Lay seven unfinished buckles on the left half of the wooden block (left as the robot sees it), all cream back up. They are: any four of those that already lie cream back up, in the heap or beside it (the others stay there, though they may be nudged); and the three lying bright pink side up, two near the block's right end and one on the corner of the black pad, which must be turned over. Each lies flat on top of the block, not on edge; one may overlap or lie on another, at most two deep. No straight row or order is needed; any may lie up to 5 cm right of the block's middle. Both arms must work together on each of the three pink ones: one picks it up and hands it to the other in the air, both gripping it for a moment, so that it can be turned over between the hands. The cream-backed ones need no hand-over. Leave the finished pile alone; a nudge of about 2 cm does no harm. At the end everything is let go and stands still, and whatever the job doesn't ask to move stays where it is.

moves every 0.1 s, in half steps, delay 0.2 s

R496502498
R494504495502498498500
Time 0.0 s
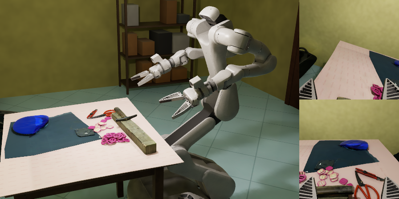C520 R475657756414538466464501593119e632614794 L518654635412535467456471585119e666614707

R487510493507494495495
R481514490509492493495
R475512484509492493495
R472514481509490493495
R469512483511490493495
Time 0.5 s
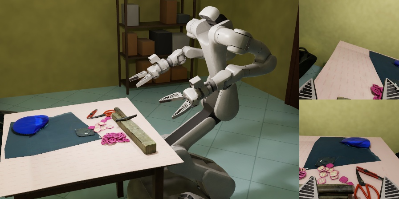C520 R472659754417543465460498592113e626623796 L518654635412535467456471585119e666614707

R469512483509490493495
R470510481509490495495e409570524
R469512483511490495495e403564523
R471514487513490493495
R471514485511490493495
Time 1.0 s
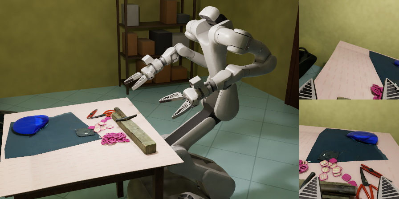C520 R465662749423550461452493587102e606640799 L518654635412535467456471585119e666614707

R469512485509490493495
R469514487511490493495
R469512487511490493495
R471512485511490493495
R471514491513492491495e366478602
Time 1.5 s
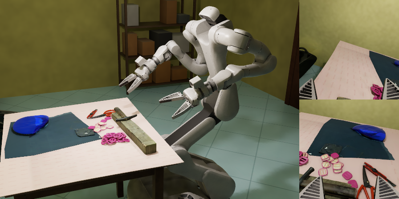C520 R458666745430558459443490582091e583650805 L518654635412535467456471585119e666614707

R468516495515494489495e342460616
R466516499517492488495e335450605
R460514502521490488495e333444589
R453508504523488488495e336434575
R451502503523486490495e350430556
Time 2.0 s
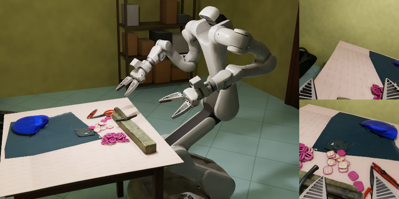C520 R455670740437565457437489577080e561646817 L518654635412535467456471585119e666614707

R453496504521486494495e376432540
R458492500516488496495
R469496493513488493495
R470498495515486493495e420436515
R474500500517486494495e422430513
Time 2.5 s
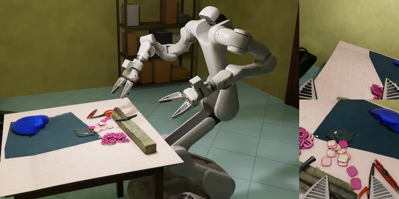C520 R448673738449576461427485567070e532632826 L518654635412535467456471585119e666614707

R468492497515488495500
R463486488511488495500
R469492491513486493500e430432493
R466492501515488495495e432428492
R454480498512490497495
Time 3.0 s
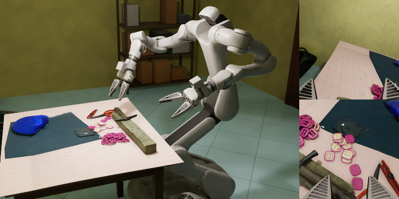C520 R447678736463586465417486553065e515619826 L518654635412535467456471585119e666614707

R453476488510488497500
R461480488513488495500e438434472
R463480492515488495500
R453472488512488499500
R461478484510486497496
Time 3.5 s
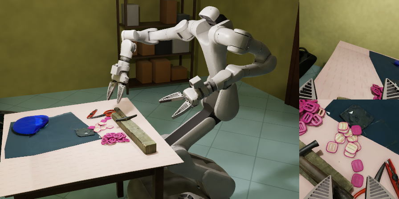C520 R442680735474593473410487542059e501605820 L518654635412535467456471585119e666614707

R469486487513486493500
R475492490515486491500e458448454
R471486487513486493500
R468484479511486495500
R470490473511486495500
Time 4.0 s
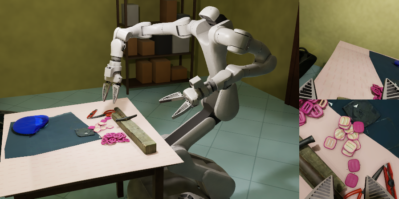C520 R437681735485597483405490530055e491594810 L518654635412535467456471585119e666614707

R473492471511486493495e469446443
R475492471509484493495e471442441
R465484469508484497495
R467488469509484495500
R476496474511484493500
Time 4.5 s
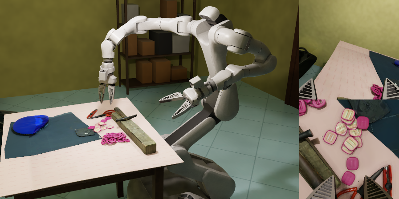C520 R432682732494600493402496518049e485585797 L518654635412535467456471585119e666614707

R478498476509484495500
R484498478506488497500
R488498483504492498500
R493498487
R497498492
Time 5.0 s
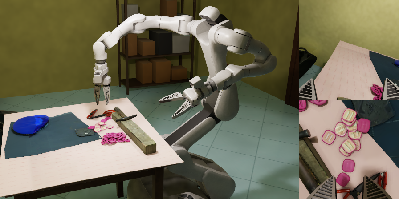C520 R428683729500600500400500510048e482581785 L518654635412535467456471585119e666614707

R498498496
R498498496
R498500498
hold
hold
hold
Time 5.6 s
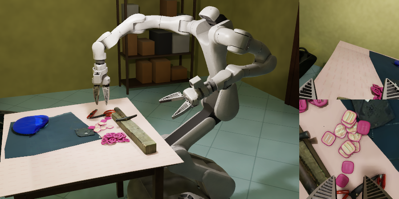C520 R428683728500600500400500508048e482581784 L518654635412535467456471585119e666614707

hold
R500514500496504500500
R498530500492508501500
R504562496484514500500
R508586501482518500500
R511586507486516499500
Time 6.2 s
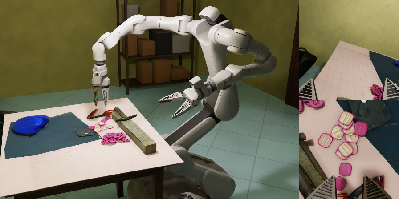C520 R426687727497600494401498512048e483584786 L518654635412535467456471585119e666614707

R512574505488512497500
R510546501492506497500
R508526503
R504508496
R503502494
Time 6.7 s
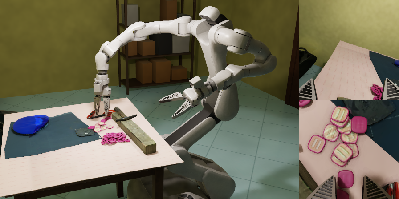C520 R427701729497599487402499520048e485594792 L518654635412535467456471585119e666614707

R503500494
R505500494
R505502494
R502502498
hold
hold
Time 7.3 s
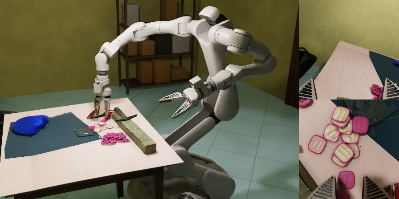C520 R427702728497599487402500521048e485595792 L518654635412535467456471585119e666614707

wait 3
R502508498
R504516498
R506528501
R508534501
R508530501
R506524501
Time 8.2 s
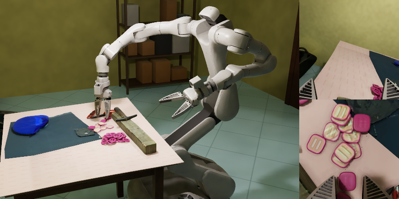C520 R428706728497599486402500521048e486596792 L518654635412535467456471585119e666614707

R502516500
R502510500
R500506500
R498506498
R498504500
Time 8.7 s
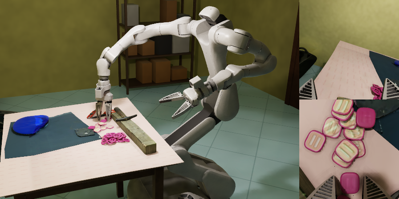C520 R429710729497599486402500521048e486599792 L518654635412535467456471585119e666614707

R498504500
R500504498502500500495
R500504498502500500495
R502504498500500500495
R502500504500500500495
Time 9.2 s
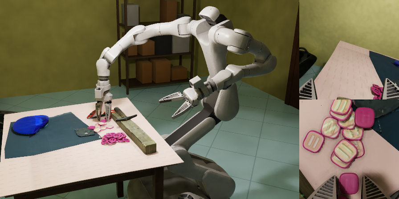C520 R429710728497599486402500521042e486599792 L518654635412535467456471585119e666614707

R501498506502500500495
R501498506502500500495
R499500506502500500495
R499500506502500500495
R499500506502500500495
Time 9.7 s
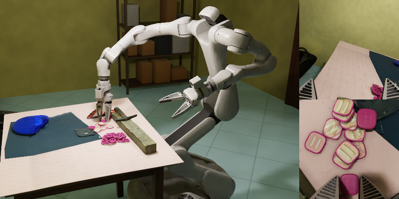C520 R429710728497599486402500521034e486599792 L518654635412535467456471585119e666614707

R499500506502500500495
R499500506502502500508
R499500506
R499500506
R499500506
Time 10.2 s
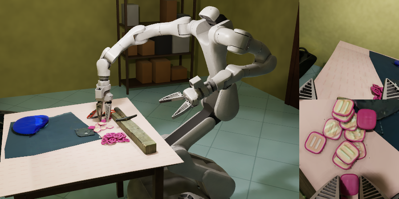C520 R429710728497599486402500521033e486599792 L518654635412535467456471585119e666614707

R499500506
R499500506
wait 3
R500490500 L493500505506504503500
R498478500 L485502509514506505500
R499454494496498500500 L468502519529514509495e480558458
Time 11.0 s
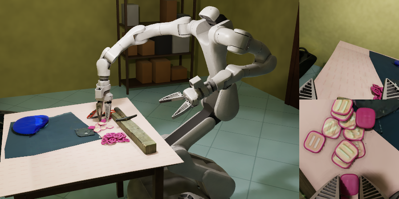C520 R429709728497599487402500522033e486598792 L518655635412535468457470585119e665616705

R499436490494498501500 L453502526541520514495e464586436
R509424473484494502500 L440502535549528517495
R516418453473490506500 L434498536552530519495
R529418432459484508500 L430494538554530519495e425594400
R539420411449478509500 L430494536554530521495e440568388
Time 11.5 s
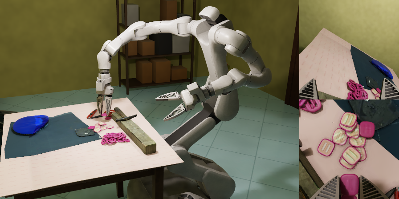C520 R432695725497598479402501518033e487594800 L508656642405531497476436573111e656632693

R547424410445478509500 L437506528551528517495
R552426413445478509500e553530579 L439504528553528517495
R554424413445478509500e552534565 L439498530554530519495e442526390
R560436419447478507500 L439498532554530519495e445512382
R560432417447478507500 L442506521553528517495
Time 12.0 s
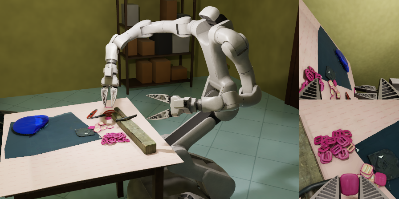C520 R443676703498579438400498500033e496595818 L492655653406506532506406535101e638647670

R558424413445478507500 L440502520555528517495
R560422413445478507500 L439498524553528517495e401498400
R558422413445478507500 L440500522551526517495e389488399
R558424419449478507500 L447498507537518512495
R556428423453480508500e505562468 L449496507527512509495
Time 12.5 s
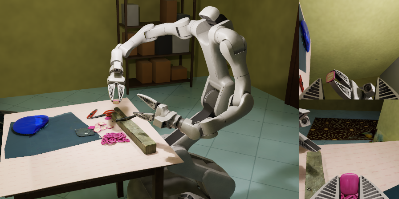C520 R456659684508545411402489486033e503603824 L479655662418471550523404483091e619649648

R541444444463486505500e505554470 L463490509516508505495
R539474466476490502500 L475492506506504503495e468488475
R524484482488494503500 L488494503500500502495e492490481
R513486491494496503500 L495500493498498500495
R504488496496498502500 L498500496500500500495
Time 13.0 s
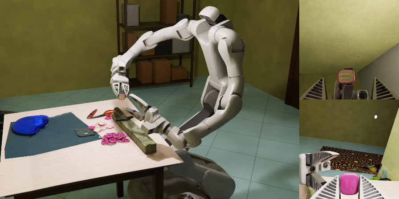C520 R464650672516523404404482480033e504612819 L471654664423462551526408469081e604647639

R504486498 L500500500500500500495
R504486498496498504500 L500500498500500500495
R504486496496498504500 L500500498500500500495
R504490498 L500500498500500500495
R502494500 L500500500500500500495
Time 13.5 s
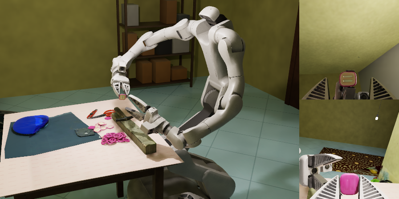C520 R464649672516522404404481479033e504613818 L471655664423462551525408470071e603646638

R502496500 L500500500500500500495
L500500500500500500495
L500500500500500500495
L500500500500500500495
L500500500500500500495
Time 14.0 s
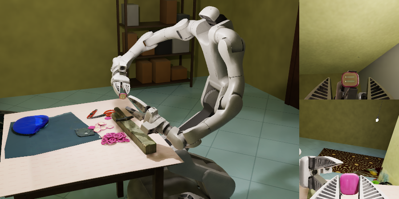C520 R465648672517522404404480479033e504613818 L471655664423462551525408470062e603646637

L500500500500500500495
hold
hold
hold
hold
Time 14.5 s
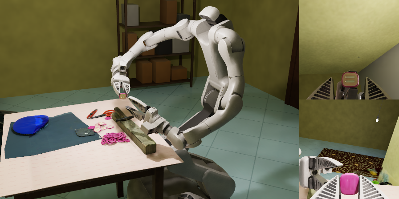C520 R465648672517522404404480479033e504613819 L471655664423462551525408470055e603646638

L493494507
L487490515
L478482522500500500495
L473478528502500500495
L475476528502500502495e492500501
L478480524e492498495
L483492510
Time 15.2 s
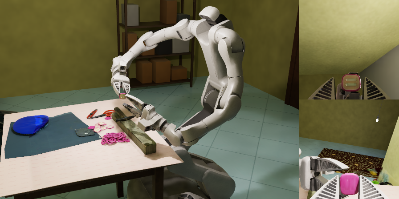C520 R465648672517522404404480479033e504613819 L466651670423461551525409469049e602648640

L487490509
L491492507500500500495
L496496504500500500495
L498496500500500500495
L500496500500500502495
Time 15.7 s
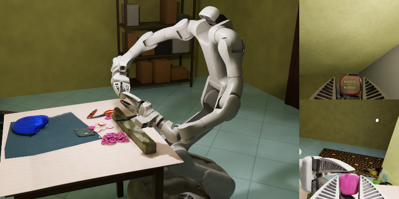C520 R465648672517522404404480479033e504613819 L464650671423462551525408470042e601647640

L500496500500500502495
L500500502500500500495
L500502502500500500495
L500500502500500500495
L500500500500500500508
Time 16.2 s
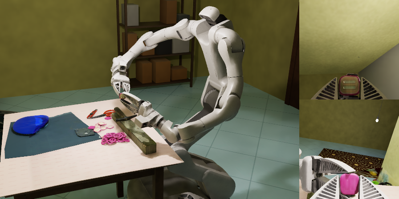C520 R465648672517522404404480479033e504613819 L464649671423462551525408470038e601647640

hold
hold
hold
R500502500500500498514
R500502500500500498513
R500500500500500500508
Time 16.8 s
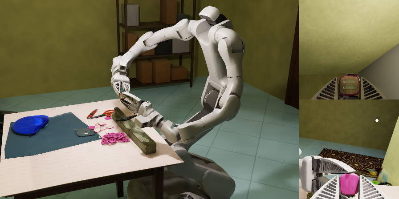C520 R465648672517522404404480479038e504613819 L464649671423462551526408470038e601647640

hold
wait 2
R497500510 L504504498
R494498520 L509506495
R483506535508504499500 L517516490492502499500
R470516543516510498500 L525522486486502501500
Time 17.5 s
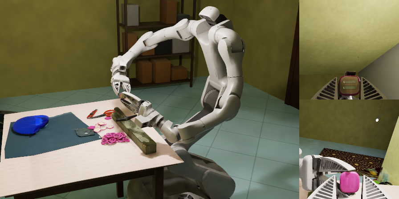C520 R465648673517522404404480479045e504611820 L464649671423461551526408470038e602647638

R450546541535518495500 L527528487470506503500
R436568534547524494500 L525534490457508506500e504458440
R433580530553528493500 L519530486447510509500e500452436
R433582528555528493500 L518534484443510509500
R435582524555528493500 L517530486443510509500
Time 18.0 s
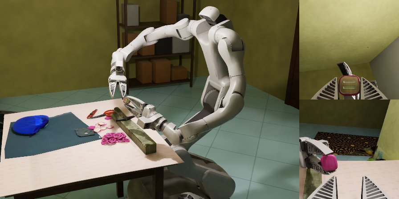C520 R453659681504547412401489489045e502606820 L470657669427475564528404494038e603641630

R438580522555526493500e445496418 L519532488443512509500
R440580522557526493500e442500396 L519530490441512510500
R440582520555526493500 L517530488441512510500
R442580521555526493500 L519534490443512509500
R442578521555526491500 L521536490443512509500
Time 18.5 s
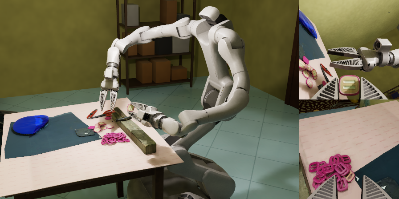C520 R437680687490582444401495510045e492602801 L474666667435505576537415538038e605630620

R452566516549524493500 L521536490443512509500
R459556510541520496500 L521536490441512508500
R475540508526512498500 L521536490441512508500
R488524503516506500500 L523534490443512509500
R493514509508504499500 L523534490443512509500
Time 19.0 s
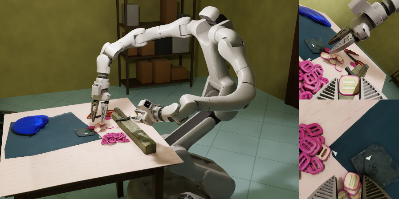C520 R426697691488597478404494526045e486601770 L479675664441539571548446569038e610621613

R497504506 L523536492443512509500
R495500506 L521534492445512507500
R497502506 L521534492447512507500
R497502506 L520538496459508504500e506488497
R497504506e496488502 L518540498470506501500e504498500
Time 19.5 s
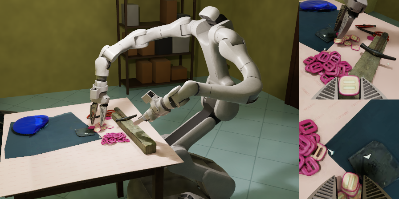C520 R425699691488597481404494527045e487601763 L483684661443565550558488581038e614613610

R497504506e496488502 L512532501484504500500
R488490495 L506520501494502499500
R490492495 L502510498
R494494495 L500504496
R494496497 L498500496
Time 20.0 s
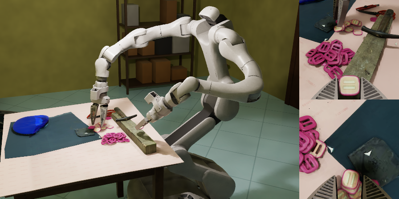C520 R426701692489598482404494528045e487600763 L486690662444571543560499580038e614612610

R496496498 L498500496
L498500496
L498500496
hold
hold
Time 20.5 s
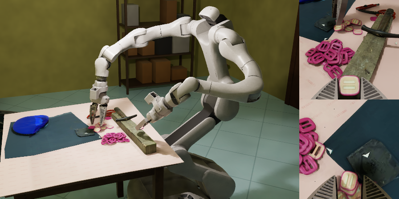C520 R425700692488598482404493527045e487600762 L486690661444571543560499580038e614612610

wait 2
R500510500500494496500 L498506500
R500520500499490492500 L498514500
R494526497499490494500 L500522502
R492532495498492496500 L500526502
R498530496 L500522502
R504526498 L500516502
R504518500 L500510504
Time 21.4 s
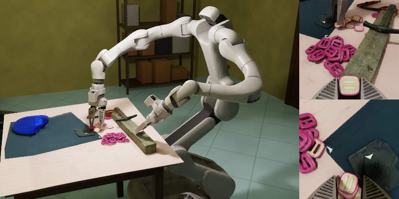C520 R424705691494598480402499521045e489601758 L485695661444571542560500580038e614613610

R504516504 L500506504
R504512504
R504512504
R502510504500500500495 L502500502500500500514
R502508504500500500495 L502500502500500500509
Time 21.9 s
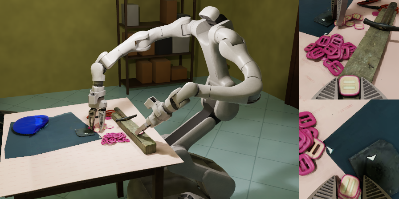C520 R424707691495598480402499521045e490603756 L485696661444571543560500580038e614614610

R502506504500500500495
R502506502500500500495
R502504502500500498495
R500502500500500500495
R500502500502500500495
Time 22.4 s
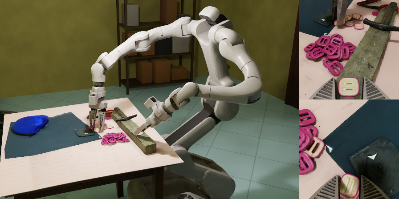C520 R424708692495598480402499521036e490603757 L485696661444571543560500580047e614614610

R502502502500500500495
R502500502500500500508
R502500504
hold
hold
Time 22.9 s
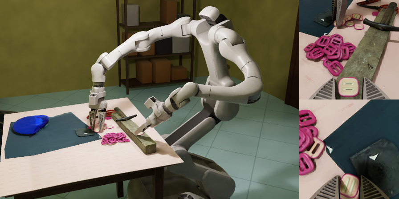C520 R424708691494598479402499520035e490603757 L485696661444571543560500580047e614614610

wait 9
R500490504 L500496500
R500478504 L500492500
R512458501 L500480502
R520442502 L502470502
R549442495496504500500 L504464496
R573452491492504501500 L509464491
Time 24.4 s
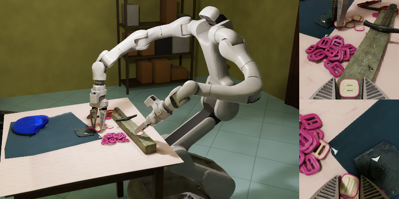C520 R428703689495598479402499519035e488601762 L485693661443571542560500580047e615612610

R599470495492502501500 L518470484
R617488499494502499500 L524474476
R627496498494502499500 L527476470
R631500496494500497500 L529476471
R627510498494498497500e523550534 L527480472
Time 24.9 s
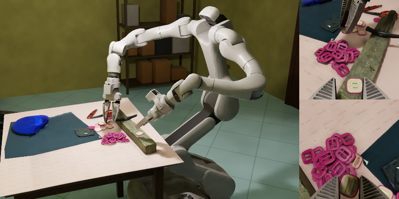C520 R450691681491594467402498521035e487604777 L488683654443571541559501580047e618607609

R619512495496498500500e519536532 L526484476
R581514492494500501500 L520488484
R554522485494500499500 L515494491
R527526492 L508496499
R513524493e493486509 L504498502
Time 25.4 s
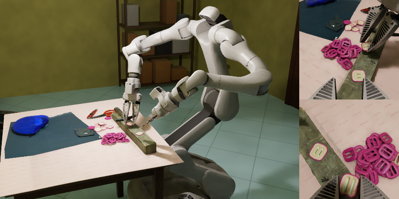C520 R474694679491592463402499520035e491614784 L492679647443571542560501580047e623602609

R504518496e487474511 L500498504
R489494493 L500498504
R500500500 L500500500
R500500500500500500500
hold
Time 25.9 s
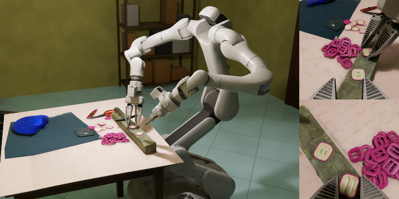C520 R476696678492592461402500521035e492615785 L493679647444571542560500580047e624602609

hold
hold
hold
hold
hold
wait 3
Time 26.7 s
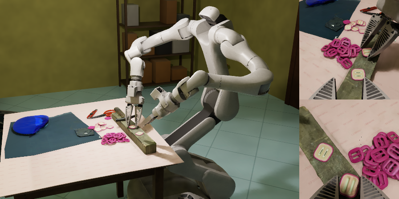C520 R476696678492592461402500521035e492615785 L493679647444571542560500580047e624602609

R500500502500500500514
R502500502500500500510
R502502502500500500505
hold
hold
hold
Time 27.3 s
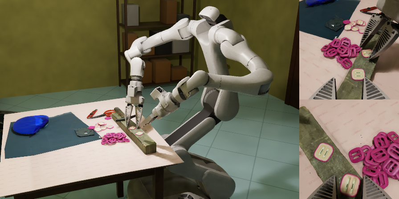C520 R476696678492592461402501521045e492615785 L493679647444571542560500580047e624602609

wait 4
R498488500
R496478502
R476466518504508500500
R453458534506516501500e474446516
R420462555508528501500e475440528
R386462561506540503500
R375474569506544505500
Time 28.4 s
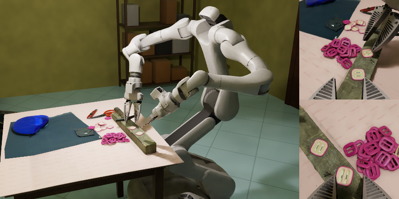C520 R470691686490594467405500530045e490610787 L493679647444571542560500580047e624602609

R380488575506544503500
R382498577506546501500
R380504577508546501500e489464509
R393512566506542501500e490468501
R397506550504536504500
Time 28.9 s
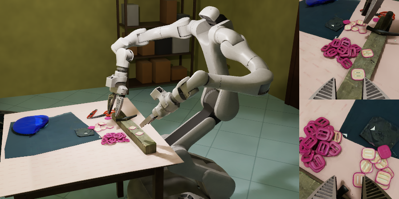C520 R443691706480596481422496562045e488603792 L493679647444571542560500580047e624602609

R433524530502524502500
R462538515500516502500
R484534502498508502500
R496530498e500500498
R497518494e496492498
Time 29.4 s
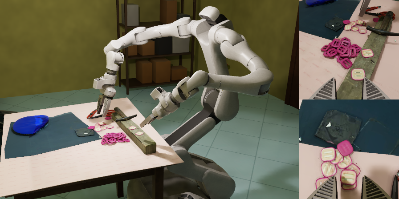C520 R428696715475596488434492575045e487601791 L493679647444571542560500580047e624602609

R487498491
R485492489
R489498491
R491498491
R491500493
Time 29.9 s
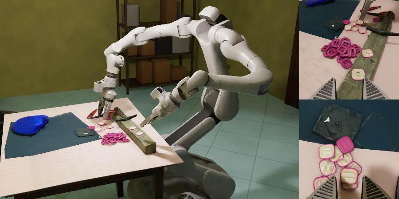C520 R429699715476596488434493575045e487602791 L493679647444571542560500580047e624602609

R493500493
R493502493
R493502493
R493502493e496488498
R495502493e496488498
R489490489
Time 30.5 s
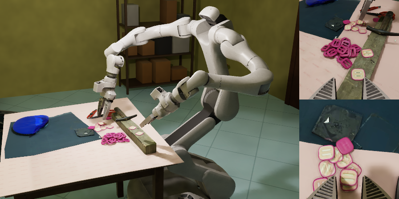C520 R429701716476596489434492575045e487601791 L493679647444571542560500580047e624602609

R491490487
R493494489
R495496493
R496498498
hold
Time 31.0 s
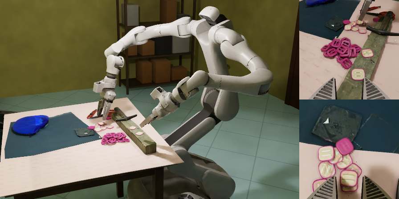C520 R428699715475596487435493576045e486600791 L493679647444571542560500580047e624602609

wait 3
R500510498
R498520498
R496532500
R498542502
R500536500
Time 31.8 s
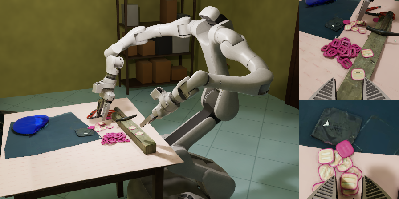C520 R427702714474596487435493576045e487601791 L493679647444571542560500580047e624602609

R502526500
R502518502
R504514504
R504512504
R502510504
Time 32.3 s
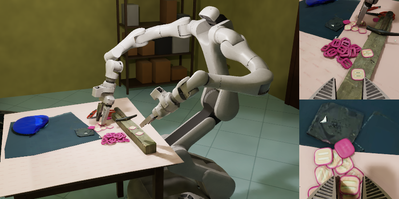C520 R426706713475596487435493576045e487603789 L493679647444571542560500580047e624602609

R502508502500500498495
R502508502500500498495
R504506504502500500495
R503506506502500500495
R504506502500500498495
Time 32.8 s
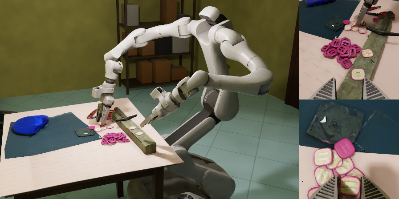C520 R426707713475596487435493576039e487603789 L493679647444571542560500580047e624602609

R502504502500500498495
R502502502502500500495
R504502502502500500495
R504502502502500500508
R504502500
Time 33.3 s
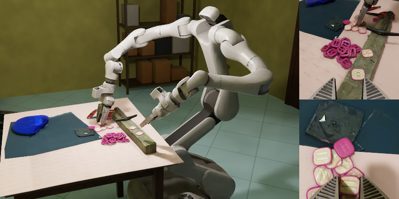C520 R426707714475596487436493576036e487604789 L493679647444571542560500580047e624602609

R504502500
R504502500
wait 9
R504490500
R504478500
R500448500
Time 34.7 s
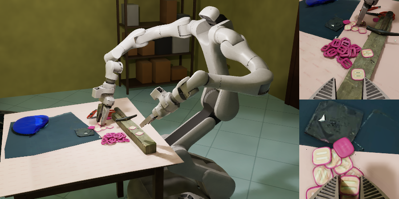C520 R427707714475596487436493576036e487603789 L493679647444571542560500580047e624602609

R498422500
R515412489500492500500
R534414481500486498500
R566428462502476496500
R587440450503470494500
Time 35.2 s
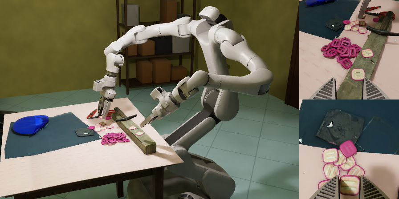C520 R431693711477596486433495574036e485598790 L493679647444571542560500580047e624602609

R606456438503464492500
R611464436503464494500
R612480438503464494500e489464467
R608492442503464492500e490464461
R575502447500474496500
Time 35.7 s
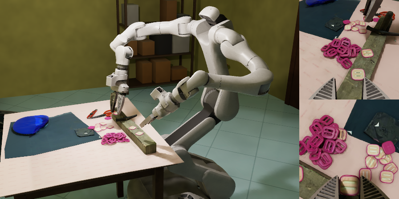C520 R458686698488598483416499554036e484593785 L493679647444571542560500580047e624602609

R552520461500480500500
R530542485502488500500
R516552496e503516492
R504546502e502510498
R497528494
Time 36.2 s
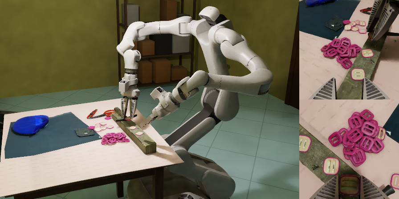C520 R470693690494598483408501540036e483592779 L493679647444571542560500580047e624602609

R495514493
R498510496
R496506496
R496504496
R494502495498502500514
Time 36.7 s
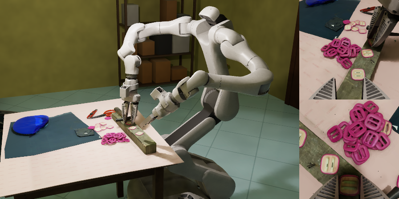C520 R470697690493598483408501540036e484594779 L493679647444571542560500580047e624602609

R494500495498502500510
R494498495498502502505
R494498495
R494498495
R496498498
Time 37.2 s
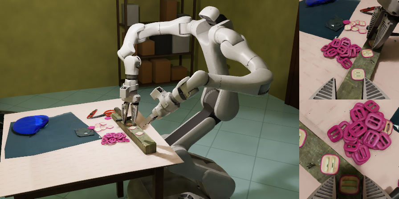C520 R470697690494598482409501541045e484595779 L493679647444571542560500580047e624602609

R496498498
hold
hold
hold
R498490500
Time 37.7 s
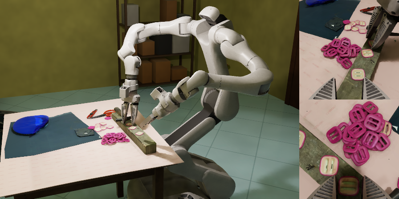C520 R470697690493598482409501541045e484594779 L493679647444571542560500580047e624602609

R496482500
R474472504500506504500
R453468506499510506500
R419480508499518512500
R393492510497526516500
R378504513496530518500
R376512516496530518500
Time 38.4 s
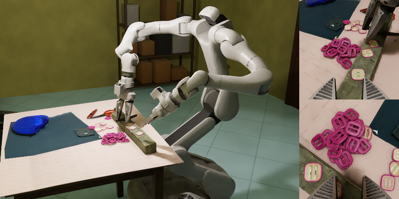C520 R456693691484597483415495552045e483593780 L493679647444571542560500580047e624602609

R388520516498526516500
R400524515499524514500
R433526510499518510500
R459526508499512506500
R484520504
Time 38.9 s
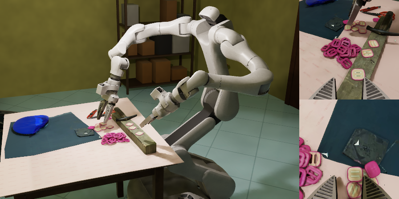C520 R428696695467593486430486570045e484596779 L493679647444571542560500580047e624602609

R498516502
R504512500
R502508500
R502506500
R502504500
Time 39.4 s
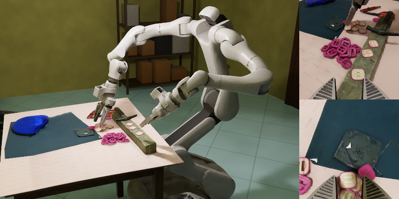C520 R426699695466593486431485571045e485598778 L493679647444571542560500580047e624602609

R504504500
R502504500
hold
hold
hold
R500510500
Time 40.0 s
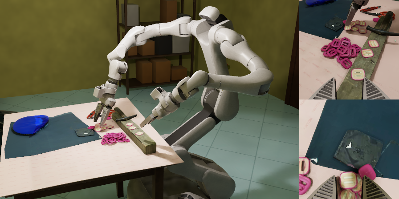C520 R426700695466593486431485571045e485598777 L493679647444571542560500580047e624602609

R498520500
R496532500
R492536497
R496530498
R498520498
R500512498
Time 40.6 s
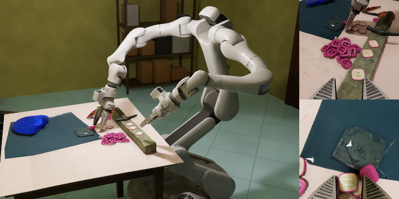C520 R425706695466593487431485571045e486601776 L493679647444571542560500580047e624602609

R500508498
R500504500
R500504500
R500502500502500500495
R500500500502500500495
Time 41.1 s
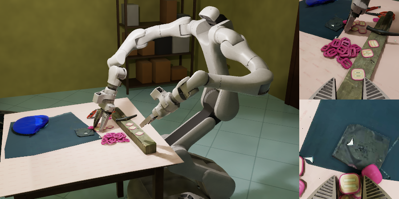C520 R425708695466593486431485571045e486602775 L493679647444571542560500580047e624602609

R500500500500500500495
R500500502500500500495
R500500502500500500495
R500500500500500500495
R500500500500500500495
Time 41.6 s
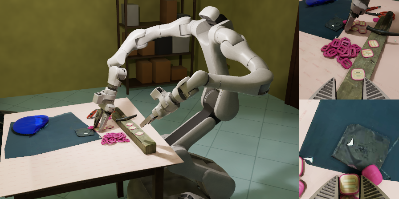C520 R425708695466593487431485571036e486602774 L493679647444571542560500580047e624602609

R500500500500500500495
R500500500500500500508
hold
hold
hold
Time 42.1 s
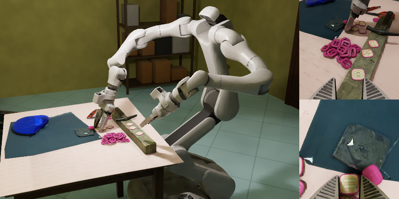C520 R425708695466593487431485571036e486602775 L493679647444571542560500580047e624602609

R500488500
R500478500
R511456495498498500500
R523440492498494500500
R554440483494484497500
R581448475492476495500
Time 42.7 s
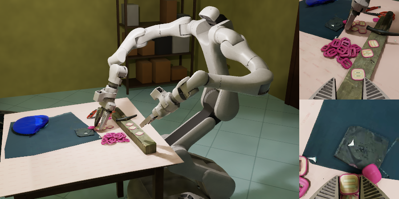C520 R427703694466593485431486571036e485600778 L493679647444571542560500580047e624602609

R603460472491470493500
R614466467488466495500
R618470467488464495500e508510547
R618470465486466495500e510516539
R619488477491468493500
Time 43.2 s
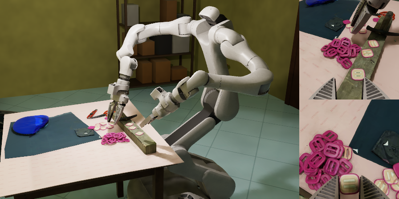C520 R452692684475591468415495552036e485597788 L493679647444571542560500580047e624602609

R612494481493470493500
R578504485494478497500
R553516491496484498500
R526522496498492498500
R510522501
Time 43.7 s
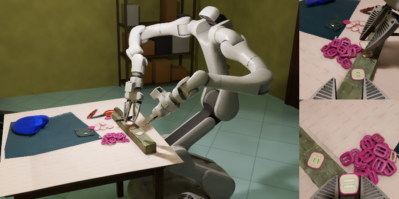C520 R474692678486589457406501533036e487600793 L493679647444571542560500580047e624602609

R504518502
R502512500
R500506498
R500504496e504512498
R498502496500500500514e504512498
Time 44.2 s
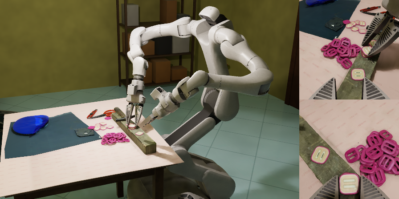C520 R475695679487589457405502532036e488602794 L493679647444571542560500580047e624602609

R498500498500500500509
R501502506502498500505
R499500506
R499500506
hold
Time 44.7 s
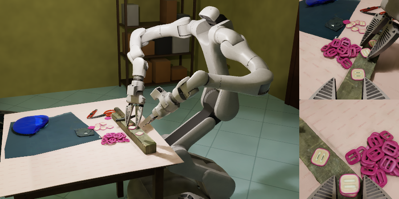C520 R476696678488589456405502532046e488604793 L493679647444571542560500580047e624602609

hold
hold
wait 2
R498490500
R496480502
R473474509
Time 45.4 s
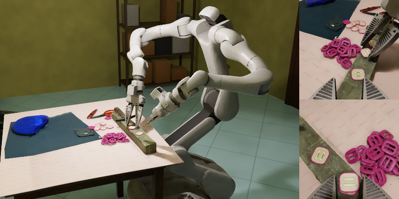C520 R475695678488589457405502532046e488603794 L493679647444571542560500580047e624602609

R450472517502500500500
R411482532506500501500
R388494540506500501500
R373504546506500499500
R375510550508500499500e494492483
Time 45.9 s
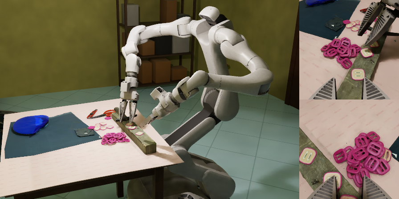C520 R461691684489590459405502531046e486599793 L493679647444571542560500580047e624602609

R376514553508500499500e492494473
R383514545506500497500
R383516545506500497500
R379506529504498500500
R402506513
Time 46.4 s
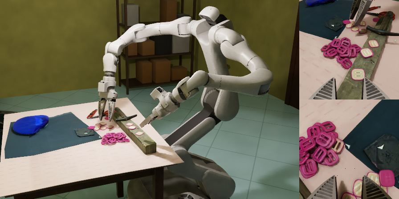C520 R431696699492594466405503531046e485596787 L493679647444571542560500580047e624602609

R426510501498496502500
R461512492
R483512486
R499510486
R499506490
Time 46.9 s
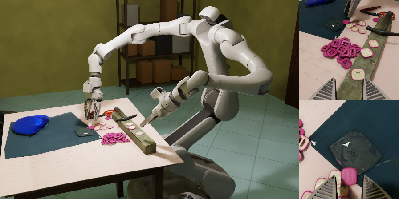C520 R415699703493594468405503531046e484596777 L493679647444571542560500580047e624602609

R499502488
R499502490
R501502490
R501502490
R499502494
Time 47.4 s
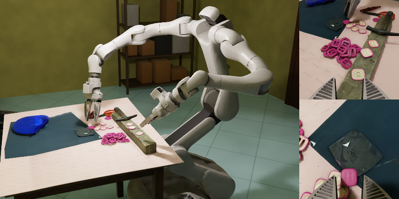C520 R415699702493594467405503530046e484597777 L493679647444571542560500580047e624602609

R498502496
hold
hold
hold
hold
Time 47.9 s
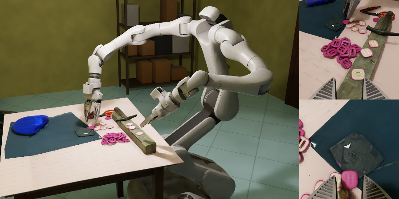C520 R415699702493594467404503529046e485598776 L493679647444571542560500580047e624602609

R500510498
R500518496502500502500
R500530496
R501536492
R501532494
R502522496
R500512500
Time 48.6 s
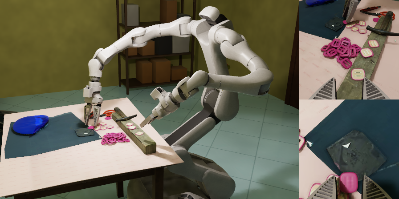C520 R415706700491594467404502529046e486600774 L493679647444571542560500580047e624602609

R500508500
R500506500
R502504500
R502502500500500500495
R500502502500500500495
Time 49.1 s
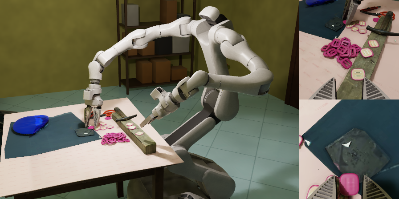C520 R415708700492594467404502529046e486602772 L493679647444571542560500580047e624602609

R498500504500500500495
R498500504500500500495
R500500502500500500495
R500500502500500500495
R500500500500500500495
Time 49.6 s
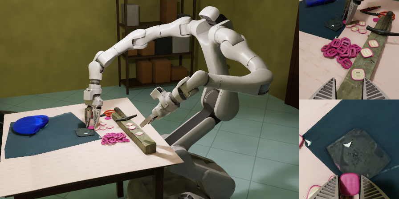C520 R415708700492594467404502529035e486602772 L493679647444571542560500580047e624602609

R500500500500500500495
R500500500500500500495
R500500500500500500508
hold
hold
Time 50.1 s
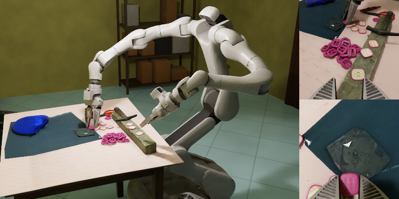C520 R415708700492594467404502529034e486602772 L493679647444571542560500580047e624602609

hold
R500490500 L498496504506498499500
R500482500 L493492505514496497500
R504460498496500500500 L489486511533492495500
R506440497494500501500 L483480512547490494500
R521430492482496502500 L475472512557488493500
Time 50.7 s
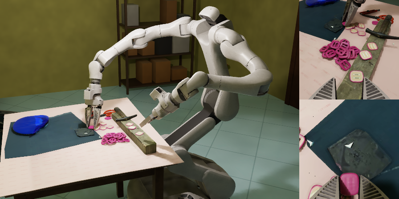C520 R416706699492594465404502527034e486601777 L492678649444567549558489581047e622604609

R536426485474490504500 L469466513561486494500
R544428478463486505500 L467464511563484494500
R548424464457484508500 L471468513563486492500
R553430467455482508500 L472470515563486492500
R559434469455482506500e544530587 L470466515563486492500
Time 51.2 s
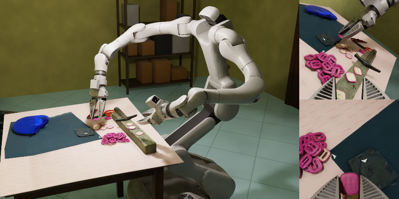C520 R426689693493582444401503516034e488598797 L487672653442539571547445569047e616615612

R559434469457482506500e546536571 L474470516565486492500
R565444472457482504500 L474470516565486492500
R563446472457482506500 L474472518565486490505
R559438469457482508500 L474470520565488490505
R561436468457482506500 L476472520565488492500
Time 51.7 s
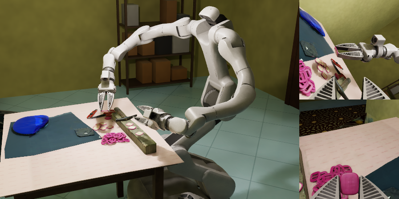C520 R441673684501555417400500499034e497604814 L481665657434502575535412533048e609627618

R561436468457480506500 L476472518565488492500
R559438467457482506500 L476474520563488490500
R560436463455482506500 L476474520561488490500
R558438465459482506500 L478478522549492493500
R553444467463484507500 L478484524539494496500
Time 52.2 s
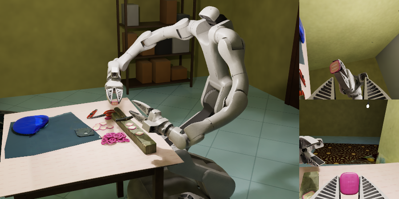C520 R456658677514522403402490484034e502613815 L475657660425470559527405486051e605639627

R536456475472488503500e511546465 L481484514522496498500
R526470482480492502500e511536473 L487490513510498499500e498502504
R513488491490498499500 L493492505e499496494
R502492496
R496488498
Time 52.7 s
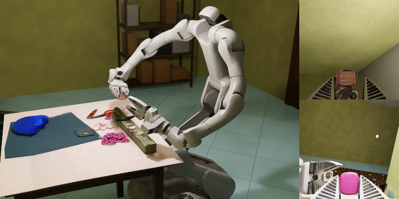C520 R465650672523503403404483477034e504622809 L471654664423462551525408470051e604644634

R496488498
R494490497
R494492499
R494492499
R498494498
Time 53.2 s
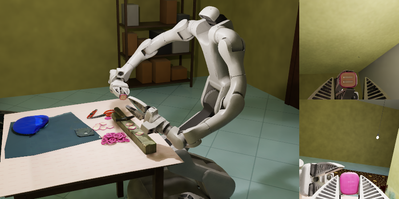C520 R465650672523502403404483477034e504622809 L471654664423462551525408470051e604644634

hold
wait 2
L491496505
L485494513
L476486522500500500495
L471482525500500500495
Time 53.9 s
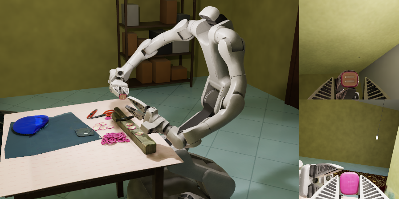C520 R465649672523502403404483477034e504622809 L470654665423463551525408470051e604644634

L474482524
L478482520
L484486517e488498497
L487488513e490496495
L493498505498500502495
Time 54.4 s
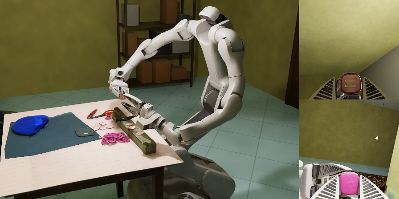C520 R465649672522502403404483478034e504622809 L464651670422462551525408469046e602645637

L498496504500502502495
L500502504500502500495
L500504504500502500495
L501502506500502500495
L501500506498502500495
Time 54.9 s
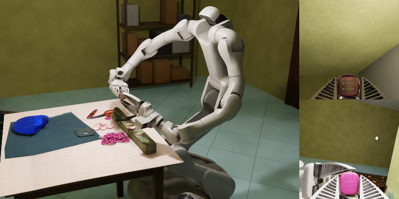C520 R465649671522502403404483478034e504622809 L463650670423462550526408470038e601645636

L501502506500502500495
L501502506500502500495
L501502506500500498508
L501502506
L502502504
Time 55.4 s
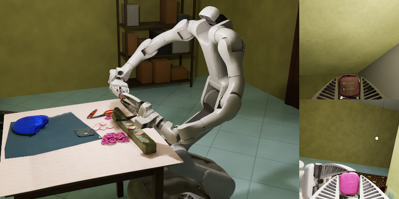C520 R465649671522502403404483478034e504622809 L463650670423462551526408470037e601645636

L502500504
L502500504
L502500504
hold
hold
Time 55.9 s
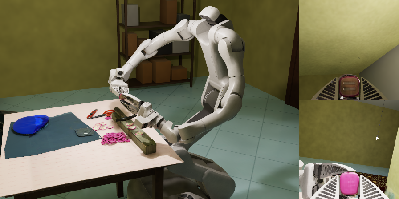C520 R465649672523502403404483477034e504622809 L463650670422463551525408470037e601645636

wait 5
R500502500500500500514
R500502500500500500513
R500500500500500500508
hold
hold
hold
R497502512 L502502496
R494502524 L505504494
R484510545509506495500 L513508489498500502500
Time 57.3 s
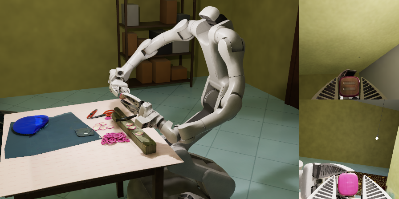C520 R465649672523502403404483477045e505621811 L464650671423462551525408470037e602645636

R478520560517514492500 L520516484494502501500
R467544569532524483500 L522522482484504500500
R465562573542530478500 L522524482476504502500
R465568575546534476500 L520524482465506505500
R465570577549534474500 L518524482459508506500
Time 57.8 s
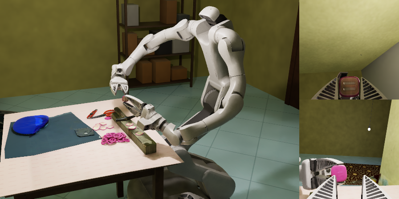C520 R459653684509515402401494490045e508613823 L469654668424466556525406477037e602642632

R465570575549534474500 L514520479455508508500
R465568575549536474500e521462532 L514520479455508508500
R469566575547536474500e508472517 L516520479455508508500
R481578579549534472500 L516522479457508508500
R479574578549534472500 L516522481457508508500
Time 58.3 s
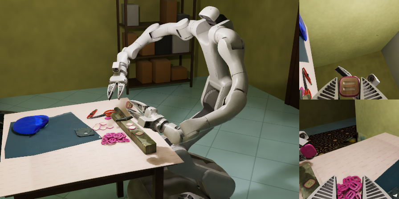C520 R448666700487551415403513523045e512601833 L473661665430485570530405510037e603634622

R471558572547534474500 L516522481455508508500
R473558570546532476500 L516522481455508508500
R473556570546530476500 L516526479455508508500
R473554568546530476500 L516526479457508508500
R474552566547530474500e434516407 L518524480457508506500
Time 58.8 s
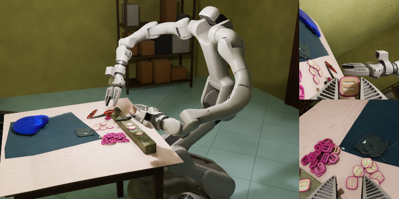C520 R440682718480583447421518558045e504599826 L477667662436509577537417540037e606625616

R478554564545530474500e437514398 L518524480455508506500
R484556561545530474500 L518526480455508508500
R487552557540524478500 L518526480457508508500
R484540543532518483500 L518526480457508506500
R494530526521510488500 L518526482455508506500
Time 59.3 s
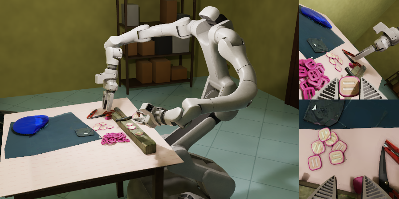C520 R432696735489598486445505583045e491600805 L482674658441533573545438565037e611617611

R501522514513504491500e484480460 L520524482455510508500
R509512507507500495500e489474487 L522526484457510508500
R494494497 L520526482457510506500
R493494493 L520526484457510506500
R500504500 L518524482457508506500e520474498
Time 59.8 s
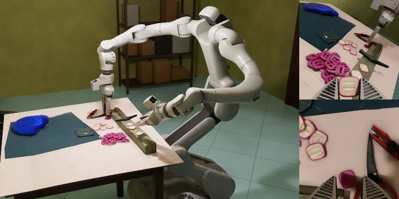C520 R431700738494600497450500587045e486598794 L486680654443555561553468579037e616609609

R500506502 L519526486461508506500e520482500
R500506504e497484506 L521530490463508505500
R500508504e497482506 L515530491474506502500
R492496495 L511528493482504500500
R496496496 L505522492490502501500
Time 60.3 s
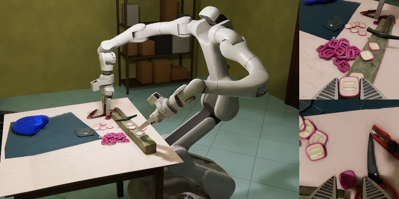C520 R432702739495600498450499587045e486596794 L490686651443569545559496581037e620604608

L502516496e504514504
L498506498e502514504
hold
L500502496
L501500494
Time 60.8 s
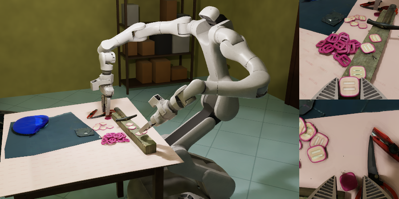C520 R431701738494600497450500587045e485595794 L490690651443571542560500580037e620605609

L500500496
L498500496
L498500496
hold
hold
hold
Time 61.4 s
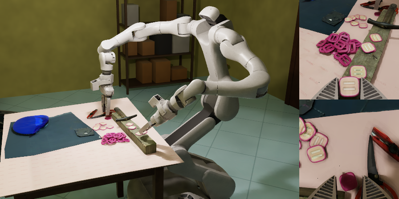C520 R431701738494600497450500587045e485594794 L490690650443571542560500580037e620605609

Re494472503
Re490442501
R487486489e488442497
R487486491
R493492487
R497494492
R497494494
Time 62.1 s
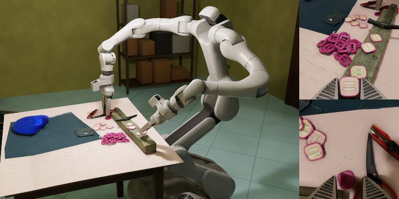C520 R432702739495600498450499586045e484588794 L490690650443571542560500580037e620605609

hold
hold
hold
hold
hold
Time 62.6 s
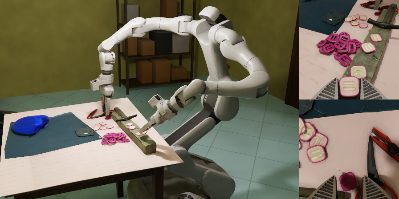C520 R431701738494600497450500587045e484587793 L490690650443571542560500580037e620605609

hold
R502510500 L502508500
R502518500500504500500 L502514500
R506530503 L500520502
R511538507 L498522502
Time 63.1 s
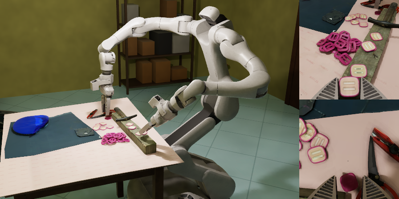C520 R431702738494600497451500587045e484587793 L491692650444571542560500580037e620605609

R511536509 L496516502
R509530509 L494508499
R505522507 L494504501
R505516507 L494502501
R503514506 L496498502
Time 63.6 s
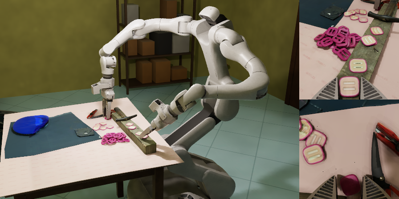C520 R433708738494600497452500588045e484590793 L491696650444572542560500580037e619607609

R501512506 L496498500
R501510506 L496498500
R501510506 L496498500
R503508506500500500495 L498498502500500500514
R501508506500500500495 L498498502500500500509
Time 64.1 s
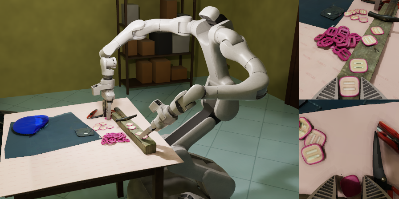C520 R433709738494600497452500588045e484590793 L491696650444571542560500580037e619607609

R501506508502500500495
R501506508502500500495
R504504504500500500495
R502502502500500500495
R502502502500500500495
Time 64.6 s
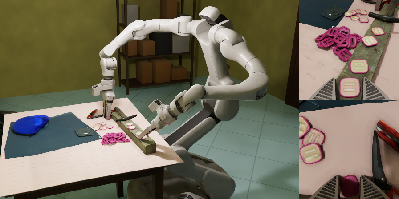C520 R433710738494600497452500588035e485591794 L491696650444571542560500580046e619607609

R502502502500500498495
R502502502500500498495
R504502504502500500508
R508502505
R508502505
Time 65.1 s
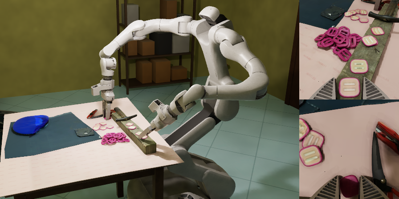C520 R432710738493600496452500588035e485591794 L491696650444571542560500580046e619607609

R508502505
R508500505
R508500505
R508502505
R508502505
R508500505
R508500505
R506502505
R506502505
R508500505
R508500505
R508502503
R506490503 L500490500
R504480502 L500480500
R502454498498496498500 L498464500510498499500
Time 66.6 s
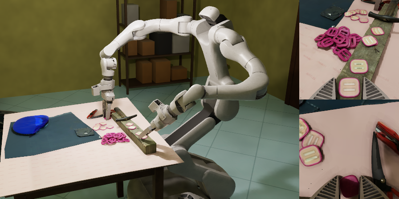C520 R432710738493600497453500588035e485590795 L491696650444571542560500580046e619607609

R503432494496494500500 L498456504518496498500
R509420473487486505500 L492456503535492495500
R516418455481480510500 L485458507547490492500
R524424440472472515500 L478458504555486493500
R521428424464468521500 L475460508559486494500
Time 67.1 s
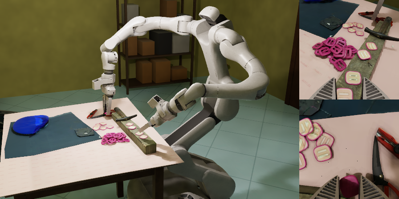C520 R435697735492599490445504583035e486585802 L490685653444562555556479580046e618609610

R526430418460466520500 L475464508561486492500
R528430418460468520500 L473460506561486492500
R528430418460468522500 L473460506561486492500
R528430418460466522500 L477462508563486492500
R534432421460466520500 L477462510563486492505
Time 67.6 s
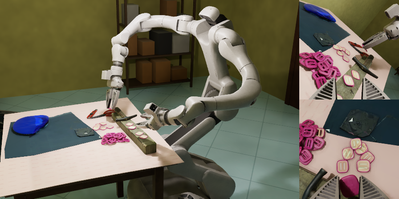C520 R443683716483588456421514559035e495584819 L485676656440531574544436562046e612619613

R534434421460466520500 L477464510563486492505
R534434421462466520500 L477464510561488492500
R533436423462466519500 L479464512561488490500
R535436423462466519500 L479464512563488490500
R535438423462466520500 L481466510563486490500
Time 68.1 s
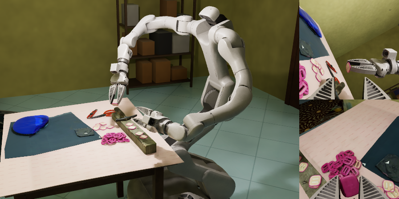C520 R452668696489566426404513526035e503588828 L479666659433494574533408523050e606630619

R537440423462466520500 L479466510561486492500
R539440423462464519500 L483472514559488492500
R537442427464466519500 L480478516547490492500
R533444431466468519500 L478482518537494493500
R527460448475476512500 L483488514520496496500
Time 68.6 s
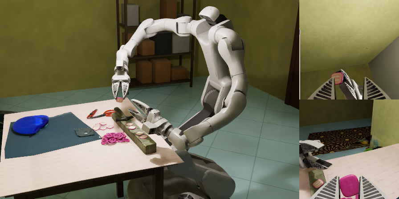C520 R461654678505539408400499494035e502594826 L474656662424466556526406478050e604640629

R518472463483484508500 L487494509508498499500
R508482481491494505500 L496496502e500498498
R503486490
R500488496 L499504494
R498490498 L498504496
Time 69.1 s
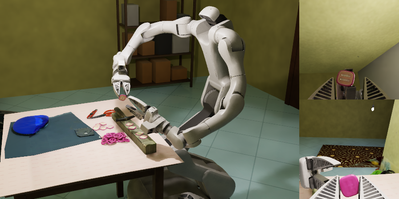C520 R465649671514529405402492483035e498598820 L471654664423462551525408469050e604643633

R498490498 L498502496
R498490498
R498494498
R498496500
hold
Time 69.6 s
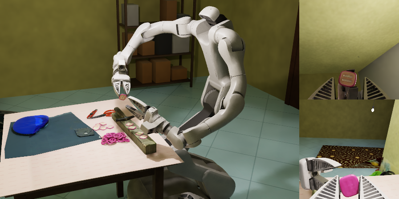C520 R465648671514528405402492483035e498598820 L471654664423462551525408470050e604643633

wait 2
L493498507
L485494515
L474486522
L469480525
L473480526
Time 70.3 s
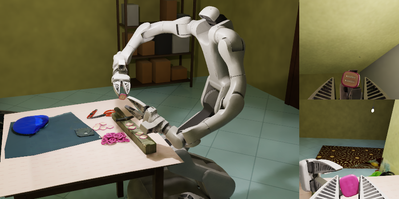C520 R465648671514528405402492483035e498598820 L469654666423463551525408471050e603644634

L478482524
L482484518
L487486515
L493490509502500500495
L498494504502500500495
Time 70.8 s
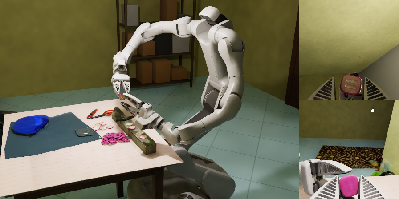C520 R465648671514528405402492483035e498598820 L464651671423463551525408471050e601645636

L500496502502500500495e499496492
L500498500500500500495e499494492
L500500498498500500495
L500498498500500500495
L502500504500502500495
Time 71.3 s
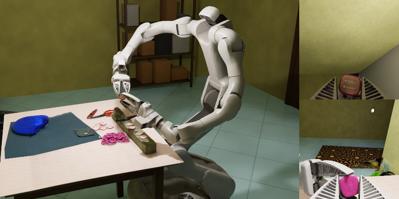C520 R465648671514528405402491483035e498598820 L463650670422462551525408470040e601645636

L502500504500502500495
L502500504500502500495
L502500504500500500508
hold
hold
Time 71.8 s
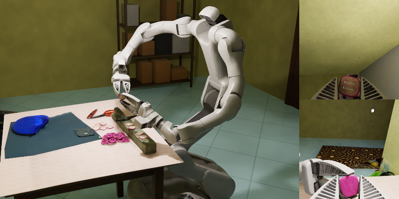C520 R465648671514528405402491483035e498598820 L463650671423462551525408470038e601645636

hold
hold
R500500498500500500514
R500500498500500500512
R500500498500500500507
hold
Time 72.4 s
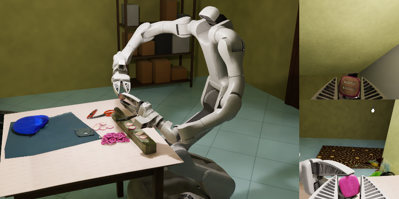C520 R465648671514528405402491483045e498598820 L463650671423462551525408470038e601645636

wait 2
R497498510 L504502496
R496496518 L511504493
R491498535504504498500 L522514484492502501500
R486502547508506497500 L529522475482504502500
R475532556521516494500 L533534469463508505500
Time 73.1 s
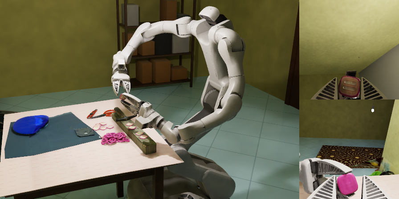C520 R464646673513528405402491484045e500597822 L465651670423462552526408471038e601643634

R464556557529524491500 L533536465449510507500
R460564557533528487500 L530534457439510508500
R459570554538530485500 L530532457437510510500
R461572555539530488500 L530532459435512512500
R465572555537530487500 L530534459435512510500
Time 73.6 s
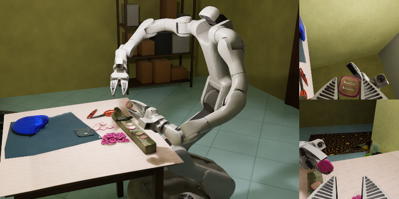C520 R455656685498547412400500502045e503592828 L474661663430484570530405508038e603633622

R466574557537530487500 L530532457435512510500
R468576557538530485500 L532534459435512512500
R469574553540528486500 L534536459435512512500
R469572555539528488500 L534538459437512510500
R467568553537528489500 L534538459437512510500
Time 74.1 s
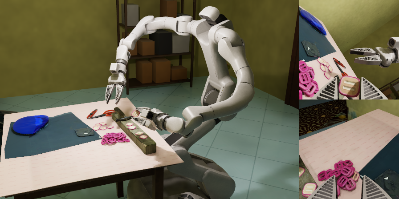C520 R445672697483571432405506530045e499587824 L482670655438520576541425553038e609619612

R469566553537528487500 L534538461435514510500
R469566551537526487500e454484429 L538540463435514508500
R469564551537526487500 L538540463437514508500
R473566552537524487500 L539542468439514508500
R477566550535522489500 L539544470439514508500
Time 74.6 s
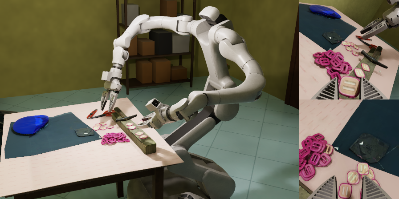C520 R434687709476589461417503556045e490585810 L489679644442554561552467579038e618606608

R490564539527516491500 L534546481453512506500
R501560532521510492500 L529546491466510503500e525502508
R512544525513504493500 L515530491482504502500e515518509
R518532518507500495500 L506518499494500499500
R519522516505498494500 L500510496
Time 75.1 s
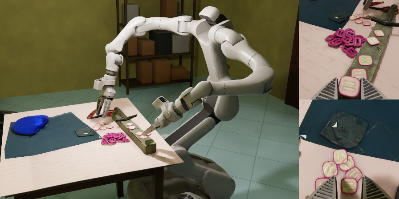C520 R427698714476595481426495568045e484586796 L496688639443570543560499580038e624599609

R515516515504498496500 L498504496
R513512515504498496500 L497498494
R512512517504498496500 L499498494
R512512517504498496500 L499498494
R514512517504498496500 L497500494
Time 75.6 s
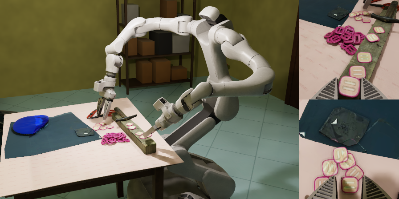C520 R428699714477595480426496568045e484587795 L496690640444571543559499580038e625601609

R511510511 L498500496
R507506507
R504504504
hold
hold
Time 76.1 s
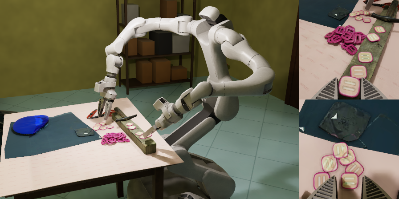C520 R430700716479596482426496567045e484588795 L496690639444571542560500580038e625601609

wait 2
R500510502 L500506498
R500520502 L500512498
R498530498 L500522502
R493534491 L496524502
R491526487 L496518502
R490516483 L494510499e501520506
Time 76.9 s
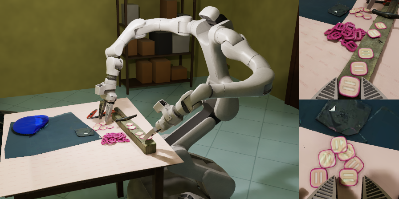C520 R431706719480597484425496566045e485590795 L497694639444572542560499580038e624602609

R490506483 L496506502e503518506
R489504485 L497504506
R487500485 L500502504
R487498485
R500500500500500500500 L500500500
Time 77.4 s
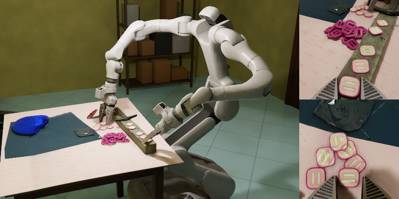C520 R431709718480597484425496566045e485592793 L496696638444571542559500580038e624604610

R500500500
R498490498
R498488498
R498478498
R496480496
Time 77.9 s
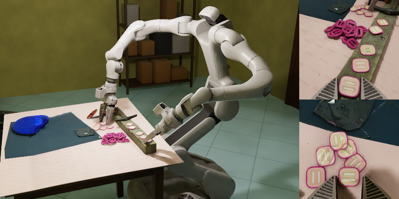C520 R431709719481597484425496566045e485591794 L496696638444571542559500580038e624604610

R494486495
R497490494
R497490494
R493492491
R491492489498502504500
R490494483496502504500
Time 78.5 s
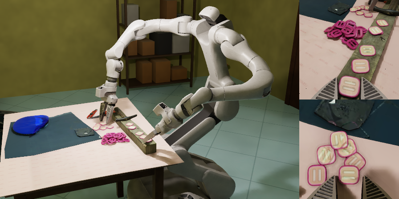C520 R431708719481597485425495566045e485591794 L496696638444571542560500580038e624604610

R486496475495502506500
R483496472493502505500
R483498470493502505500
R484496476493502505500
R486496479495502506500
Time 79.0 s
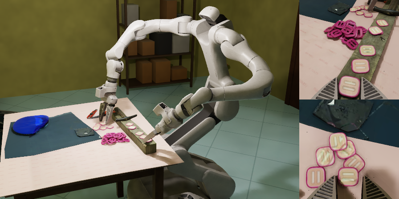C520 R431708718479597485425494566045e485591793 L496696638444571542560500580038e624604610

R488494481496502504495 L500500500498500500514
R488494481494502501495 L500500500498500500509
R490494481494502501495
R490494483496502504495
R491496487498502504495
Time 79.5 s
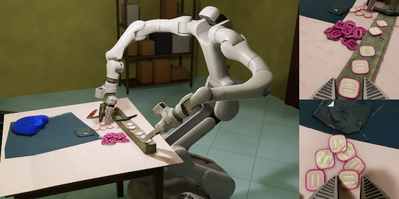C520 R430708717478596484426494567040e485592793 L496696639444571542560500580048e624604610

R497496492498500500495
R501498494498500500495
R498498498500500500495
R498498500500500500495
hold
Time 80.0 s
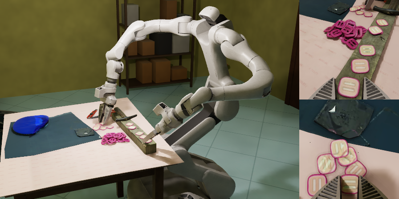C520 R429708716477596483426494567029e485592793 L496696638444571542560500580048e624604610

hold
hold
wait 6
L500492500
L500484500
R500498502500500500507 L504470496
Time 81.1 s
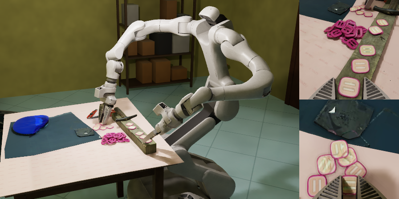C520 R429708715477596483426495567025e485592793 L496695638444572541559501580048e625604610

R500498502500500500507 L509458495
R502498504502500500512 L520452482
R502498504502500500509 L529454471
R504498504502500500512 L536462463
R506498505502500500508 L538470459
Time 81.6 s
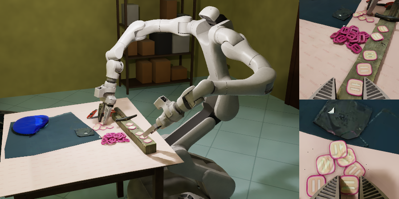C520 R428707716477596483426494567037e485591793 L498684632443572540560502580048e628600610

R506498505500500498505 L529480469e519502508
R504500504 L520490480e513506507
R504502504 L507492493
R503502506
R503502506
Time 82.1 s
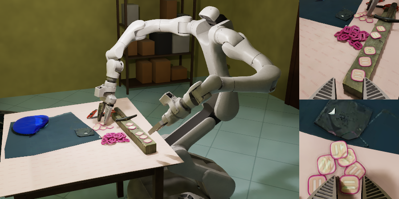C520 R429707716477596483426494567044e485591793 L503678625444572541560501580048e632598611

R504502504
R504502504
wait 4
R500502500
R500504500
R500508500
R502510498
R504512498
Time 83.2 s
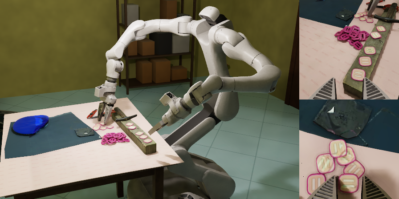C520 R429707716477596483426494567045e485591793 L504678625444572541560501580048e632598611

R502512498
R500510498
R500508498
R500506498500500502495
R500506498500500502495
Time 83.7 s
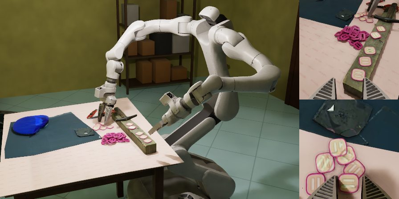C520 R429708717477596484426494567045e485592793 L504678625444572541560501580048e632598611

R500506496500500500495
R498506496498500500495
R500504496498500500495
R500502498500500502495
R498502500500502500495
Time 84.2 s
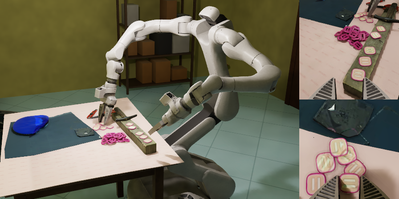C520 R429709716477596484426494567035e485592793 L504678625444572541560500580048e632598611

R498502500500502500495
R498502500500500500495
R500502500500500500508
hold
hold
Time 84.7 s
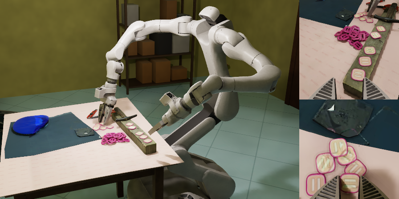C520 R429709716477596484426494567034e485592793 L504678625444572541560500580048e632598611

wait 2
R500490500
R500478500
R502448500
R500424500
R517414490502494498500
R534414477502490498500
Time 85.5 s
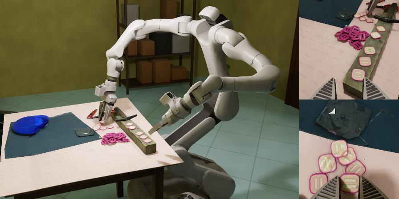C520 R430702716477596484427494568034e484589794 L504678625444572541560500580048e632598611

R566428458502482496500
R590440444503478494500
R607452434505474492500
R611460430505472490500
R609472432505474492500
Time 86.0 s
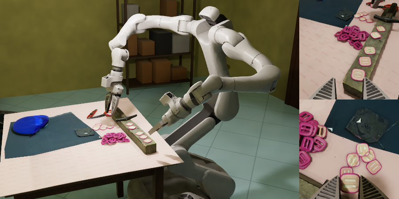C520 R447688705484597483419497558034e483581791 L504678625444572541560500580048e632598611

R607480434505474492500
R583500448505478494500
R560516463504484496500
R536538485502490498500
R518548496
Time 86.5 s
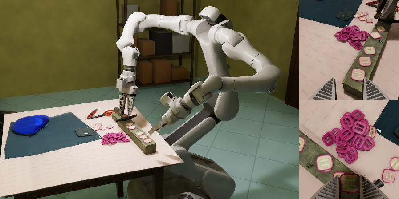C520 R468687691492598483410500543034e482579780 L504678625444572541560500580048e632598611

R506542497
R503532494
R501518494
R500510496
R498504496
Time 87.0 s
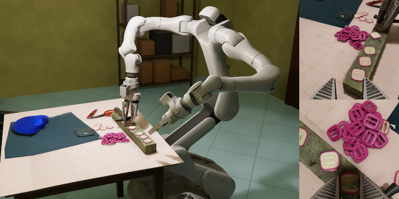C520 R471695691493598484409500541034e482584778 L504678625444572541560500580048e632598611

R498504496
R498502496500502500514
R498500496500502500512
R499498494498500500507
R498498496
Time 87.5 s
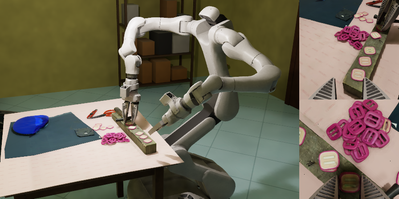C520 R471696691493599484409500541044e482585778 L504678625444572541560500580048e632598611

R498498496
R498498496
R498498496
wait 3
R500488498
R500478500
R498454504498498502500
R495434510494494503500
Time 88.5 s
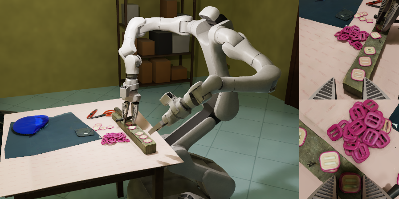C520 R471695691494598484409501541044e482584781 L504678625444572541560500580048e632598611

R491422531483484506500
R487418551477476510500
R487426571473474509500
R489432577471474509500
R494454568479482506500
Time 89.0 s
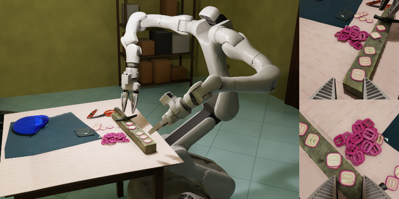C520 R469678695491593465404501527044e485579798 L504678625444572541560500580048e632598611

R493470550487490505500
R494482522494496503500
R495488506
R496492498
R496494498
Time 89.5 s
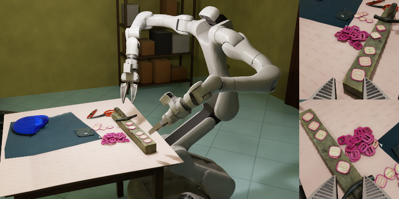C520 R468672705492589454402500517044e494580819 L504678625444572541560500580048e632598611

R496494498
R496494498
R496496498
R498496500
hold
hold
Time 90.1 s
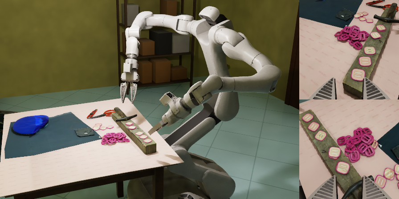C520 R468671705492588454402500517044e494580819 L504678625444572541560500580048e632598611

hold
hold
hold
hold
hold
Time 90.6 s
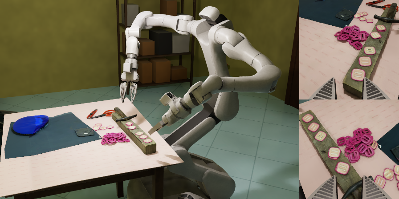C520 R468671705492588454402500517044e494580819 L504678625444572541560500580048e632598611

hold
hold
hold
hold
hold
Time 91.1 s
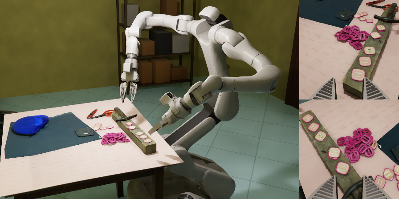C520 R468671705492588454402500517044e494580819 L504678625444572541560500580048e632598611

hold
hold
hold
hold
hold
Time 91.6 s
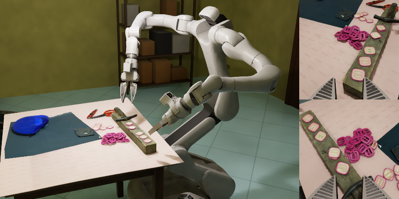C520 R468671705492588454402500517044e494580819 L504678625444572541560500580048e632598611

done
